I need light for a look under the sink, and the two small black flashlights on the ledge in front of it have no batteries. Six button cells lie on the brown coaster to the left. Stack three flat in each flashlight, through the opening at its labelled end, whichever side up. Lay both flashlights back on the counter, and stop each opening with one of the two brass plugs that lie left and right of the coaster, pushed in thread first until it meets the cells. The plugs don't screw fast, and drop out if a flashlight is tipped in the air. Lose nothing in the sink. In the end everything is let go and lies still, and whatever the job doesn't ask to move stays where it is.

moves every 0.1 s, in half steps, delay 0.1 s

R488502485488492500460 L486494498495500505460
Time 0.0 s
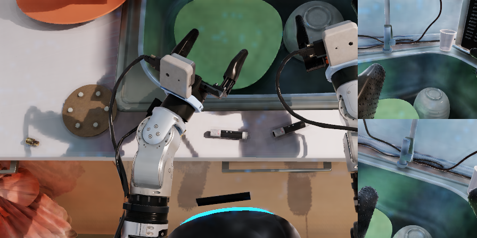C568 R536682366482507598597483519072e550686275 L497680354555496583583488445072e463691269

R476504473478484499460 L473488496491502507460
R467506462467476498467 L450486487482502513460
R464508460465474497486 L436486478476504515471
R476508471475484497495 L453490482481502511483
R478510475477486497500 L453496478481504511494
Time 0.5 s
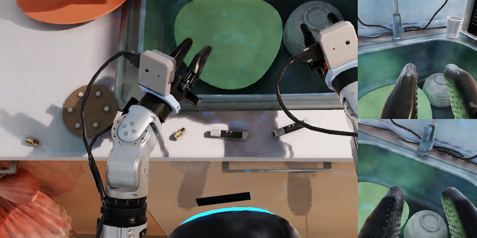C568 R530682360469525592592485535033e553685274 L487679352555513583583491446018e455689269

R476508473477484497500 L444502473479504511500
R478508475477484497500 L436502474478502515500
R476508473475484495500 L438504472478502513500
R476510471475482493500 L433508471476502515500
R480508472477484493500 L434508473478500513500
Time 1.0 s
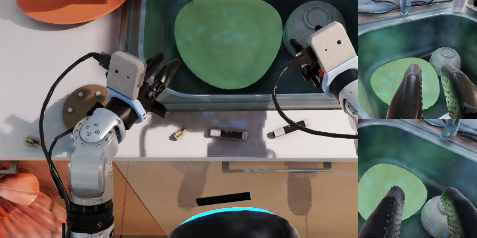C568 R525683355460539583587488547033e555683277 L475681346554531578583493445017e446685269

R480512470477482493500 L435510470476500513500
R478510469475482491500 L431514469476500513500
R480510472477484491500 L434514473478500513500
R480512470477484491500 L434516473478500513500
R480514470476482489500 L427522472476498515500
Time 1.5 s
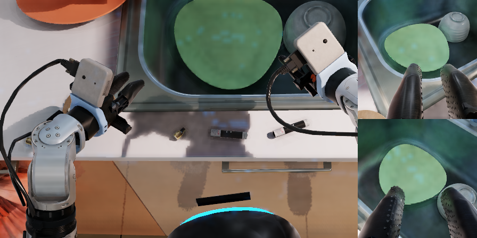C568 R520685348453555569578491562033e558678282 L460685339549552570583495445017e435677266

R482512472478484489500 L432520473478498515500
R482512472478484489500 L436526472476498513500
R482514470476484487500 L429532469474496516500
R484512474478486489500 L434530473478496515500
R482516472476484485500 L434536475478496515500
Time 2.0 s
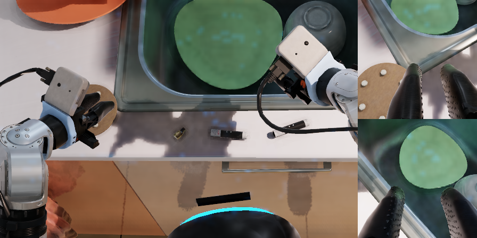C568 R515686343450567555569493572033e558673286 L448692333543568559583496445017e429671263

R482520468475480483500 L434544475476496517500
R489516475480486487500 L443536482482496515500
R486520472480484485500 L460536487485496512500
R480518470477482481500 L471536494487496512500
R475520467476476475500 L473524498491494509500
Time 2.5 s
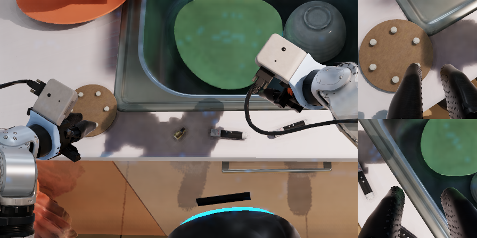C568 R510689336453580537556495583033e557666291 L441701329536580548583496445017e427668262

R477526465474476473500 L480508501497494505500
R481530464476476471500 L484496502
R479530465476476471500e476452528 L486492502
R479532466478476471500e471452526 L488492502
R477534467478474471500 L488492504
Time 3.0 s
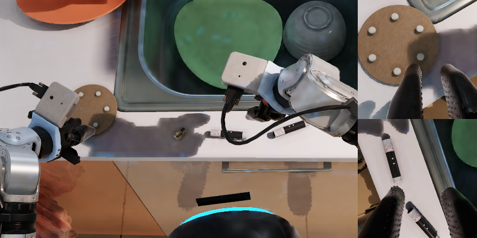C568 R504695327468594513534499594033e552657298 L439703329534581547584496445017e427668262

R489526481485486482500 L488492504
R490524485490486483500 L490496501
R488520489492488485500 L494496501
R485518492494486483500
R492510501496494488500
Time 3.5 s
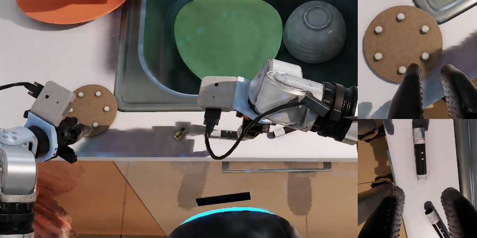C568 R501701322480598502521503598033e546652301 L438702329533581548585497447017e427668262

R497508505499498492500
R495506507499500496500
R491506505500498498500e488488504
R491506505502498498500e488488504
R490508501
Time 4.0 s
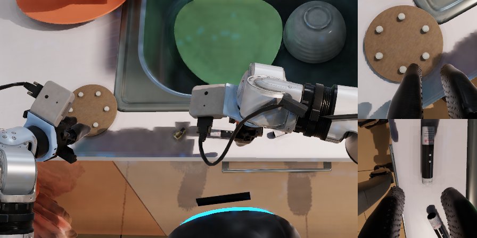C568 R500704321486599499516503599033e542651302 L438702329533581548585497447017e427668262

R490508501500502498500
R491500505
R495496507
R497492508
R497492508
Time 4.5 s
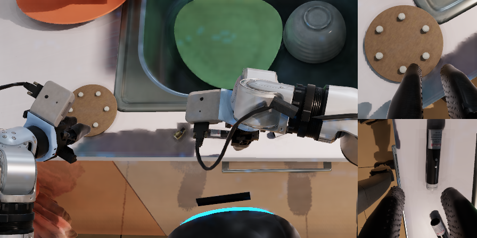C568 R500706321488599499516503599033e541651302 L438702329533581548585497447017e427668262

R497492508
R495492507
R495492507
R497494505
R498496502
hold
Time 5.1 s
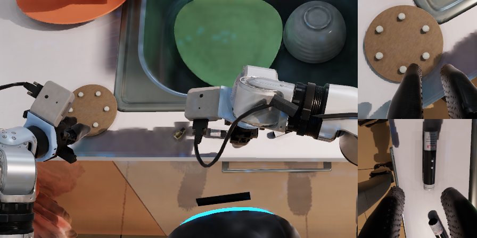C568 R499705322487599499517503598033e540651302 L438702329533581548585497447017e427668262

hold
hold
R491510507 L505514509500504500500
R485518512 L508524515500508500500
R486520514 L510526517500510500500
R496520513 L510526513500508500500
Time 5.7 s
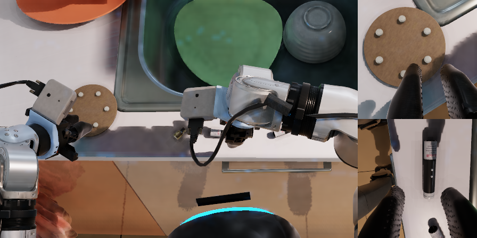C568 R497707323486599499518504598033e539651302 L439705331535581547583497445017e428668264

R499518508 L510524511500508500500
R499516506 L509522509500508500500
R501518504 L509518509500506500500
R502514502 L509512505
R502510500 L509512505500504500500
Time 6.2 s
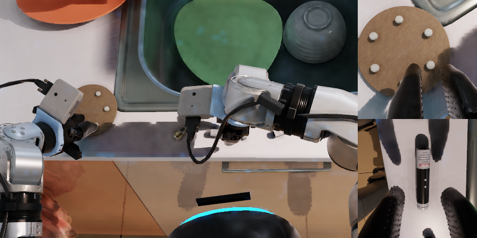C568 R496709324486599499518503598033e537652302 L440709332536581546581497442017e429670266

R502506500 L507514505500506500500
R504506499 L507518505500506500500
R504506499 L506512503
R504506499 L506506501
R502504502 L506502501
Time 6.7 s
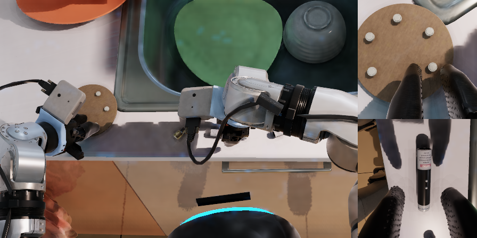C568 R496710324486599499518503598033e537653302 L439711333537581546580497441017e430670266

L508502501
L508502501
L508502501
L506502501
L504500501
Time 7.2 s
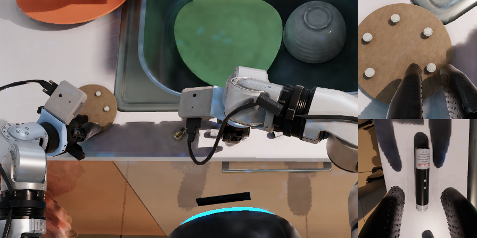C568 R496710324487599500518503598033e537653302 L440712333537581545580497440017e430671266

hold
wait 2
R502508500 L502506500
R502514500 L500510500
R502516500 L500512500
R500514500 L496514499
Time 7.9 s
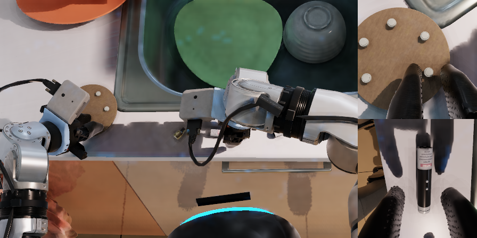C568 R496712324487599499517503598033e537654302 L441712333538580545579497439017e431671267

R500514502 L496514499
R500514500 L495514497
R500512502 L495510497
R500512500 L495508497
R500508502 L495506497
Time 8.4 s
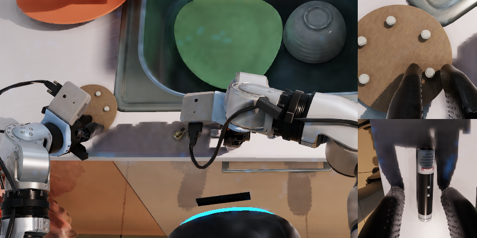C568 R496715324486599499517503598033e536656301 L441713333538581545579497439017e431672267

L495506497
L495506497
L497504496
hold
hold
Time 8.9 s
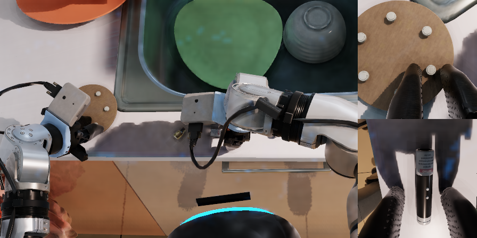C568 R496715324487599499518503598033e536656301 L441714333538581545580497440017e431672267

hold
R500500500500498500467 L500500500500500500489
R500500498500498500467 L500498500500500500489
R500500500500500500481 L500500500500500500495
R502500502500500500489
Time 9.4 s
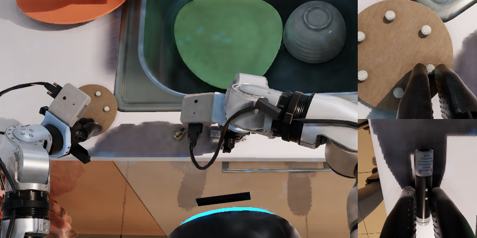C568 R496715324486599499517503599011e536656301 L441714333538581545580497440007e431672266

R502500500500500500489 L498500500
R502500500500500500489 L498500500
hold
hold
hold
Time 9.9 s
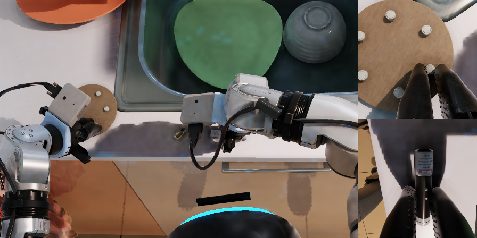C568 R496715324486599499517503599011e538656301 L440714333538581545580497440007e430670267

hold
R498492500500500502490 L502480500500504500500
R498484500501500504490 L504460501500508500500
R494478501502502518490 L516438500500518500500
R488472502502504532490 L528428496500528500500
R486476498502502532490 L525442495498526500500
R478472499505500534490 L533446491498526498500
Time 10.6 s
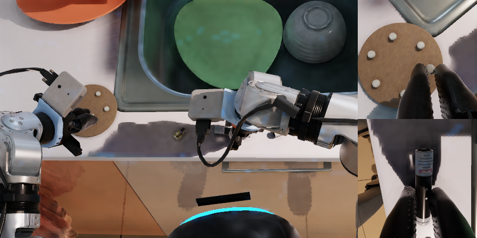C568 R498712324476597502519503598011e543657300 L443702333542581541571498430007e429666269

R474472500505500536490 L541444492498528498500
R478472501505502536490 L541442492498528498500
R474472502505500536490 L547444492498530498500
R474470504507500537490 L551446489498530500500
R474472504507502535490 L549450491498528500500
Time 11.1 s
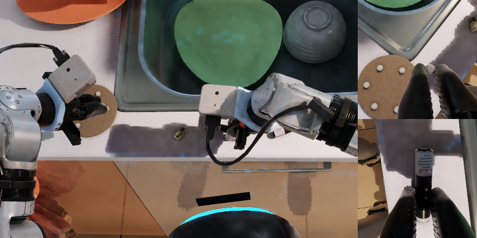C568 R495709324455589505520505598011e551661297 L452689332551580531555498416007e429659272

R474470504507502535490 L557456490498530500500
R470468504507502537490 L563460491496530501500e509464523
R475470505507502535490 L563466491498530500500e509462521
R473470506507502537490 L571478486496530499500
R471468506510502541490 L581492485495532497500
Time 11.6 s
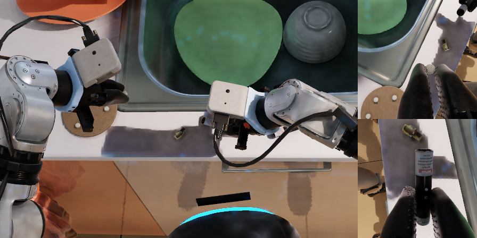C568 R491705325436576510522506597011e556665292 L464680330555581519535498407007e431653277

R475472505509502535490 L567494491498526498500
R473470506509502539490 L550508493498516498500
R473468508512502541490 L540522495498510498500e507498509
R469468510513504549490 L530528498500508498500e503500504
R467466513515504550490 L522530497
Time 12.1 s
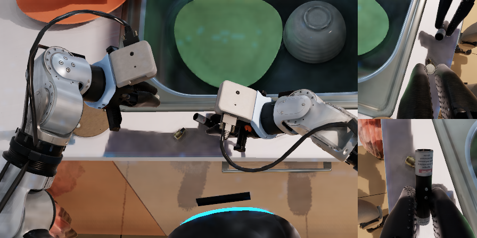C568 R486701325418555515523507597011e558672287 L475682328557581511523497403007e433653281

R467468511515504550490 L512518498
R469468510515504548490 L508506501
R469470510515506548490 L508498501
R471472510515506548490 L506498501
R483478506511504533490 L506496501
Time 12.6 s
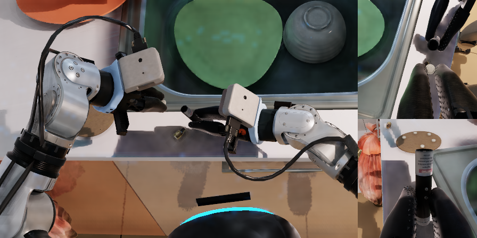C568 R479697327405520523525507597011e553680282 L476685328557581510522497402007e433653280

R487482508510502529490 L506496501
R486484504510502529490 L504496501
R482486502508504531490 L502496502e498486498
R486486502510504529490 Le498486498
R486486502510502529490
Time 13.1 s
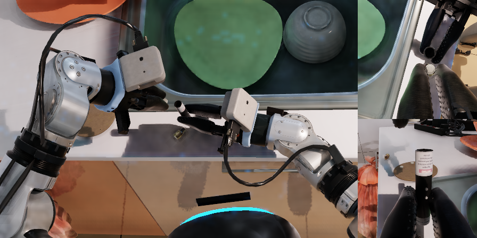C568 R477694329403502526526506596011e546684280 L476684328558581511522498402007e433653281

R486488502510502529490 L500504498
R490490501507502523490
R494492501504502514490
R498492498503500508490
R495490497501498506490
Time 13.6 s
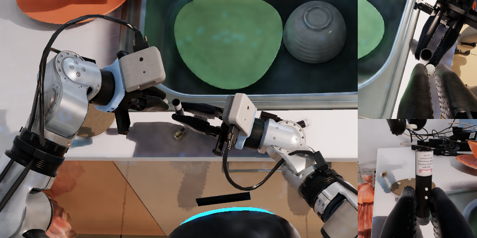C568 R475694329404489527527505596011e539685280 L476684328558581510522497402007e433652280

R495490497
R493490495
R493492495
R495496495
R497498496
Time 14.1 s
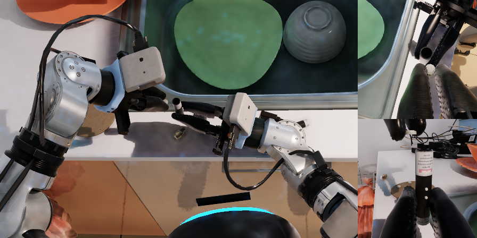C568 R475693329405487527526505596011e539685280 L476684328558581510522497402007e433652280

hold
hold
hold
hold
L506502501
L512502502
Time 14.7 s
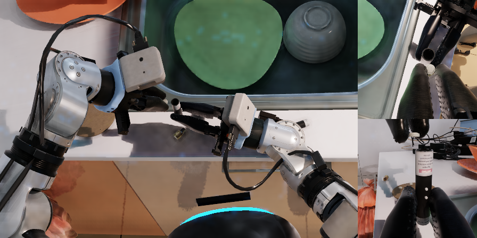C568 R475692329404487526526505596011e539685280 L477684328558581511522497402007e433652281

L514504502
L514504502
L514506502
L514506502
L510508501
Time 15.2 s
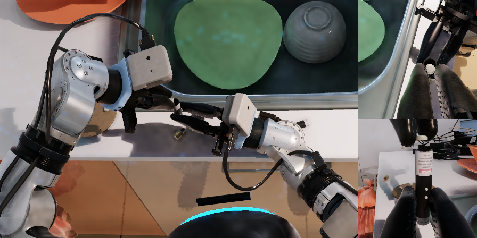C568 R475692329404487526526505596011e539685280 L479685329558581511522497402007e434652282

L504506499
L502504500
L502504498
L502504498
L502504498
L502504498
hold
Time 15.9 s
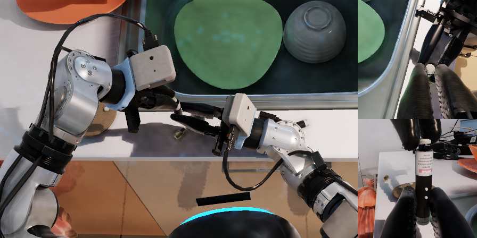C568 R475693329404487526526505596011e539685280 L480686329558581510522497402007e435653282

hold
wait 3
L502500500
hold
hold
hold
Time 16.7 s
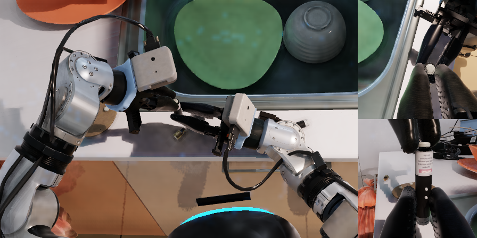C568 R475693329404487526526505596011e539685280 L480686329558581510522497402007e435653282

hold
L500500500500500500510
L500500500500500500510
L500500500500498500507
hold
hold
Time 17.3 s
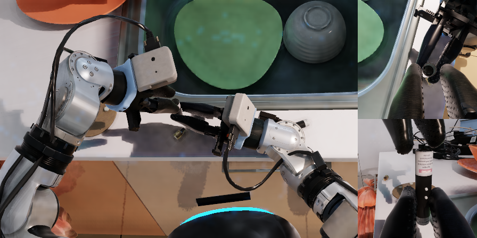C568 R475693329404487526526505596011e539685280 L480686328558581511522497403016e435653282

hold
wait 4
L492492501
L482484502
L461486509500488500500
L444490516500478500500
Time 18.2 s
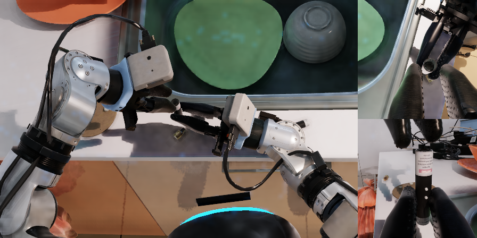C568 R475693329404487526526505596011e539685280 L477684329558581512524497403016e434652281

L432506519500470500500
L426518522500466500500
L436522521500470500500
L438528523502470500500
L438536523502468500500
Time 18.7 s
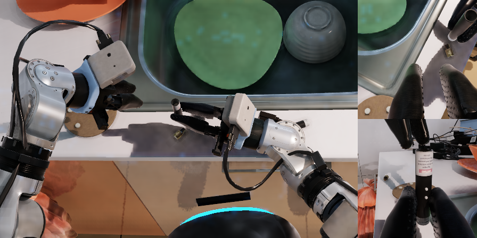C568 R475693329404487526526505596011e539685280 L463688334553581524546496411016e431653277

L442536520502468500500
L444540522502468500500
L446548521502468500500
L450548519502470500500
L464544515502474500500
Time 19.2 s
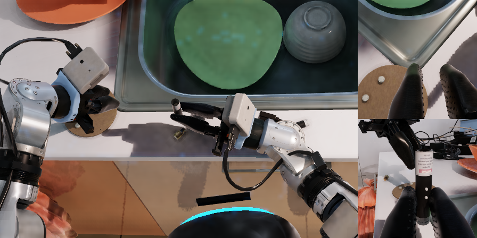C568 R475693329404487526526505596011e539685280 L451699338546581536566496425016e430657275

L473540512502478502500
L481536509500480500500
L485530508500484500500
L487524506500488500500
L490522503500492500500
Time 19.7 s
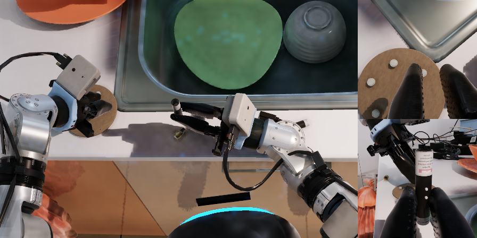C568 R475693329404487526526505596011e539685280 L446706340540581542576497435016e431661274

L494518501500494500500
L498518502500494500500
L498518500
L498518500500496500500
L498514500
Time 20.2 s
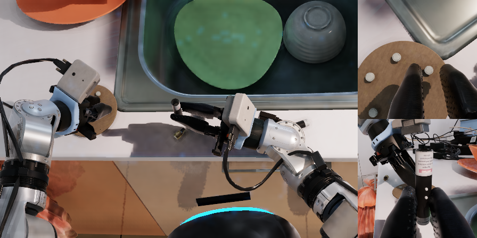C568 R475693329404487526526505596011e539685280 L445710340538581544579497439016e431663274

L500508502
hold
hold
hold
hold
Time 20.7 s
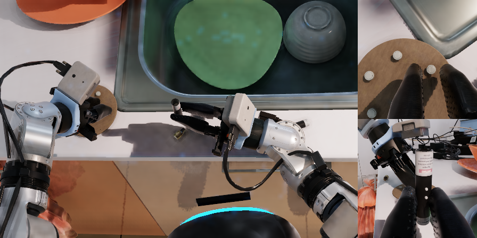C568 R475693329404487526526505596011e539685280 L445711340538581545579497439016e432664274

L502508498
L502514498
L502514498
L500514498
L498514498
L498512498
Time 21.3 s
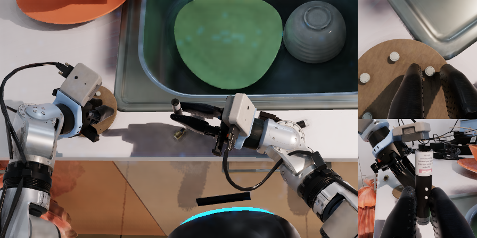C568 R475693329404487526526505596011e539685280 L446713340538581545579496439016e432665274

L498508498
L498504498
L500504498
L499504496
L500502498
hold
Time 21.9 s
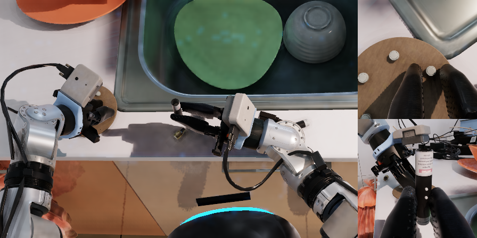C568 R475693329404487526526505596011e539685280 L446714340538581545579496439016e432665274

L498502498500498502490
L498500500500498502490
L500500500500498500495
hold
hold
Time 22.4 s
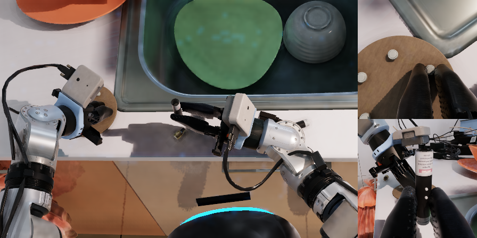C568 R475693329404487526526505596011e539685280 L445714340537581545579497439007e432665274

hold
hold
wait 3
L504480499500504500500
L504462499500508500500
L517432494500522500500
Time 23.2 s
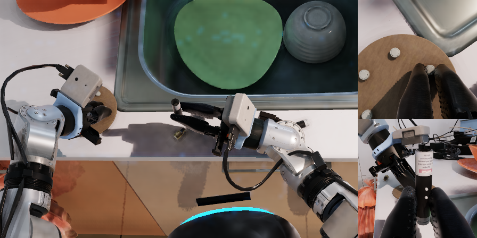C568 R475693329404487526526505596011e539685280 L445710340538581544578497438007e431662275

L529416490500532500500
L542410484500542500500
L554412479498544500500
L563418473498546502500
L571422470498546502500
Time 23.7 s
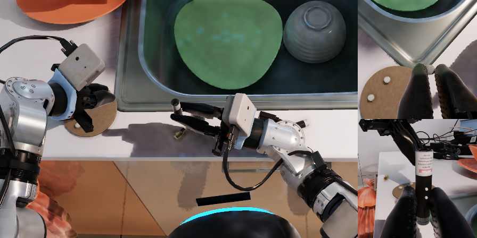C568 R475693329404487526526505596011e539685280 L456690337551580531556497417007e431654277

L581434469498544502500
L584442468498544502500
L583464471498540502500
L569482476498532502500
L554494483498524502500
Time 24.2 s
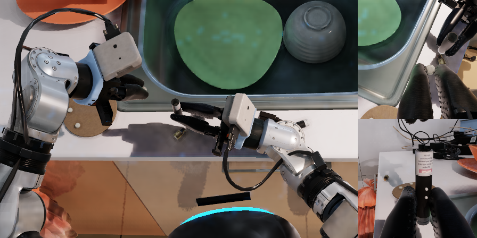C568 R475693329404487526526505596011e539685280 L472680331557580516532496405007e432650280

L537496489500516502500
L527504494502512502500
L522512497502508502500
L520514497502506502500
L516514498
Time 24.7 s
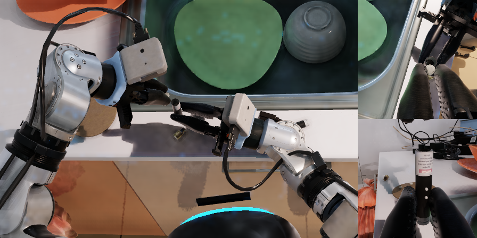C568 R475693329404487526526505596011e539685280 L478682329558581511524496403007e434651282

L512510498500504500500
L510510499
L506512501
L504516501
L504512501
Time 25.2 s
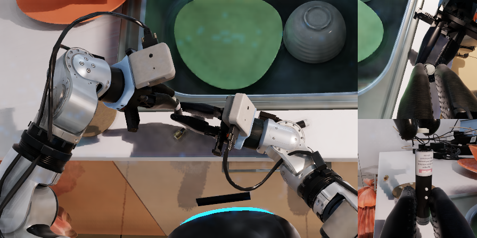C568 R475693329404487526526505596011e539685280 L480685328558581510523495403007e435652282

L502506502
hold
hold
hold
L502504500
L500506502
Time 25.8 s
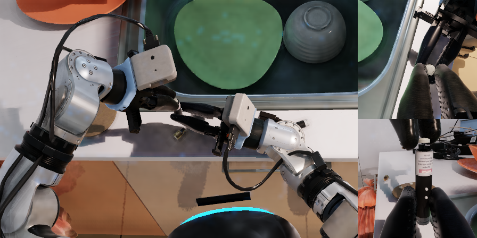C568 R475693329404487526526505596011e539685280 L480686328559580510522496403007e435653282

L500506500
hold
hold
hold
hold
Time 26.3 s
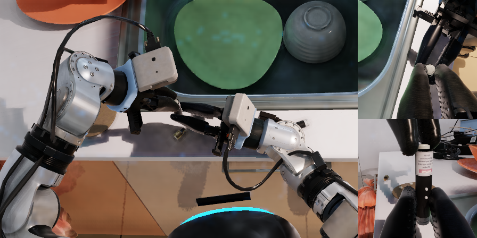C568 R475693329404487526526505596011e539685280 L480686328558581510522496403007e435653282

L498498502
L498498502
hold
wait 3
L500498500500500500510
L500498500500500500510
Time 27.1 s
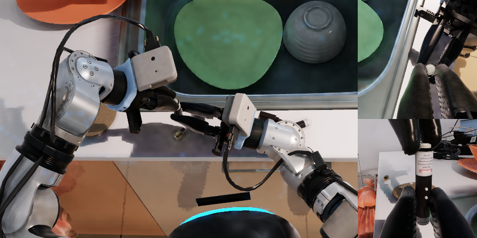C568 R475693329404487526526505596011e539685280 L480686329558581510522496403013e435653282

L500500500500500500507
hold
hold
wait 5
L490494501
L482486504
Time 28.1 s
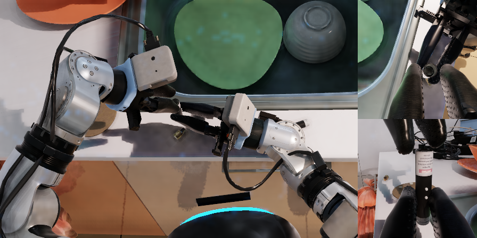C568 R475693329404487526526505596011e539685280 L480686329558581510522496403016e435653282

L463484513500488500500
L450488519502478500500
L435500527500468500500
L430508532502464500500
L443512528500470500500
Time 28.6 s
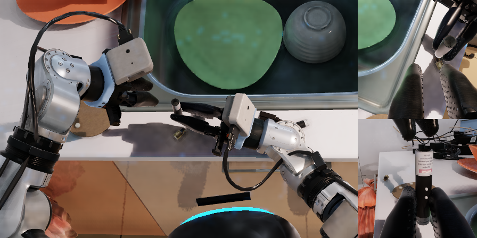C568 R475693329404487526526505596011e539685280 L469685333555581519537496407016e433652280

L441518528502468500500
L440526532502466500500
L447524527502470500500
L446528530502470500500
L444536530502468500500
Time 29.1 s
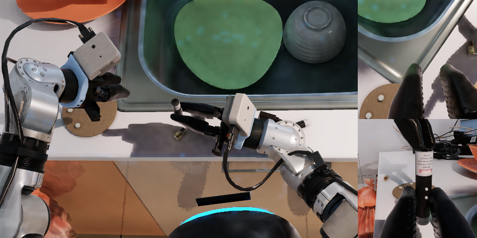C568 R475693329404487526526505596011e539685280 L457690339549581531557497418016e432654279

L451532525502472500500
L451538525502470500500
L451544525502468500500
L457544524500470500500
L464538519500474500500
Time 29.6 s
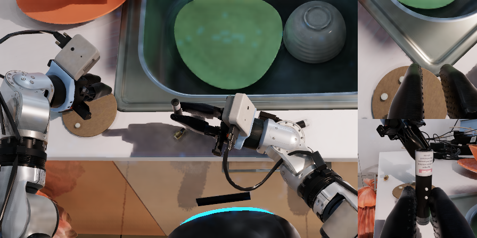C568 R475693329404487526526505596011e539685280 L446701346540581542576496435016e434658280

L474536514500478500500
L477534509502480500500
L483530508502484500500
L489520508502488500500
L495516505500492500500
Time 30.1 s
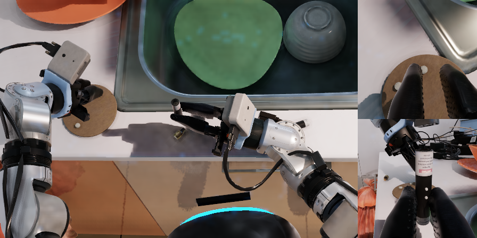C568 R475693329404487526526505596011e539685280 L441707348534581547583497445016e436661281

L496516503500494500500
L500518500500494500500
L500518502
L500518502500496500500
L500512502
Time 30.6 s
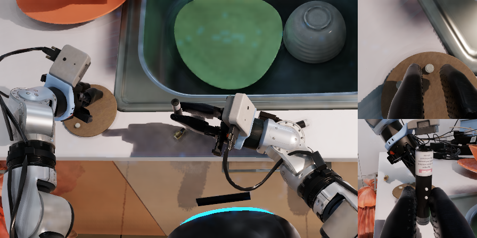C568 R475693329404487526526505596011e539685280 L440711348531582548586497449016e437662281

L500506500
hold
hold
hold
hold
hold
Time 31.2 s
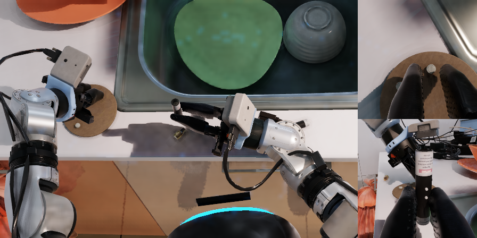C568 R475693329404487526526505596011e539685280 L440711348531582549586498449016e437663281

hold
hold
L500506500
L500512500
L498514500
L500514500
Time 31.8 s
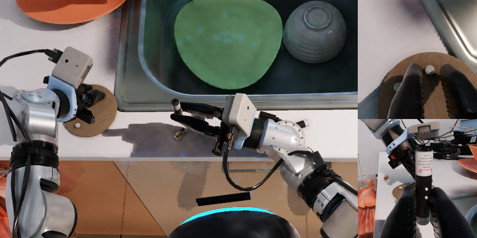C568 R475693329404487526526505596011e539685280 L441713348531582549586497449016e437663281

L500512500
L500508500
L498506500
hold
hold
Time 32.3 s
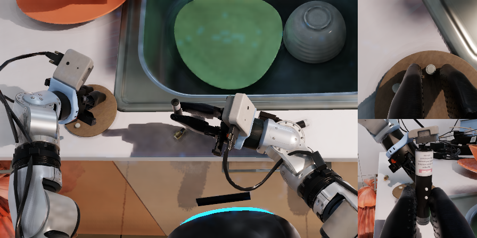C568 R475693329404487526526505596011e539685280 L441714348531581549586497450016e438664282

hold
L502500500500500500490
L502500500500500500490
L502500500500500500495
hold
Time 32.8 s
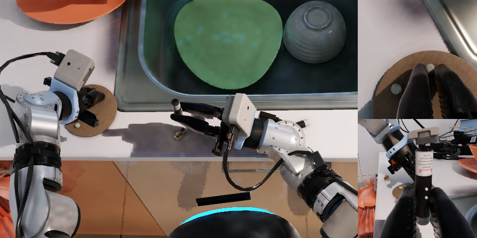C568 R475693329404487526526505596011e539685280 L441714348531582549586497449008e438663281

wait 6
L502482500500504500500
L504464497500506500500
L515438492500520500500
L529422488500532500500
L544416482500542500500
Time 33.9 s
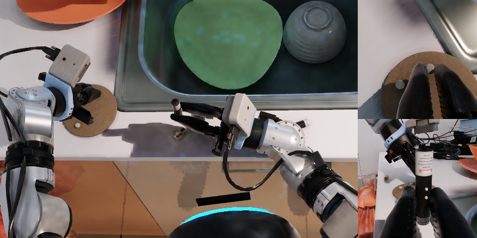C568 R475693329404487526526505596011e539685280 L442705347535581546582498442008e435660280

L553418475500544500500
L562424467500544500500
L568428466498544500500
L578436463498546498500
L580442463498546498500
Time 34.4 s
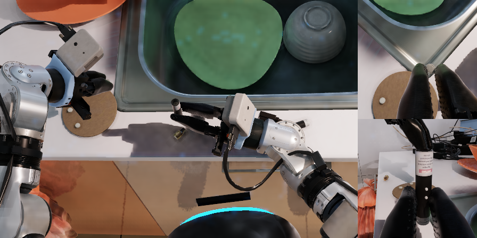C568 R475693329404487526526505596011e539685280 L457687339550581531556497417008e432652279

L577452461500542500500
L578460463500540500500
L559472472500528500500
L557484476500526498500
L556492478500524498500
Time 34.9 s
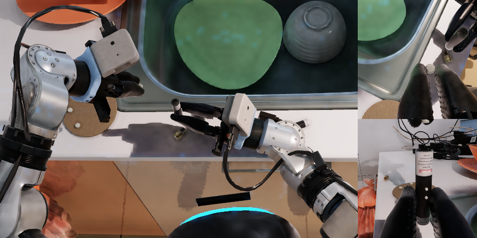C568 R475693329404487526526505596011e539685280 L469681333554582519536497407008e433649280

L556494480500524498500
L539494487500518498500
L529502490500512498500
L524508495502508498500
L524510495502506498500
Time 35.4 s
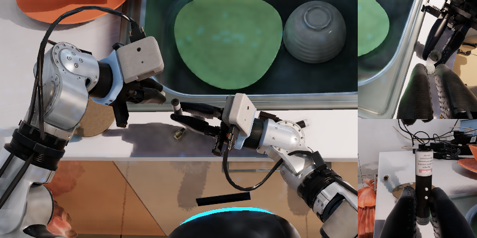C568 R475693329404487526526505596011e539685280 L477682329556582511524497403008e434650282

L520510497
L516506498502504498500
L510508501
L508510501e500498500
L508512501e500498500
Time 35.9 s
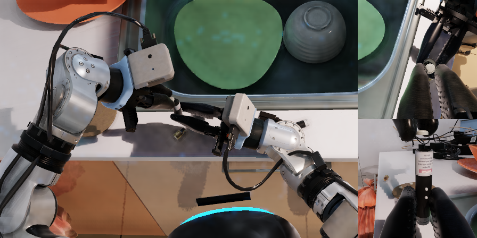C568 R475693329404487526526505596011e539685280 L479685329557582511522497403008e435651282

L506508501
L506500501
L504498501
L504496501
L502496502
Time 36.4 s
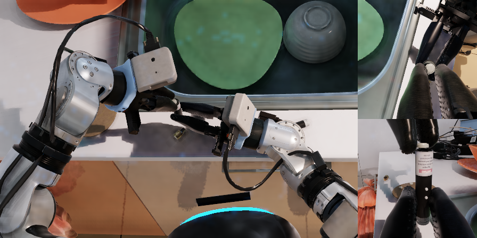C568 R475693329404487526526505596011e539685280 L480686328557582510522497402008e434651282

L503496504
L503496504
L502496502
L502496502
L502496500
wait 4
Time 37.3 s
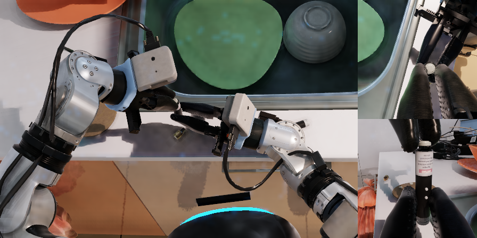C568 R475693329404487526526505596011e539685280 L480686329558581511522497402007e435651282

L500502500
L500504500
L500504500
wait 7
L500500500498500500510
L500500500498500500510
L500500500500500500507
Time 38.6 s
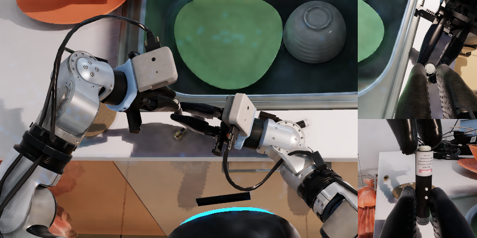C568 R475693329404487526526505596011e539685280 L480686329558581510522497402016e435652282

hold
hold
hold
hold
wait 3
L492496499500500500511
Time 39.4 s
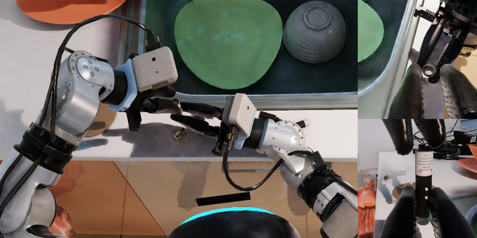C568 R475693329404487526526505596011e540685280 L480686329558581511522497402019e434651282

L484490500500500500511
R506502499499500494490 L478488499500500500507
R514506500499498490490 L476486501
R520510497495494476490 L474492500500496500500
R524512495489492465490 L472496500500494500500
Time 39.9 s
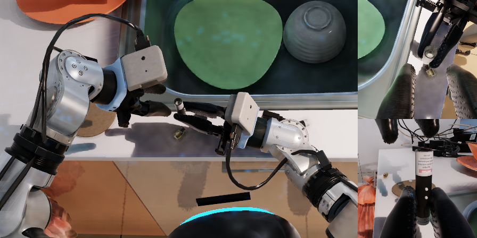C568 R478694329403496526525505597011e545683280 L475684329557581511523497403027e433650280

R525514493488492455490 L473502498500492500500
R521512489488490455490 L475506497498492500500
R521514491488492455490 L477512497500492500500
R526512496488492457490 L480514499500492500500
R526512496488494457490 L484518498500492500500
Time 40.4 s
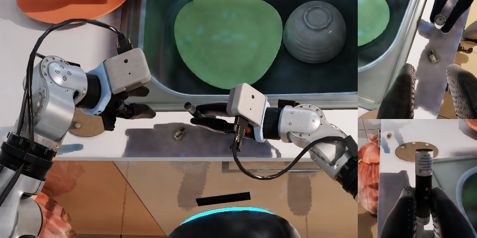C568 R483697328406527519521505598011e555678283 L469686328555582514529497404027e431651278

R528512498488494457490 L488518498500492500500
R530514500488496455490 L487522496500490500500
R532516500490496455490 L489522495500490500500
R534518499490496455490 L494524497500490498500
R534518499492496455490 L496524499500492500500
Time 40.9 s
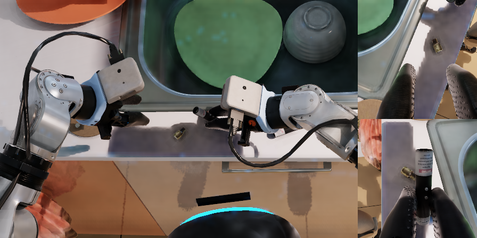C568 R489701327421561510516505599011e558668289 L466692327553583518536497407027e429653275

R534518501492496455490 L496524499500492500500
R537520503492496455490 L498524498500490500500
R537522505494498452490 L499526496498490500500
R538524509495498452490 L504526497498490500500
R535526507495498452490 L506526497500490500500
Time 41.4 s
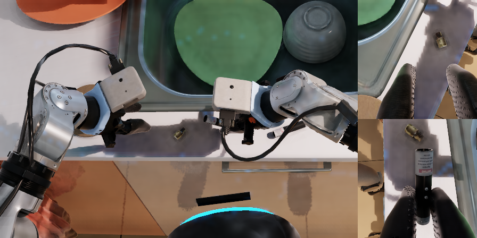C568 R494706325443582503512505599011e554662295 L466697327551583521542497409027e429655273

R535526507495498452490 L510528497500490498500
R534528510497498452490 L512526496500490498500
R530526510500498454490 L514522498500492500500
R524518513502502467490 L510514499
R520514513501504476490 L512512498498494500500
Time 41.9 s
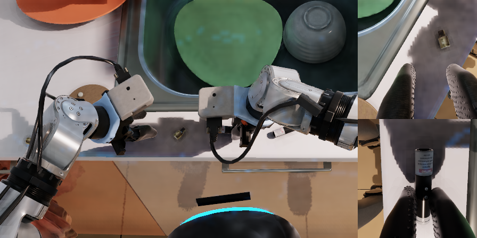C568 R499712324472596497508505600011e546657300 L468703327549584524547498412027e429658273

R514510514501504480490 L510514499498494498500
R510506515503502479490 L514516496498494498500
R510502515504502485490 L508512499
R510500515505504491490 L510510499500496500500
R508500515503504494490 L510510499498496500500
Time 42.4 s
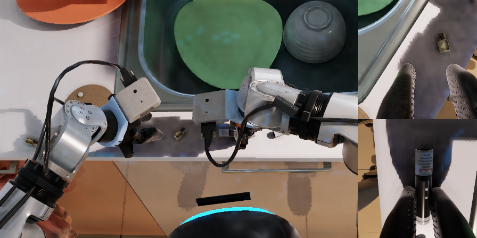C568 R500715324484599496507505600011e541656301 L469705327548584526551498414027e429660273

R508502513503504494490 L512514496498494500500
R506502513503504495490 L510510497
R506502513 L506504497
R506500511 L504500497
R508500511
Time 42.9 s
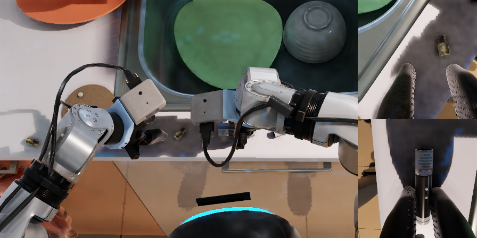C568 R500715324486599496507505600011e540656301 L470707327546584527553498415027e430661273

R508500511
R508500511
R507500509
R505500507
R503500504
hold
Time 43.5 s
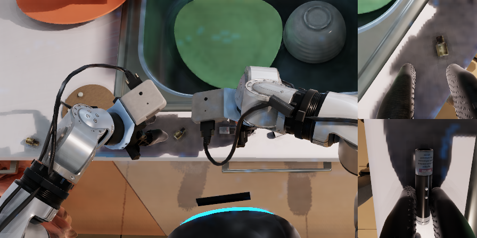C568 R501715326486599498508503600012e540656301 L471707327547584527553497415027e430661274

hold
hold
R500500500500500500523 L520506499500484500500
R500500500500500500523 L536510499500470500500
R500500498498500500518 L534508495498474498500
R501494494 L518512500500476500500
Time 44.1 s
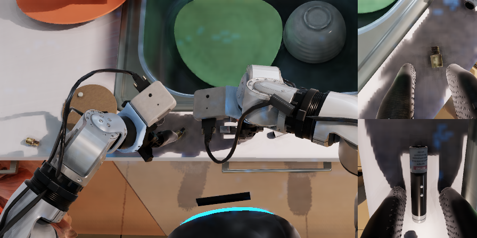C568 R501715327487599499509502600032e541656301 L476708327544584532564497423027e432665274

R501490496 L510518503500476502500
R502490498 L512516500500482500500
R500486500502498514500 L502504502500490502500
R498482502504498528500
R494478503504498542500
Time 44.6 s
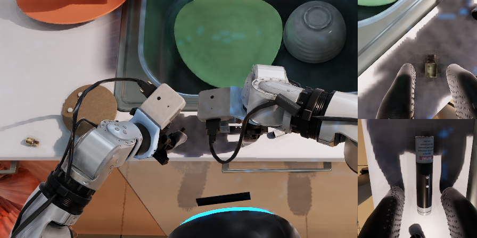C568 R504715326482598498510504599033e545656300 L477711327540584536571497430027e434669274

R484474504505496550500
R482472504505496554500
R481470507508496555500
R481468507510496555500
R483466508510496555500
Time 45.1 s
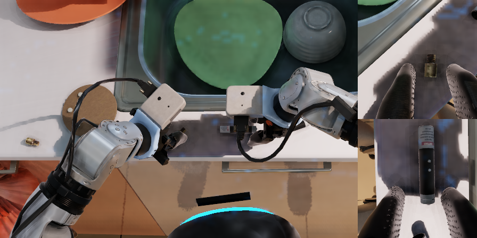C568 R504713325451587498509507599033e557661294 L477711327540584536571497430027e434669274

R485468508510496555500
R489470510508498555500
R491474511507500539500
R492474513507500521500
R493478509505500509500
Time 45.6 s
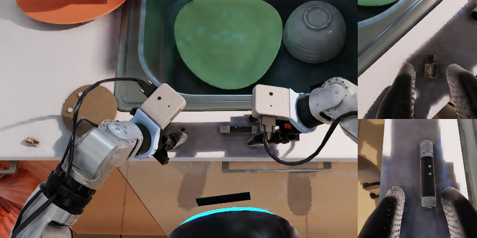C568 R504711325428569500507507600033e563666288 L477711327540584536571497430027e434669274

R495484507503500506500
R495484507505500505500
R495486505
R495488505
R496492503
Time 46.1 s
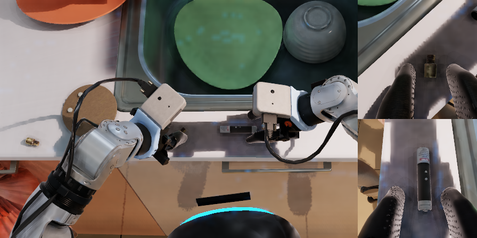C568 R503709326426567501506506600033e563666288 L477711327540584536571497429027e434669275

R498496502
hold
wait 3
R498506500 L500508498
R498512500500498500500 L500514498
R498516500 L500514498
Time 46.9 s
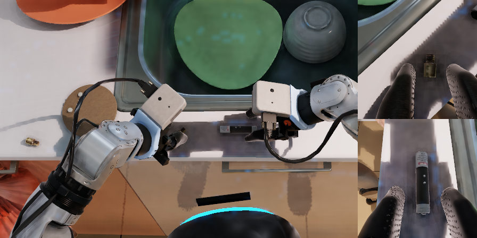C568 R503709326425566501506505600033e563666288 L478711326540584536571496429027e435669274

R502520498 L498516500
R501522496 L498518500
R501520496 L498516502
R501520494 L496514503
R503520494 L496514501
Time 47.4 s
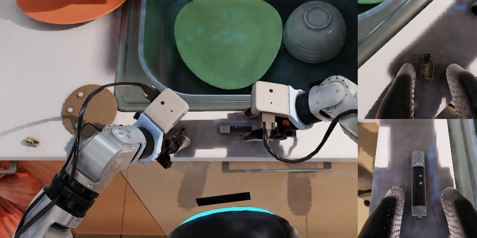C568 R502711327425566502506504600033e561667288 L478714327540584536571497429027e435671274

R503516494 L496512501
R503512494 L498508500
R501510494 L496504501
R501510494
R501510494 L496502501
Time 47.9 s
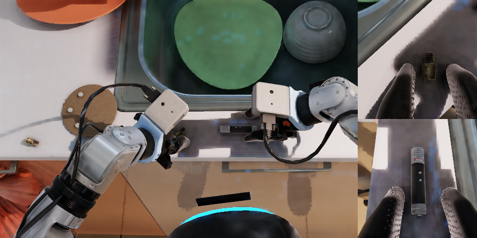C568 R502712327425566502506505600033e561667288 L478715326540584536571497429027e435671274

R501508494 L496502501
R501504496 L496502501
hold
hold
R500500500500498500474 L498500500500502500472
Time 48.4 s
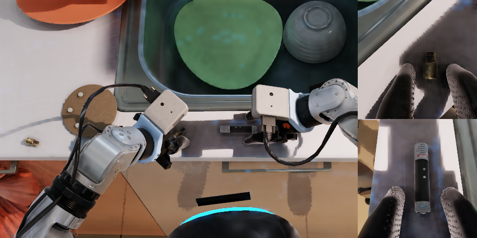C568 R503713326426567501506505600028e561668288 L478715327540584536571497429021e435671273

R500500500500498500474 L500500500500502500472
R500500500500500500484 L500500500500502500485
R500500502500500500495 L500500500500500500490
R500500502500500500495 L500500500500500500490
L500500500500500500490
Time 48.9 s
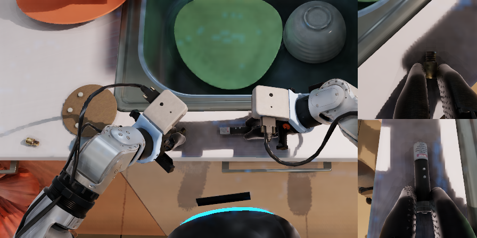C568 R503713326426567500505505600012e561668288 L478715327540584536570497429011e435671274

hold
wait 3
L506490501
L510482501500504500490
L516478502500520500490
L522480501502536498490
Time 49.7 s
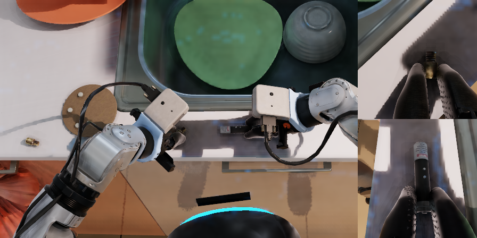C568 R503713326426567500505505600012e561668288 L479713327541584534568497427011e435669275

L520490501502546500490
L520496499500548500490
L522498501500548500490
L520500499500548500490
L522502499500548500490
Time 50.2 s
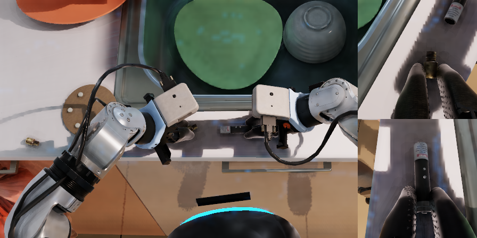C568 R503713326426567500505505600012e561668288 L484711326551584518539496408011e436664280

L522500501500548500490
L523502503500548500490
L519504504502548502490
L514508502502534502490
L512508502502518500490
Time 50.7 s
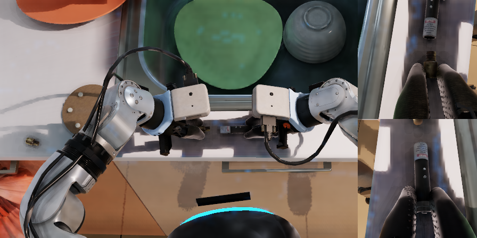C568 R503713326426567500505505600012e561668288 L488713325554584500505496400011e441663284

L512506502500506500490
L513502504
L508506503
L505508503
L505506503
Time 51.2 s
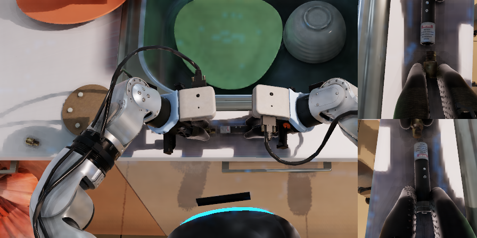C568 R503713326426567500505505600012e561668288 L490714325554584498503496400011e443664286

L503502504
hold
hold
L504498501
L504498501
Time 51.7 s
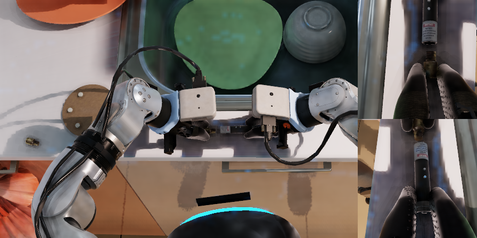C568 R503713326426567500505505600012e561668288 L490715326554584498503496400011e444664286

hold
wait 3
L501502504
hold
hold
hold
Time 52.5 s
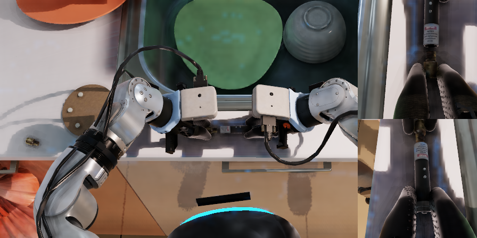C568 R503713326426567500505505600012e561668288 L490715326555584499503496400011e444665286

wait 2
L502500500
L504502499
L506502499
L508500499
L508500499
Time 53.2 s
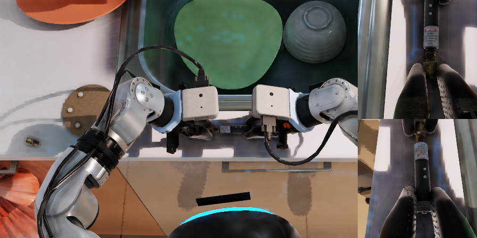C568 R503713326426567500505505600012e561668288 L491715326555584498503496400011e445665286

L510500499
L510500499
L510500499
L510500499
L510500499
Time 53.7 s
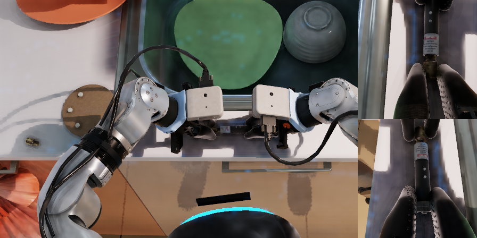C568 R503713326426567500505505600012e561668288 L493715326554584499503497400011e445665287

L508500497
L506500497
L506500497
L506500497
L506500497
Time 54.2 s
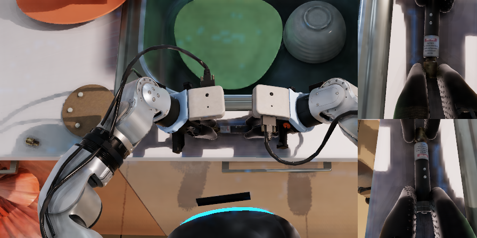C568 R503713326426567500505505600012e561668288 L493715326554584499504497400011e446665287

L506500497
L504502497
L504502497
hold
R498500498500500500523 L502500498500502498520
R498500498500500500523 L502500498500502498520
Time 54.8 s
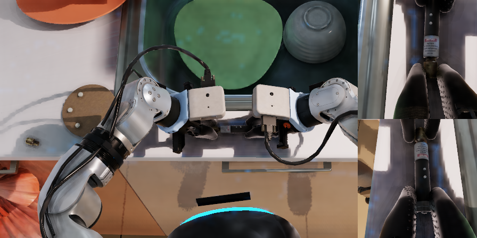C568 R503713326426567500505505600017e561668288 L494715326554584499502497400014e446665287

R500500500500500500516 L498502500500500500516
L492502503
L492502503
L494500501
hold
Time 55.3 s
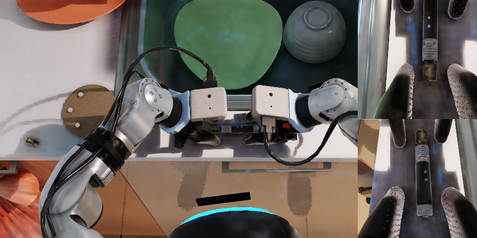C568 R503713326426567500505505600033e561668288 L494715326555584499502497400029e446665287

hold
hold
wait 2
R500492500 L500492500
R500486500 L498484502
R504474499 L489474506500498500500
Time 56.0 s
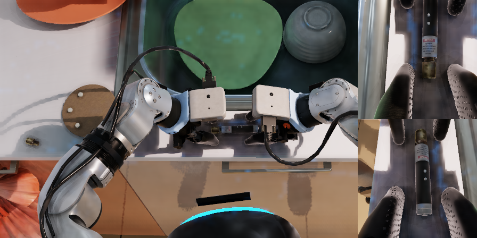C568 R503712326426568500504505600033e561666289 L493714326554584499503497400029e444664286

R504462501500500498500 L481464509500496498500
R512458500498494486500 L462460515500480498500
R516460498498486474500 L448458521501466496500
R528472496499482464500 L435462527501456496487
R535486493498480458500 L433468527501452496487
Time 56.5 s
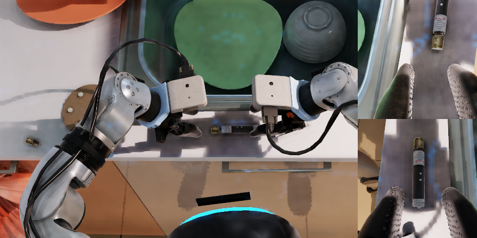C568 R506704326435576496499504600033e563660291 L483708329553584508519497402025e440661284

R544496494500480458500 L429476528501452496492
R548502495502482457500 L425480528501452496500
R550508495504482457500 L423486531503452495500
R548510497506482459500 L422488533503450495500
R548516499508482458500 L419492531504450497500
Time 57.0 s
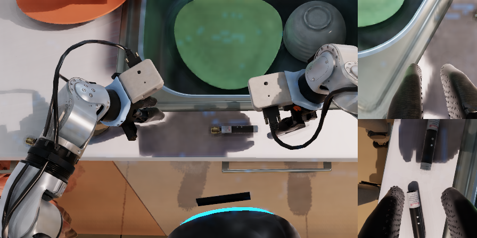C568 R515704325462592490484504599033e561653294 L467705336548583527553497415017e434659279

R546518500508482458500 L417492531502450498500
R540526501509484462500 L416496532502450498500
R534532501508486469500 L414500532502450498500
R520522501505490481500 L411506530504448497500
R511508505505496489500 L415508528504450497500
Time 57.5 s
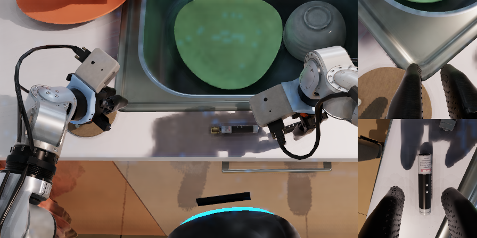C568 R523710324486599492473504596033e560651295 L449705343536583543579497439017e432659277

R503500506 L442504518502466498500
R501498504 L454506514502472500500
R501498504 L457510514502474500500
R501498504 L458510516502474500500
R501498504 L461510513502478500500
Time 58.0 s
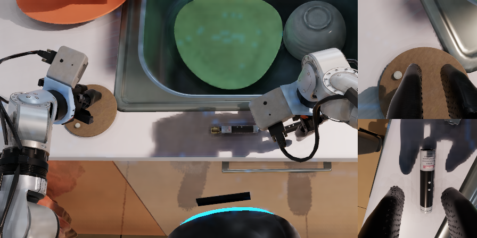C568 R523710325488599493473504596033e559651296 L438708346525582551592497460017e433660278

L473504510502486502500
L481504509502490502500
L485506506502492502500
L485508508502492502500
L485508508502492502500
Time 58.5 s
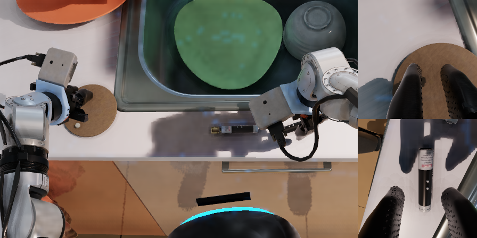C568 R523710325488599493473504596033e559651296 L435710348522582554594497467017e434661279

L484512504500490500500
L483510506502490502500
L487504506502494502500
L492502503
L492502499
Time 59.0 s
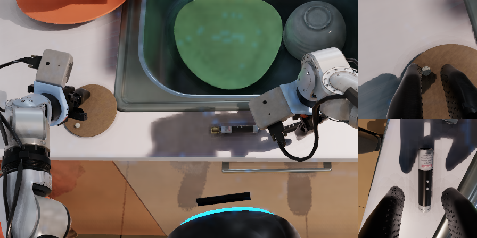C568 R523710325488599493473504596033e559651296 L432712349519581555596496472017e435662280

L496500501
hold
L496500501
hold
hold
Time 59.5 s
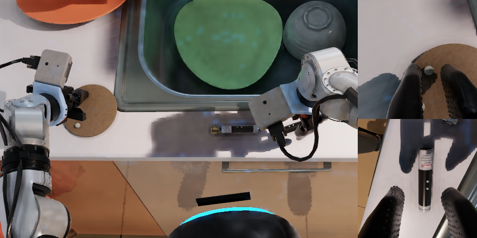C568 R523710325488599493473504596033e559651296 L432712349518581555596497472017e435662280

hold
hold
R500508502500498500500 L502506500
R501514504 L502510500
R501514504 L500512500
R502516502 L498512498
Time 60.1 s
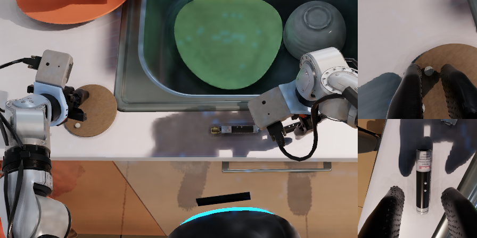C568 R523711325488599493472503596033e559652296 L432712349519581555596497472017e435662280

R502518500 L497514496
R502518498 L499512496
R502516498 L499510496
R502514498 L498506498
R502512498 L498506498
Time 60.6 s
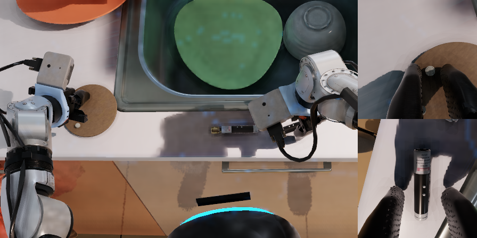C568 R523714326488599493472503596033e558653296 L432714349518581555596497472017e436663280

R502508498 L500504498
R501504496
R501504496
R501504496
R502504498
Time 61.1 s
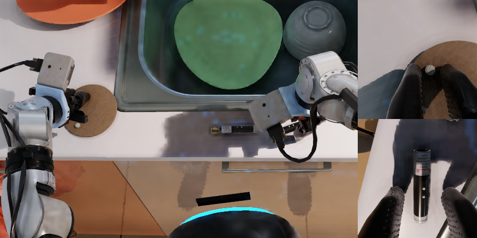C568 R523715326488599493472503596033e558654296 L432714349519581555596497472017e436663280

hold
hold
R500500498500498500466 L498500498500500500489
R500500498500498500466 L498500498500500500489
R500500500500498500480 L500500500500500500495
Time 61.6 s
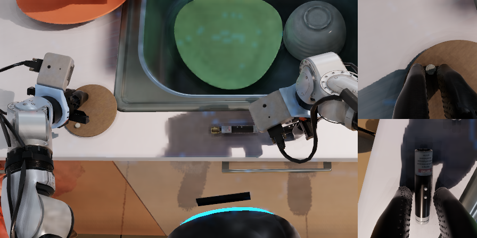C568 R523715325488599493472503596011e558654296 L432714349518581555596498472008e436663280

R500500500500500500489
R502500500500500500489
R502500500500500500489
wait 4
R498492500498500502490 L504482497500506500500
R498486500 L506462497500510500500
R488474502496506515490 L517438494500524500500
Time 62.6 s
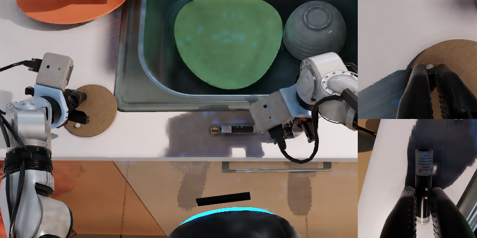C568 R524714325488599492472504596011e559653296 L432711348520581554595497468008e435661279

R478462503494512527490 L529424490500536500500
R476468501493510525490 L523446491500528500500
R470472500492510529490 L530452486498530502500
R462470501491512536490 L540446482500536500500
R468474500492510531490 L530452486500530502500
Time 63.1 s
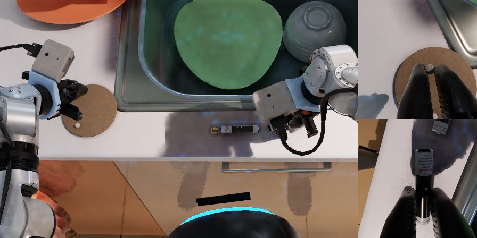C568 R519709325470595489478505597011e560653295 L438699346532581549586497449008e432656278

R464474505494512533490 L538456483500532500500
R458474504495514535490 L546450480500536500500
R464478503494512529490 L534456485502528500500
R460476503494512533490 L542458482502530500500
R454474504495514537490 L549456477502534500500
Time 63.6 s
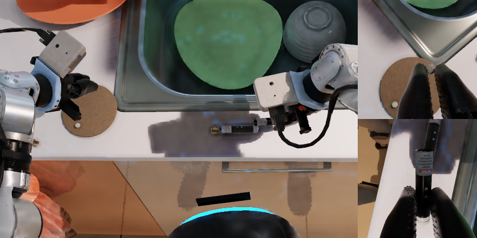C568 R513705326451586488486505599011e562656293 L446690341542581540573496431008e431651277

R460478503496512533490 L542460482502528502500
R456476504499512534490 L546464482502530500500
R452476505497512539490 L553462477500534500500
R460478501498510531490 L544468482502528500500
R458476504499510534490 L550472479502530500500
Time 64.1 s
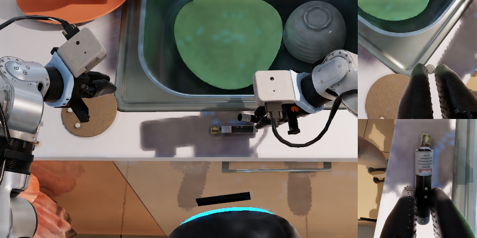C568 R505702326430571492495506600011e562660291 L458682336551581528552496415008e431648277

R454476504499514538490 L557472476502534500500
R460478503500510532490 L548474481502528500500
R458474506503512534490 L554482481502532500500
R454476506501512538490 L564488477502536500500
R460478501500510532490 L552490483504528499500
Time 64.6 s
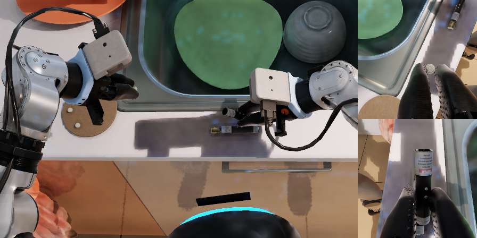C568 R498700326417555498502506600011e561665289 L469679331556581516533495406008e432647279

R460476505503512534490 L543504488504520499500
R456476506503514538490 L537516491502514500500
R446474503505516548490 L531524494502510498500
R446472507507518550490 L518524498
R448472507509518549490 L508512501
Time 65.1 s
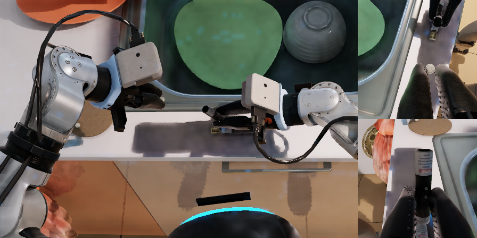C568 R487697327404528510512507599011e557674286 L475684328557582510523496403008e433649280

R449474509508518547490 L506500503
R467480507506512531490 L505494503
R473484506507510525490 L505494503
R476486503507510523490 L505494503
R470488500508508527490 L505494503
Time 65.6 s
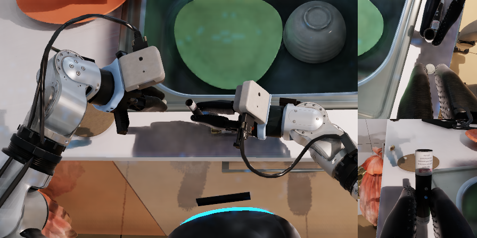C568 R480694328402506519520506598011e551680283 L476684328557581510522496403008e433650280

R480490501507506521490 L503494504
R482490500506506517490 L502496502
R483490496504506516490 L500496502
R479490495504504518490
R479492497504504518490
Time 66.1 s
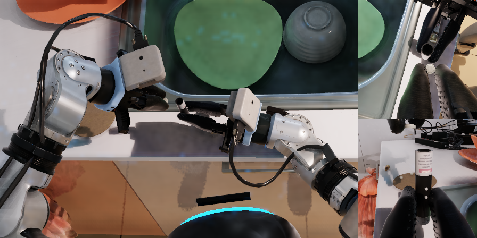C568 R477693329404493525525505597011e544683282 L476684328558581510522496403008e433650280

R483494496504504514490
R487492496503500508490
R491492495
R491494493
R491492491
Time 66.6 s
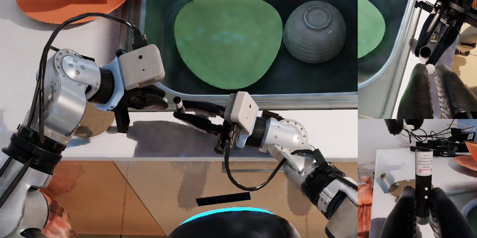C568 R476693330405489528527506596011e541684281 L476684328558581510522496403008e433650280

R489490491
R489490491
R491494493
R493496495
R495498497
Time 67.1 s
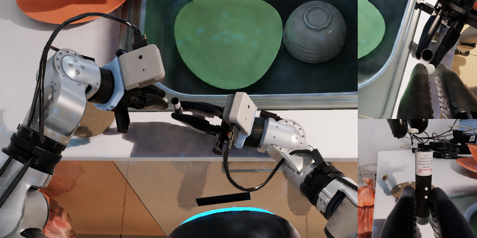C568 R475692329404488526526505596011e540684281 L476684328558581510522496403008e433650281

hold
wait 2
L506504501
L512506500
L510508503
L510508501
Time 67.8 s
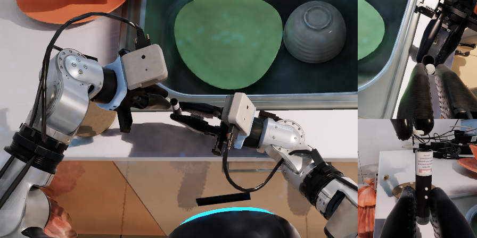C568 R475692329404488526526505597011e540684281 L478684328558581510522497402008e434650281

L510510501
L506512501
L506512499
L502510500
L500508498
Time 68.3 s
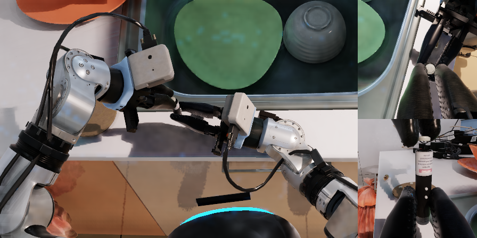C568 R475692329404488526526505597011e540684281 L479685329558581511522497402008e434651282

L500508498
L498508498
L498506498
L500506498
hold
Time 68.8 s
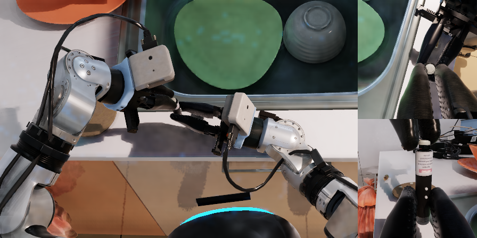C568 R475692329404488526526505597011e540684281 L479686329558581511522497403008e434651282

hold
hold
hold
L500500500500500500510
L500500500500500500510
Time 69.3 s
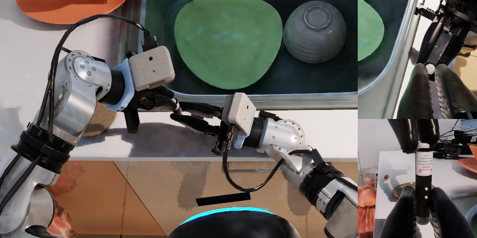C568 R475692329404488526526505597011e540684281 L479686329558581510522497403010e434651282

L500500500500500500507
hold
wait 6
L490492501
L482484502
L459484508500490502500
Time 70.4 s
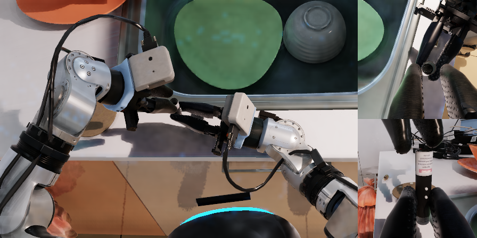C568 R475692329404488526526505597011e540684281 L478685328558581510522496402016e434651281

L441486512502478502500
L426498516502470502500
L422506519502468500500
L426508520502470498500
L426512520504468497500
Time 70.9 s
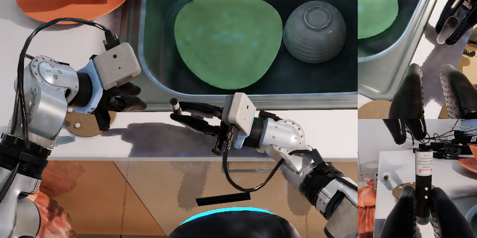C568 R475692329404488526526505597011e540684281 L464686331554582520540496408016e430650277

L422518521502468500500
L426520518502468500500
L426524520504468499500
L422530519504466499500
L426530520504468499500
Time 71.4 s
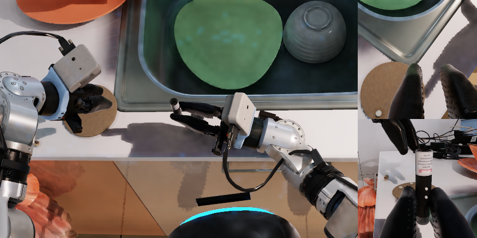C568 R475692329404488526526505597011e540684281 L448693335548582532561496421016e429652274

L428534520502468500500
L432542517502466500500
L431544515502468502500
L443542512502470502500
L457538510502476502500
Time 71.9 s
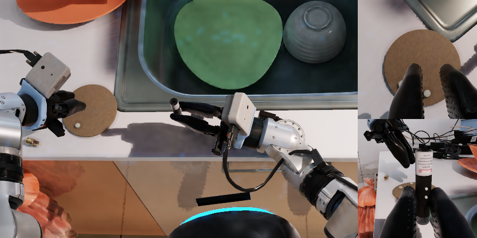C568 R475692329404488526526505597011e540684281 L434703339538581544578496438016e430657275

L465534507500480502500
L473526506502484502500
L476522503500488502500
L482518502500490502500
L488516502500494500500
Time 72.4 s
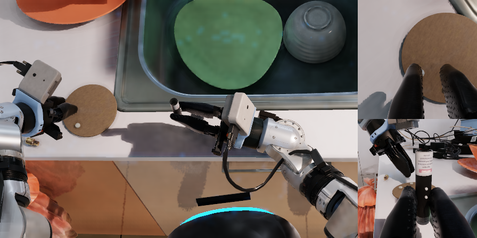C568 R475692329404488526526505597011e540684281 L430709341534581547584496446016e431659276

L490514501502494502500
L490516499
L492516499500494502500
L494512501
L494508499
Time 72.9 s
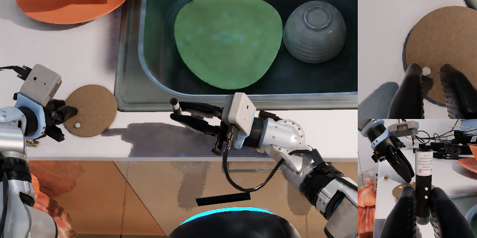C568 R475692329404488526526505597011e540684281 L429712341532581549586497449016e432661276

L496502499
L496500499
hold
L496500499
L496500499
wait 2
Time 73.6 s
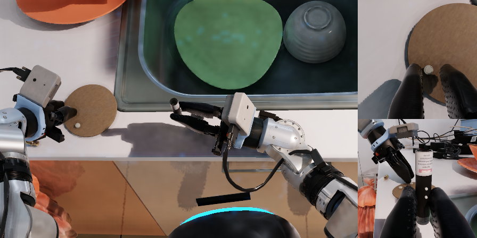C568 R475692329404488526526505597011e540684281 L428712341531581549586497449016e432661277

hold
L498506500
L498512502
L498512502
L500510502
L500508500
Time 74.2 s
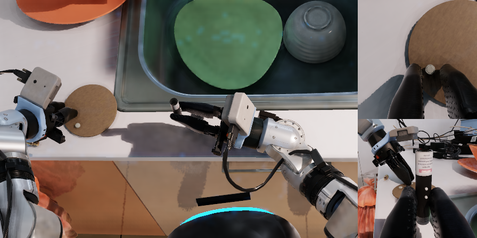C568 R475692329404488526526505597011e540684281 L428714341531581549587497450016e433662277

L502506500
L500504500
L500504500
L500504500
hold
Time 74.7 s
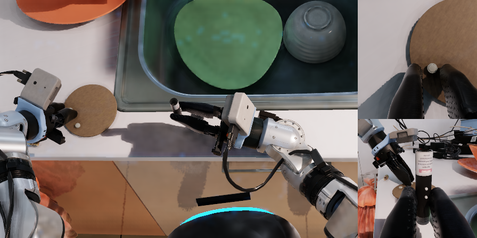C568 R475692329404488526526505597011e540684281 L428715341531581549587497450016e434662278

L502500500500502500490
L502500500500500500490
L502500500500500500495
hold
L496502499
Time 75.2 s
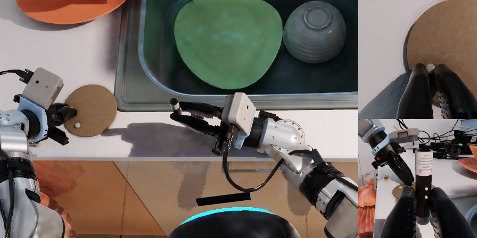C568 R475692329404488526526505597011e540684281 L428714341532581549586497449008e434662278

L496502499
hold
hold
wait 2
L504482499500504500500
L506462499500506500500
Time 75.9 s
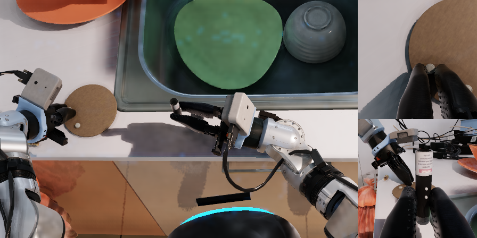C568 R475692329404488526526505597011e540684281 L428713341531582549586498449008e433660277

L524436495500520500500
L542420494500532498500
L563412489500540498500
L577414485500544498500
L586420478498544500500
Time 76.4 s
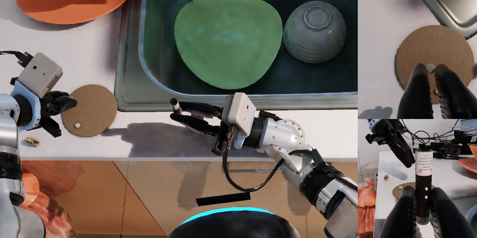C568 R475692329404488526526505597011e540684281 L436697339541581542574497432008e430655275

L596424479500546500500
L590440478500540500500
L584450480500536500500
L573460484500530498500
L573464486500530498500
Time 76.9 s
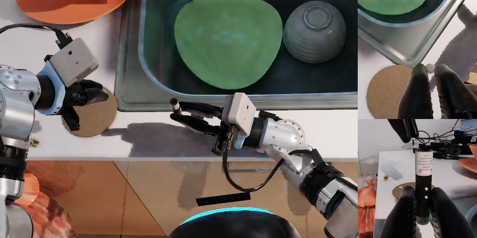C568 R475692329404488526526505597011e540684281 L456684334552581526549497413008e430649276

L576470484500530498500
L574472484500530500500
L573482486502528500500
L567490489502526500500
L557496490502522500500
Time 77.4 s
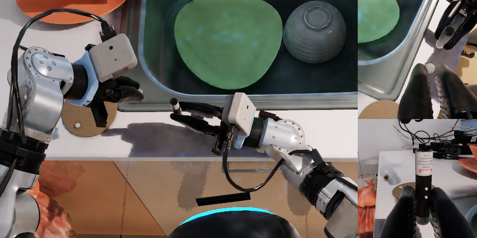C568 R475692329404487526526505597011e540684281 L471681330557581514530496405008e432648279

L542494494502516500500
L532500498502510500500
L526506498502506498500
L522508501
L520506499502504498500
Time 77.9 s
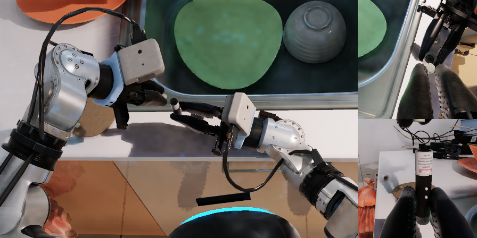C568 R475692329404487526526505597011e540684281 L477682329557582510524496403008e434649281

L516502502
L512504500
L508510501
L508512501
L508506503
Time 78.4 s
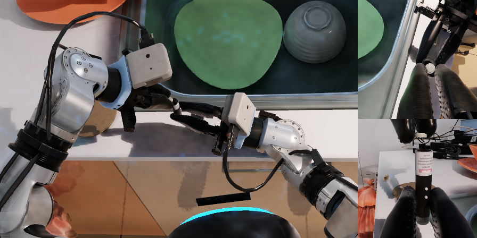C568 R475692329404487526526505597012e540684281 L478685328557582510523496403008e434650282

L508500503
L506496503
L505496503
L504496501
L505496503
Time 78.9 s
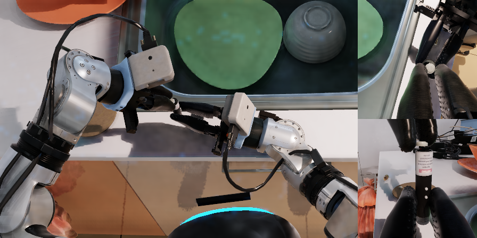C568 R475692329404487526526505597012e540684281 L479686328557582509522496403008e434651282

L503494504
L502494502
L500496502
hold
hold
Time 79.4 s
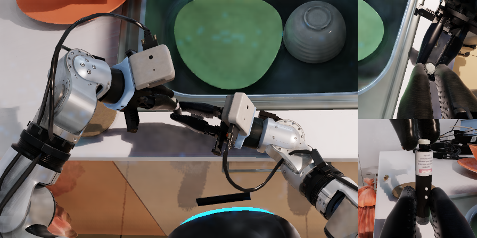C568 R475692329404487526526505597012e540684281 L479685329558581510522496403008e435651282

hold
L500500500500500500510
L500500500500500500510
L500500500500500500507
hold
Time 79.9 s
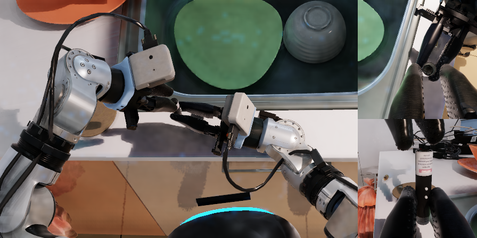C568 R475692329404487526526505597012e540684281 L479685329558581510522496403016e434651282

hold
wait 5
L484492500500494500500
L470484502500486500500
L446484501500476500500
L433488499500472500500
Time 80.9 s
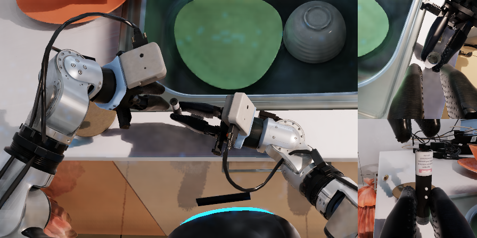C568 R475692329404487526526505597012e540684281 L472683330556581516532497405016e432650279

L445494499500478500500
L446500501500478498500
L437508500500474498500
L432510501500470498500
L432512503500470498500
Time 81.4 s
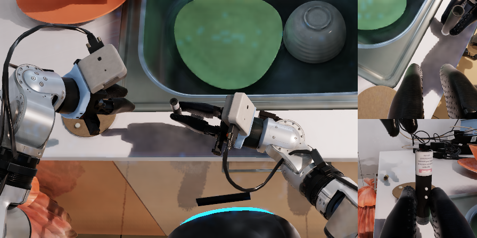C568 R475692329404487526526505597012e540684281 L459684330552582526549497413016e428649273

L430516504500470498500
L430518504500470500500
L432524503502470500500
L430530504502468500500
L436530503502470498500
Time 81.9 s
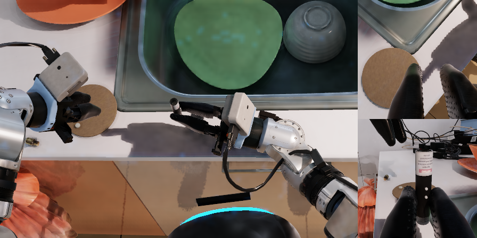C568 R475692329404487526526505597012e540684281 L443690331544582537568497427016e425650268

L444530504502472500500
L454532502502476500500
L462532501500480500500
L468526502500484500500
L476518501500488500500
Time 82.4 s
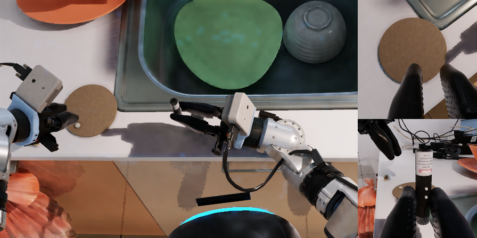C568 R475692329404487526526505597012e540684281 L434696332537582544579497438016e424653266

L486520500500490498500
L492520499500490498500
L494520499500490498500
L494516499500492500500
L496516499500494500500
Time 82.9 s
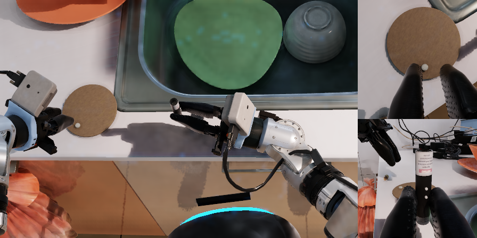C568 R475692329404487526526505597012e540684281 L431700332534581547583497444016e424654265

L498518498500494500500
L500514498
L502508500
hold
hold
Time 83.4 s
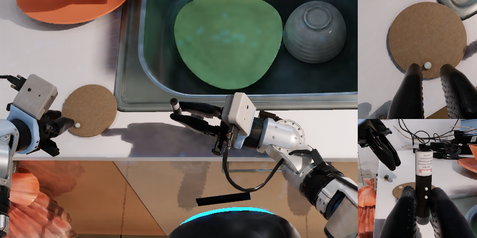C568 R475692329404487526526505597012e540684281 L431702332533581548584498446016e424656265

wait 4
L500516502500502500500
L503526504500506500500
L503532506498508500500
L498530502498508502500
L498522502498506502500
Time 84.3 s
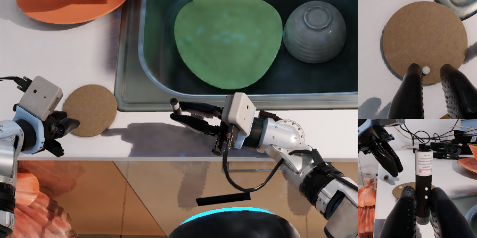C568 R475692329404487526526505597012e540684281 L432707333536581547582496443016e426658267

L496516501
L498518500498504502500
L500518500500506502500
L500520500498506502500
L498516500498506502500
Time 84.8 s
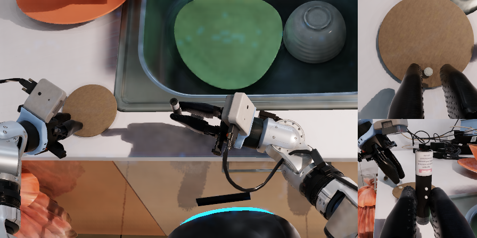C568 R475692329404487526526505597012e540684281 L433711333537581546580497441016e427660268

L498512498
L498504498
hold
hold
L500506498
L498512498
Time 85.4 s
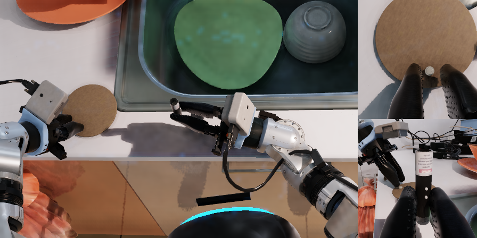C568 R475692329404487526526505597012e540684281 L432712333537581545580497440016e427661269

L498512500
L498514498
L499516496
L499512496
L500508498
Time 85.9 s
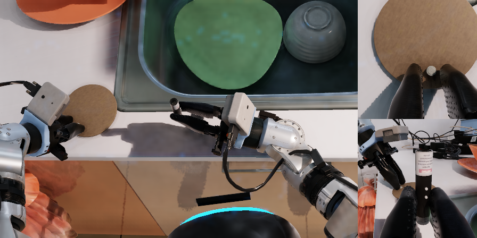C568 R475692329404487526526505597012e540684281 L432714333538581545579497439016e428662269

L500504498
L500504498
hold
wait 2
L500502498500500500490
L500502500500500500490
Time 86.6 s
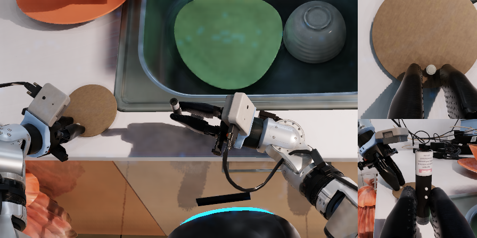C568 R475692329404487526526505597012e540684281 L432714333537581545579497439012e428662269

L500500500500500500495
hold
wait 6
L504480499500504500500
L506460499500506500500
L524430497500520500500
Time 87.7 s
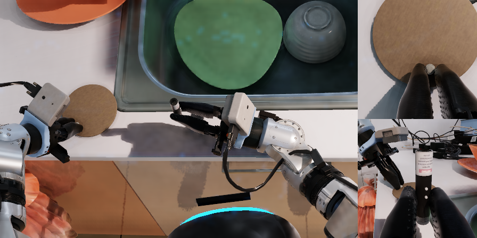C568 R475692329404487526526505597012e540684281 L432711333537581544579498438008e427660269

L540414497500530498500
L566406493500540498500
L580408491498542500500
L595416487498544500500
L601424488496544501500
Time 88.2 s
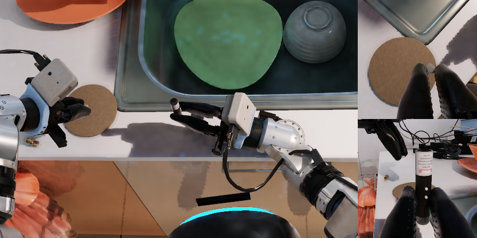C568 R475692329404487526526505597012e540684281 L446691333549581534559498419007e427652271

L595444487496538501500
L585460490498532500500
L579470489498530500500
L554480495498520500500
L554488495498518500500
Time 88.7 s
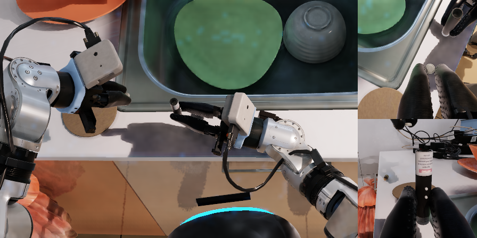C568 R475692329404487526526505597012e540684281 L465681330555581519537497407007e430648276

L554494497500518500500
L562494496500522500500
L546494498500516500500
L536504499500512500500
L530510500502508500500
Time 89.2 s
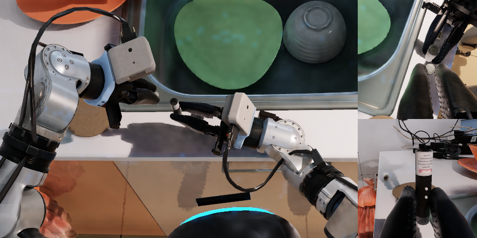C568 R475692329404487526526505597012e540684281 L475681329557581511525496403007e433648281

L526512500502506500500
L520510499502506500500
L516508500
L512510500
L510514501
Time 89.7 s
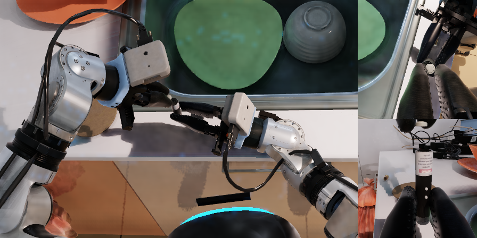C568 R475692329404487526526505597012e540684281 L478683329557581510523496403007e434649282

L508516501
L508512501
L508506501
L506500501
L506498501
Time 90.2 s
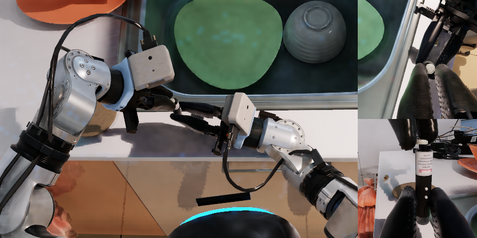C568 R475692329404487526526505597012e540684281 L479685329557581510522496403007e434651282

L504498501
L504498501
L502498502
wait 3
L500502502
L500506502
L500504500
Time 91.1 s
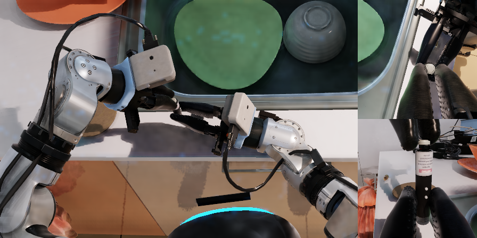C568 R475692329404487526526505597012e540684281 L479686329558581510522497402007e435651282

hold
hold
hold
L500500500500500500510
L500500500500500500510
L500500500500500500507
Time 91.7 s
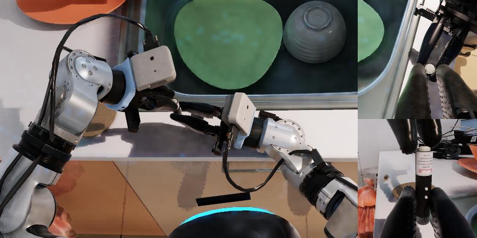C568 R475692329404487526526505597012e540684281 L479686329558581510522497402016e435651282

hold
hold
hold
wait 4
L490494499500500500521
L482488500500500500521
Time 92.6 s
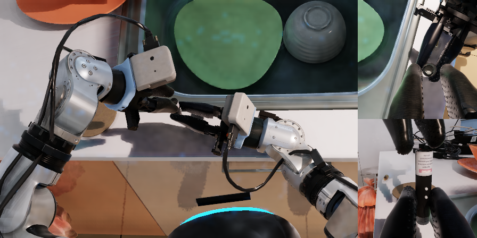C568 R475692329404487526526505597012e541684281 L479686329558581510522497403030e434651281

R508502499500500498490 L462486499500498500512
R516502500499500494490 L449486499500496500500
R528504496496498484490 L431494499500482500500
R536510495493496475490 L423502498500470500500
R523508493493494479490 L445502497500474500500
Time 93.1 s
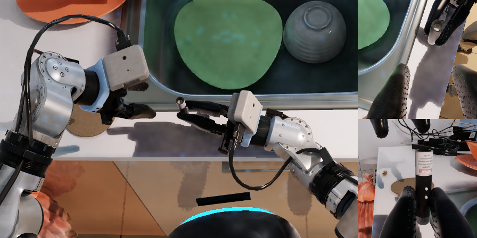C568 R480693329404495526526504597012e546683281 L466685329555582516532497405037e431650277

R525508493491494475490 L449504497500474500500
R538510495489494467490 L441510496500468500500
R536506497492496473490 L447510497500472500500
R532504496490496473490 L449508497500472498500
R540506497490496469490 L441512498500468498500
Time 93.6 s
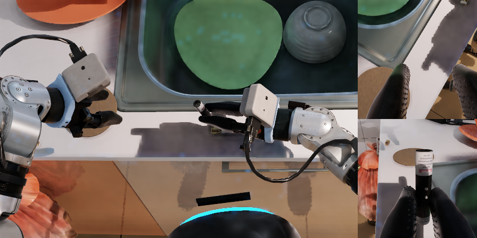C568 R486695327404516521522505597012e558677282 L455687329550582527550497414037e426649270

R538504501492498473490 L447512497500472500500
R536506497490496473490 L447514499500470500500
R542506498490496469490 L437518498500466500500
R541506503493498475490 L447516497498472498500
R538506499492496473490 L443516500500470498500
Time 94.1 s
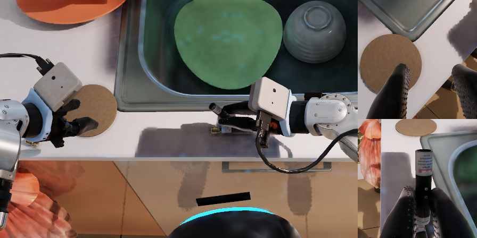C568 R495698327410540516520505598012e564670283 L441691328542583537569497428037e424650265

R544508500494496469490 L435522499500466500500
R541504504496498472490 L445520497500470500500
R542508500494498473490 L443520500500470500500
R549510501493498467490 L437524498500464500500
R545508506496500470490 L443522496500470500500
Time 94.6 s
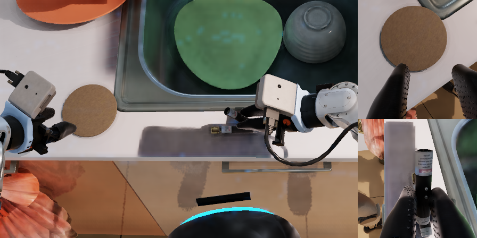C568 R502700326420559510517506598012e567664285 L429696328532584544584497445037e423651263

R545510504496498470490 L445526495500468500500
R551512503495498466490 L437532496500464500500
R545508506498500470490 L449528497500470500500
R547512504498500468490 L451536497498470500500
R555514505497498462490 L451544497498468500500
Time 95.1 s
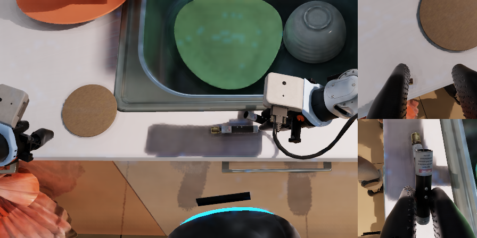C568 R510703325434575505514506599012e568657287 L419702328521584550593497464037e423654262

R568516507498496454490 L455552496498472500500
R569522505495496452490 L467546494500480500500
R567526505498498454490 L481528496500490502500
R563524505498500458490 L490512497
R549518507500502468490 L495502497
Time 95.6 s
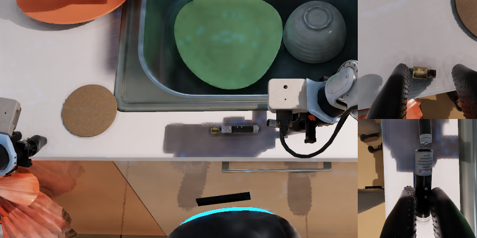C568 R522708324461592499510505599011e567653290 L412711328514584552597498478037e424657263

R540516509500500472490 L497502496
R532516510501500476490
R530514510503502477490 L495502497
R526510511504504483490 L497502496
R522508511504502485490 L497502496
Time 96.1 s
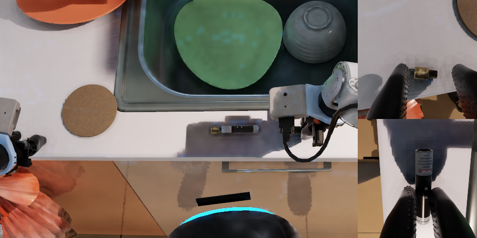C568 R527713323479598496508506600011e565652292 L412711328513584552598498478037e424657263

R516508512504502487490
R516506514504502487490
R514506512503504490490
R512506515503504492490
R510502513503504495490
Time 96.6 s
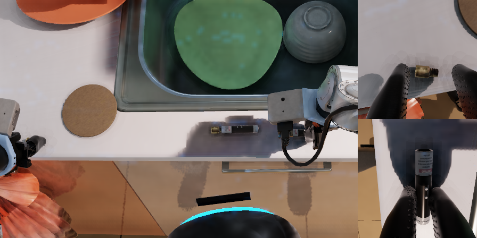C568 R528715323485599496507505600011e563653293 L412711327513584552598498478037e424657262

R510500511504504497490
R509500509
R512500511
R512500511504504497490
R512500511
R509500509
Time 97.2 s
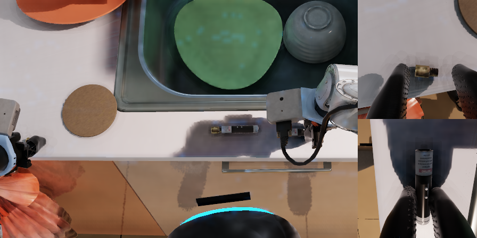C568 R529715324485599497507504600011e563653293 L412711327513584552598498478037e424657262

R507500505
R504500501
hold
hold
hold
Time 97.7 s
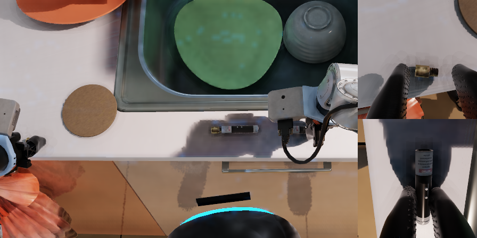C568 R529715325486599498508503600011e563653293 L412711327513584552598498478037e424658263

hold
R502500500500500500523 L498508500500508500500
R500500500500500500523 L496516499500514500500
R502494500500500502518 L494522499500514500500
R500488500 L494522499500510502500
R500484500500498516500 L498518500500506502500
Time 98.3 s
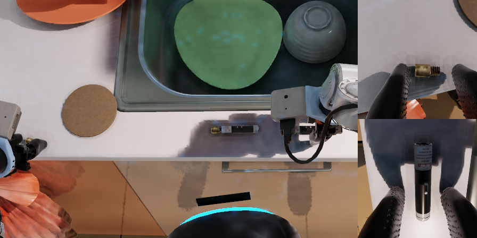C568 R532715325487599498510503599033e565653291 L412714327518584551596497472037e425659264

R496482501500498528500 L500514502
R492480501502498542500 L500510502
R488478504505498550500 L500508500
R485476506505496554500
R485474510508496555500
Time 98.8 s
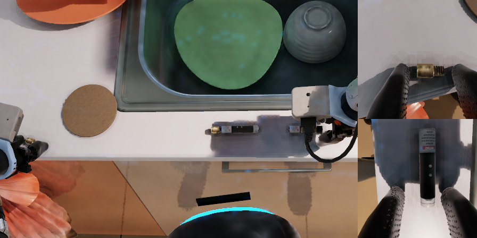C568 R533713324460591498509506599033e570654286 L412716327518584551596497471037e425660265

R485472510508496555500
R491472509507498554500
R495474511507500554500
R495478509507500554500
R495480509507500537500
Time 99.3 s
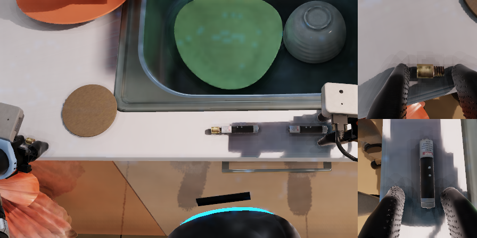C568 R532711323432573499507508599033e572658282 L412716327518584551595497470037e425660265

R495482511507500521500
R495484509503500510500
R495490505501500506500
R494490503
R493490505
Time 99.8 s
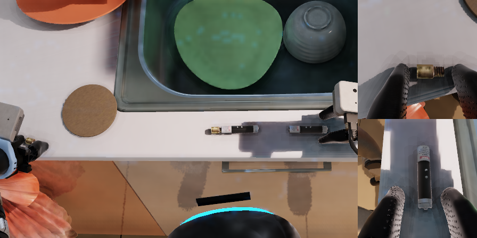C568 R533709324427568500507507600033e571661282 L412716327518584551595498470037e425660265

R494490503
R496494503
hold
hold
hold
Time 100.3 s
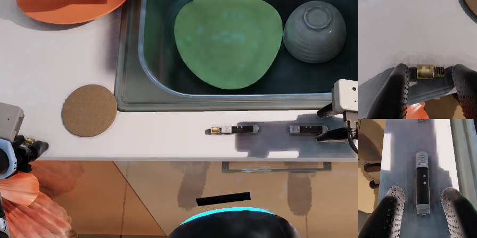C568 R532708325426567501506506600033e571661282 L412716327518584551595498470037e425660265

R500506500 L500500500500500500478
R498514500500498500500 L500500500500500500478
R500516500 L500500500500500500486
R502518500 L500500500500500500493
R504520497 L500500498500500500493
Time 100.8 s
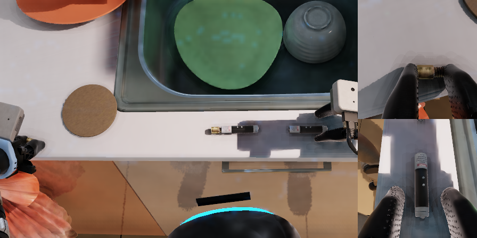C568 R532710325425566501506506600033e570662283 L412716327518584551595498470022e425660265

R502518498 L500500498500500500493
R501516496
R503516495
R501514494
R503512494
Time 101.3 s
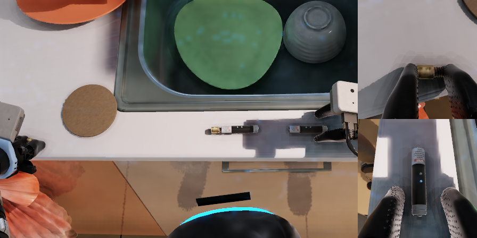C568 R531712326425566501506505600033e569664283 L412716327518584551595498470022e425660265

R503510494
R503510494
R501510494
R501508494
R501506494
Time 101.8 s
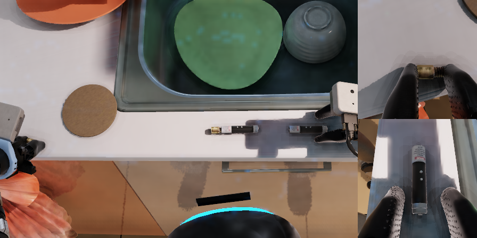C568 R532712325425567500505505600033e569664283 L412716327518584551595498470022e425660265

R501504496
R500504498
hold
hold
hold
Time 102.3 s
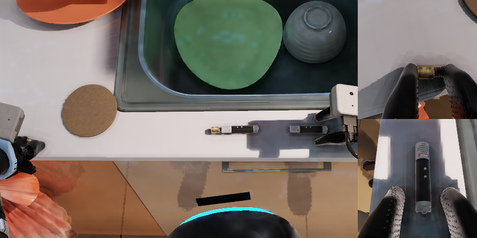C568 R532713325426567500505506600033e569664283 L412716327518584551595498470022e425660265

hold
R500498500502498500474
R500498500502498500474
R500498500500498500484
R500498500500500500495
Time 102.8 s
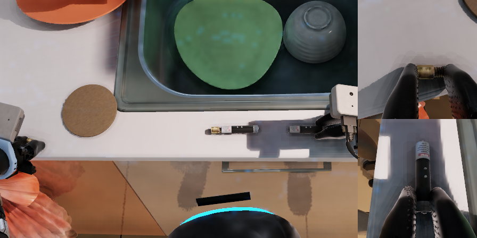C568 R532713325426567500505506600012e569664283 L412716327518584551595498470022e425660265

hold
hold
hold
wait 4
L504488501
L508478501
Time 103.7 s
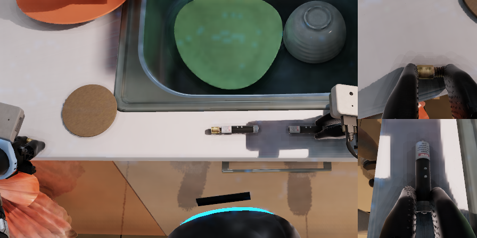C568 R532713324426567499504506600012e569664283 L412716327518585550595498470022e425660264

L531466504500496500490
L552460511504494497490
L574462512504494497504
L589466516503492495500
L593468516503492495490
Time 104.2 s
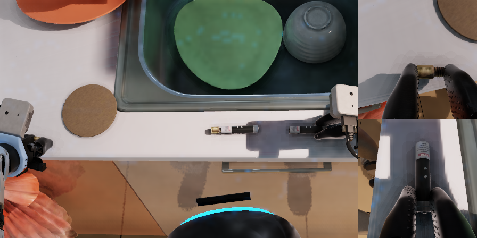C568 R532713324426567499505506600012e569664283 L422710327513586550597498477022e423658261

L593474514504492497490
L592480512504492497504
L597480513506492497500
L568482511506494497490
L568484511506494497490
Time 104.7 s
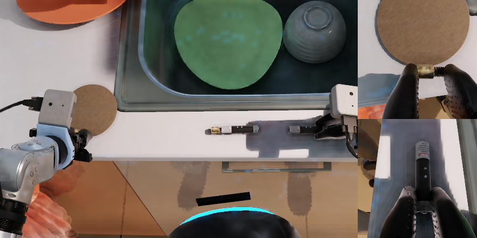C568 R532713324426567499505506600012e569664283 L439708328511585551598498482022e425660262

L572488510504492497504
L592490512503494495500
L564486511504494497500
L564490511506494497490e530542526
L572496510504492499490e538548527
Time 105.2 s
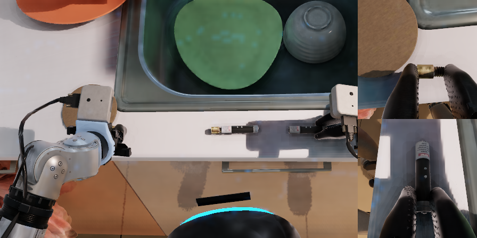C568 R532713324426567499505506600012e569664283 L451708329506586551599500489022e429667267

L590498512505492495504
L556492509504492499500
L553500507504494499500
L553502507504496499490
L562506508503496495490e545536518
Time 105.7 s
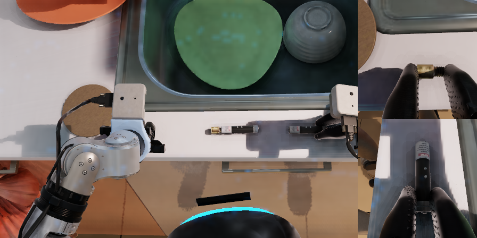C568 R532713324426567499505506600012e569664283 L465710330504585552600499494022e436675271

L542500508504496497504e538528511
L529502508
L517502510504496501500
L525504507504498499490
L523504505
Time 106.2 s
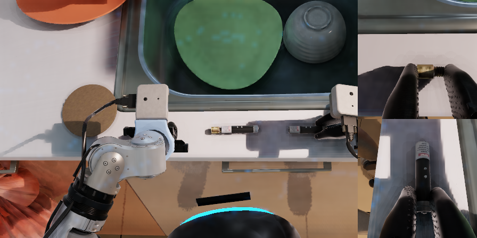C568 R532713324426567499505506600012e569664283 L472713330503585552600499497022e443680272

L519504505504500499504
L519506505e520516499
L519506505e522518497
L515504504504502497490
L505500507
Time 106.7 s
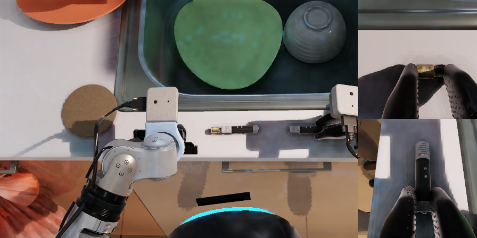C568 R532713324426567499505506600012e569664283 L473716330502585552600499498022e445682272

L511498507504502497504
L511496505
L510496503
L512496502504502497490
L510496503
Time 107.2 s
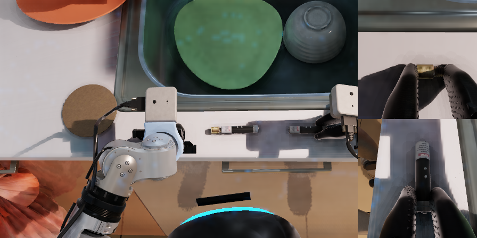C568 R532713324426567499505506600012e569664283 L473716331502585553600499498022e446683272

L510496503502502498504
L510496501
L508496501
L506496501502502498490
L504496501
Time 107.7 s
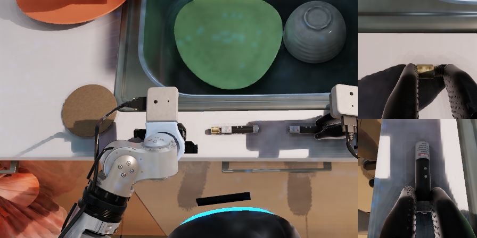C568 R532713324426567499505506600012e569664283 L474716331502585553600499497022e446683272

L504496501502500500504
hold
L500498500500500500515
L498498500500500500515
L500498500500500500510
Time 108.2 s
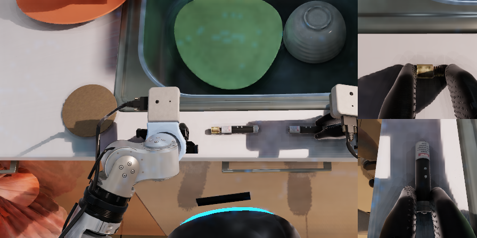C568 R532713324426567499505506600012e569664283 L474715331503584554600498497034e446683272

hold
hold
hold
L500494502
L500488500
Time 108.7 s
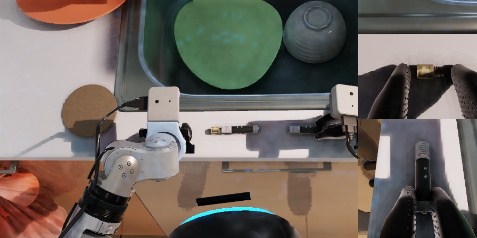C568 R532713324426567499505506600012e569664283 L474715331503584554600499497035e446683272

L500482500
L500480500
L500484500500516500492
L500492500500532500492
L500496498500544500495
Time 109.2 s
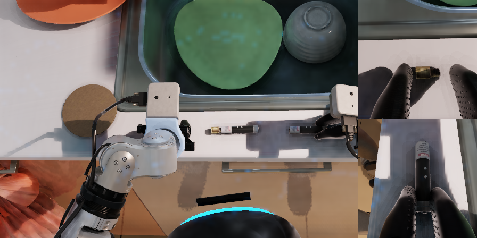C568 R532713324426567499505506600012e569664283 L475711331510584553599498485028e444680274

L500500498498546500500
L497502496498546502500
L497504496498546502500
L495504497498546502500
L498502498500546502500
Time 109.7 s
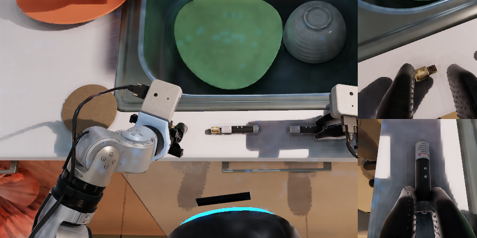C568 R532713324426567499505506600012e569664283 L476711330527584547589497454028e438673275

L498502500500546502500
L500502500500546502500
L498502500500548502500
L494504501500546502500
L490504501500546502500
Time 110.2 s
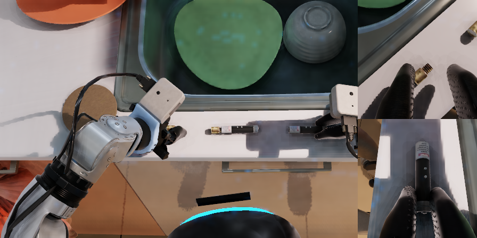C568 R532713324426567499505506600012e569664283 L477710329542584534567497426028e434665276

L490502501500546502500
L488502504500546502500
L488502504502544502500
L486502504502544502500
L488502502502546502500
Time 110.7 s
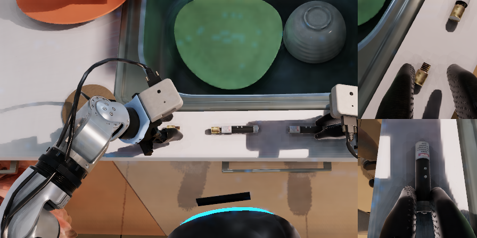C568 R532713324426567499505506600012e569664283 L477710327553584515534496406028e434660279

L488502504502546502500
L486502504502546502500
L486502504502546502500
L484502504502546502500
L484500504503528504500
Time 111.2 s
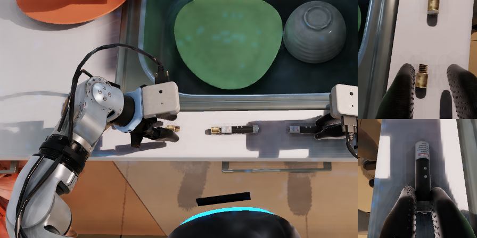C568 R532713324426567499505506600012e569664283 L477711326556583497501496400028e438660283

L484500504503512504500
L486498502
L490498503
L493498505
L493498505
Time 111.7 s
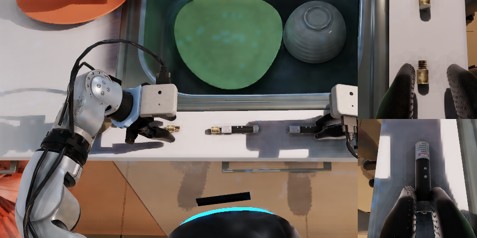C568 R532713324426567499505506600012e569664283 L476711326555584494495496400028e440661284

L493498505
L496498503
hold
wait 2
L499506504
L497512508
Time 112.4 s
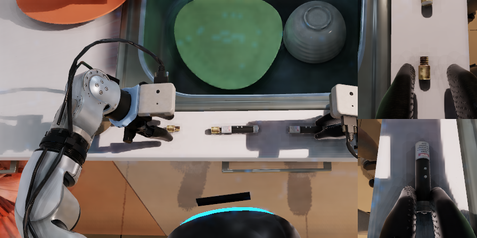C568 R532713324426567499505506600012e569664283 L475711327554584495496497400028e440661285

L497512506
L498514502
L500516500
L502518498
L500520498
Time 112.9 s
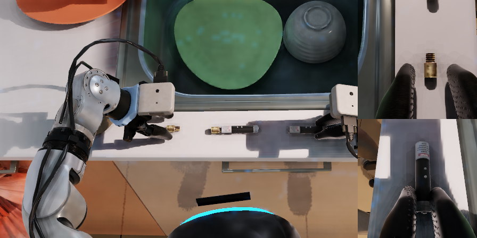C568 R532713324426567499505506600012e569664283 L475713328554584495496497400028e442662285

L500518498
L501514496
L499510496
L501508496
L501508496
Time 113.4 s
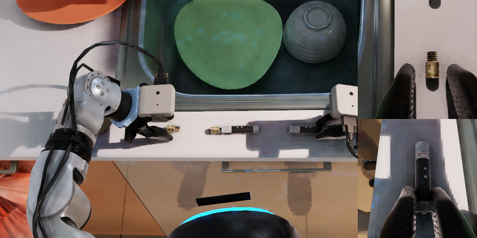C568 R532713324426567499505506600012e569664283 L474715328554584496496497400028e443663286

L501506496
L501506496
L501506496
L502504498
hold
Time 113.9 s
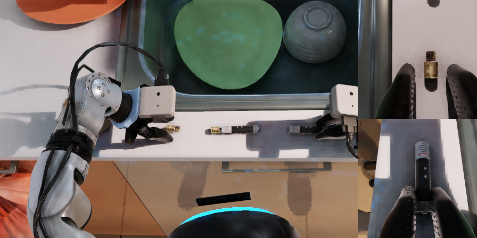C568 R532713324426567499505506600012e569664283 L474716327554584495496497400028e443663286

hold
L500500500500500500472
L500500500500500500472
L500500500500500500485
L500500500500500500490
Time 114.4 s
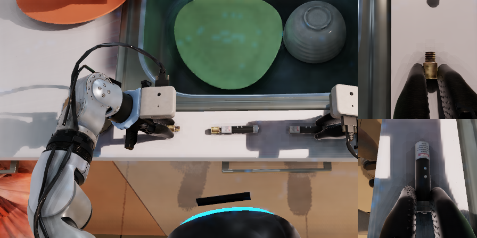C568 R532713324426567499505506600012e569664283 L475716327554584495496497400011e442663286

L500500500500500500490
L500500500500500500490
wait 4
L502488500
L502478500
L516462500
L528450500
L550448497
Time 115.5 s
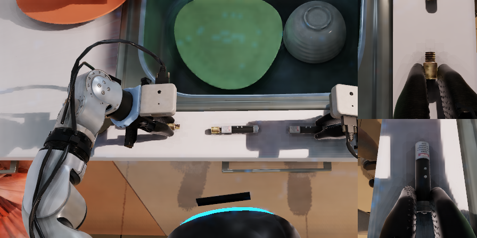C568 R532713324426567499505506600012e569664283 L477710327554584495495497400011e442660286

L566454497
L568462495
L572472494
L578480493
L582482495
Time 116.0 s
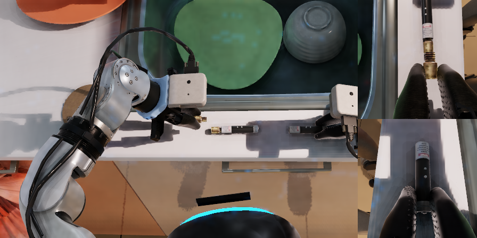C568 R532713324426567499505506600012e569664283 L493703326554584495495497400011e445658289

L580492497
L580500497
L580504497
L571512500
L559520502
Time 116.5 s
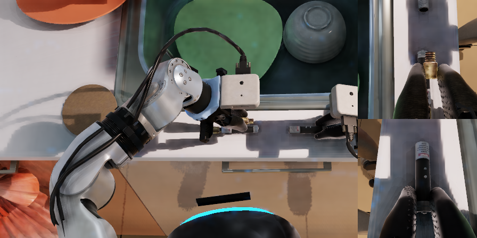C568 R532713324426567499505506600012e569664283 L509704325554584494494496400011e453658292

L549522503
L529514504
L517518504
L513522504
L514522502
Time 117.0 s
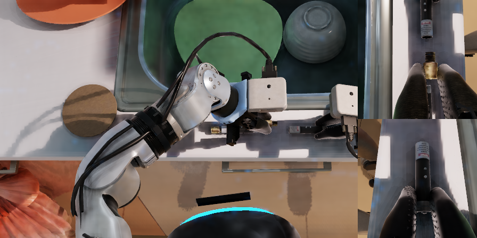C568 R532713324426567499505506600012e569664283 L517709324554584494496496400011e460661293

L511516505
L506514503
L504514501
L502516502
L502512502
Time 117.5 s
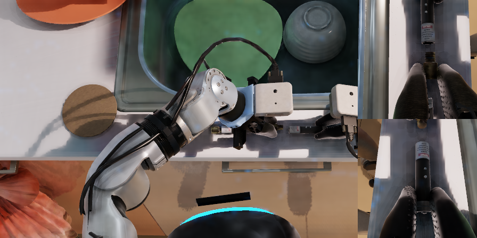C568 R532713324426567499505506600012e569664283 L518713325554584495496496400011e462663293

L504510501
L502510502
L502508500
L500504502
hold
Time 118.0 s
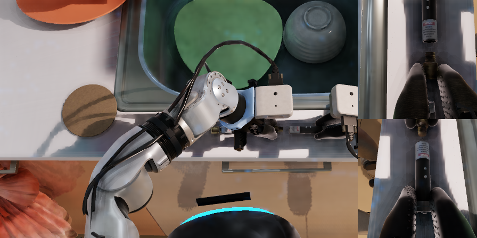C568 R532713324426567499505506600012e569664283 L518715325554584495496496400011e463664293

hold
hold
hold
L504502497
L503504495
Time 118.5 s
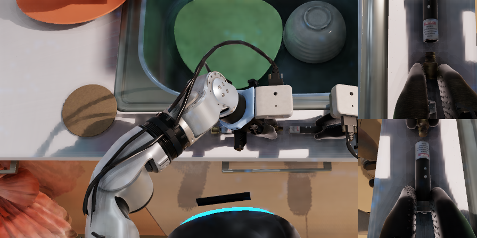C568 R532713324426567499505506600012e569664283 L518715325554584495496497400011e463664293

L508504497
L510502499
L508500501
L506500503
L508498503
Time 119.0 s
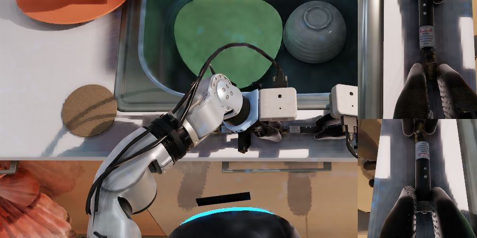C568 R532713324426567499505506600012e569664283 L521715324555584494496496400011e465664293

L508498503
L508498503
L510496503
L512496502
L514496500
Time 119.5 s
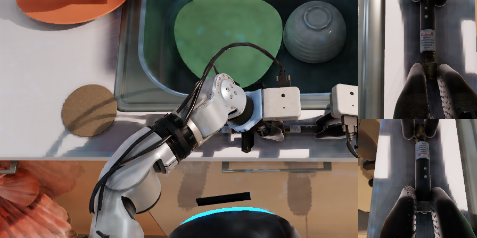C568 R532713325426568500506506600012e569664283 L521716324554584495497496400011e466664293

L512496498
R496500499 L510496499
R494500499 L508496499
R496500499 L508496499
R496500499 L508496499
R496500499 L508496499
R496500501 L508496499
R496500501 L508496499
R496500499 L508496497
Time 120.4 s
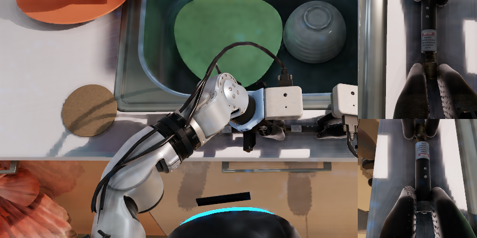C568 R532713325426567500505506600012e569664283 L522716325553585496497497400011e467664293

L506496497
L502498498
hold
hold
hold
R500500502500500500522 L502498498500502500520
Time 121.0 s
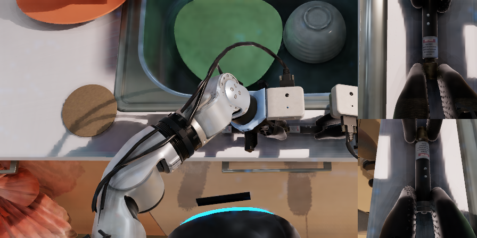C568 R531713324426567500504506600015e569664283 L523715324554584496496497400012e467664293

R500500502500500500522 L502498498500502500520
R505500503500502500516 L496502503500500502515
R513500504 L487506508
R508500503 L489506506
R506500501 L492504503
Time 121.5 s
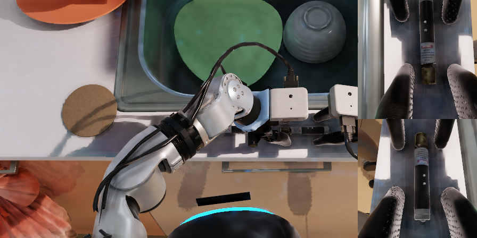C568 R531713325426567499504506600033e568664283 L524715324554584495495497400029e467664293

R504500501 L494502503
hold
hold
hold
hold
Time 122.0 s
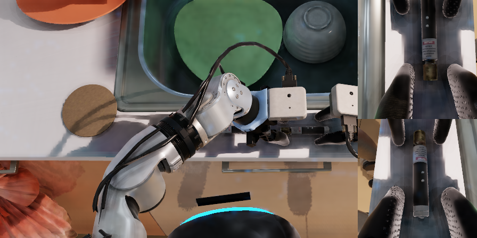C568 R532713325426567500505506600033e569664283 L523715324554584495496497400029e467664293

R500494500 L500496500
R500490500 L500488500
R500480498 L500480498
R498474498 L502472498
R502462500 L499460496
R502452500 L497450496
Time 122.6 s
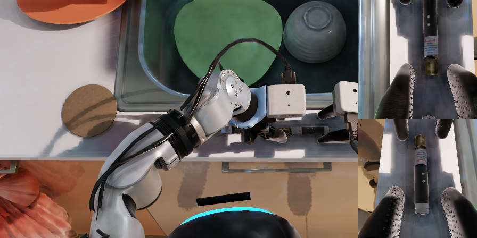C568 R533709324426567500505506600033e571661282 L522711325553585496495499400029e465661294

R512436500 L486436498
R520424499 L479424495
R526428500 L471430496
R528438500 L473440492495500497500
R518464500 L485464494495500497500
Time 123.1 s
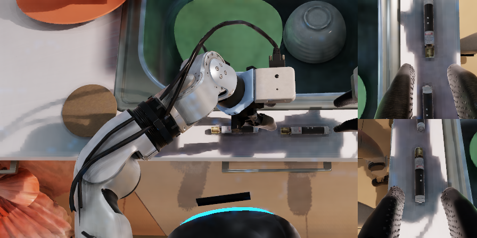C568 R539694324426567499505506600033e575654280 L515697325552585496496498400029e460654295

R508482503 L497480494
R501494504 L505492495
R499496504 L504494497
R498496502 L502494500
R498496502 L502494502
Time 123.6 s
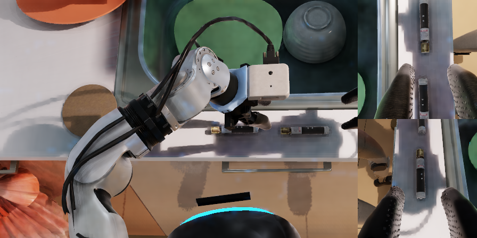C568 R539693324426567499505506600033e575652280 L515696325553585495496497400029e458653295

R498498502 L502496500
hold
hold
hold
hold
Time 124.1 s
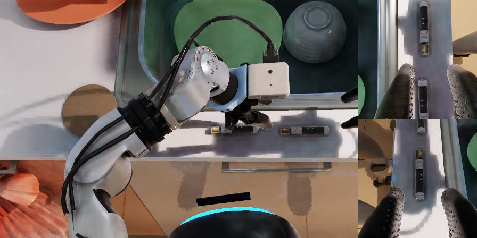C568 R539693324426567500505506600033e575652280 L515695325554584495496497400029e458653295

hold
hold
hold
hold
hold
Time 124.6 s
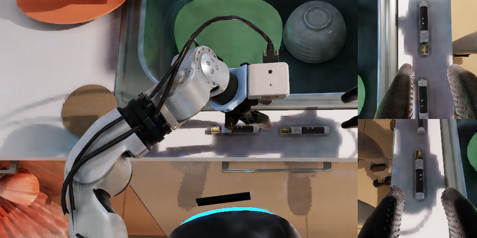C568 R539693324426567500505506600033e575652280 L515695325554584495496497400029e458653295

hold
hold
hold
hold
hold
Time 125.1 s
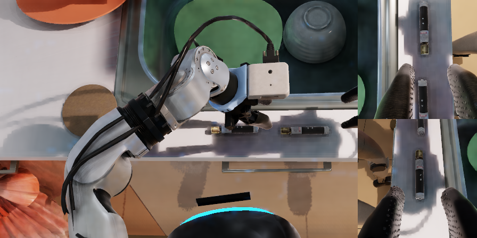C568 R539693324426567500505506600033e575652280 L515695325554584495496497400029e458653295

done
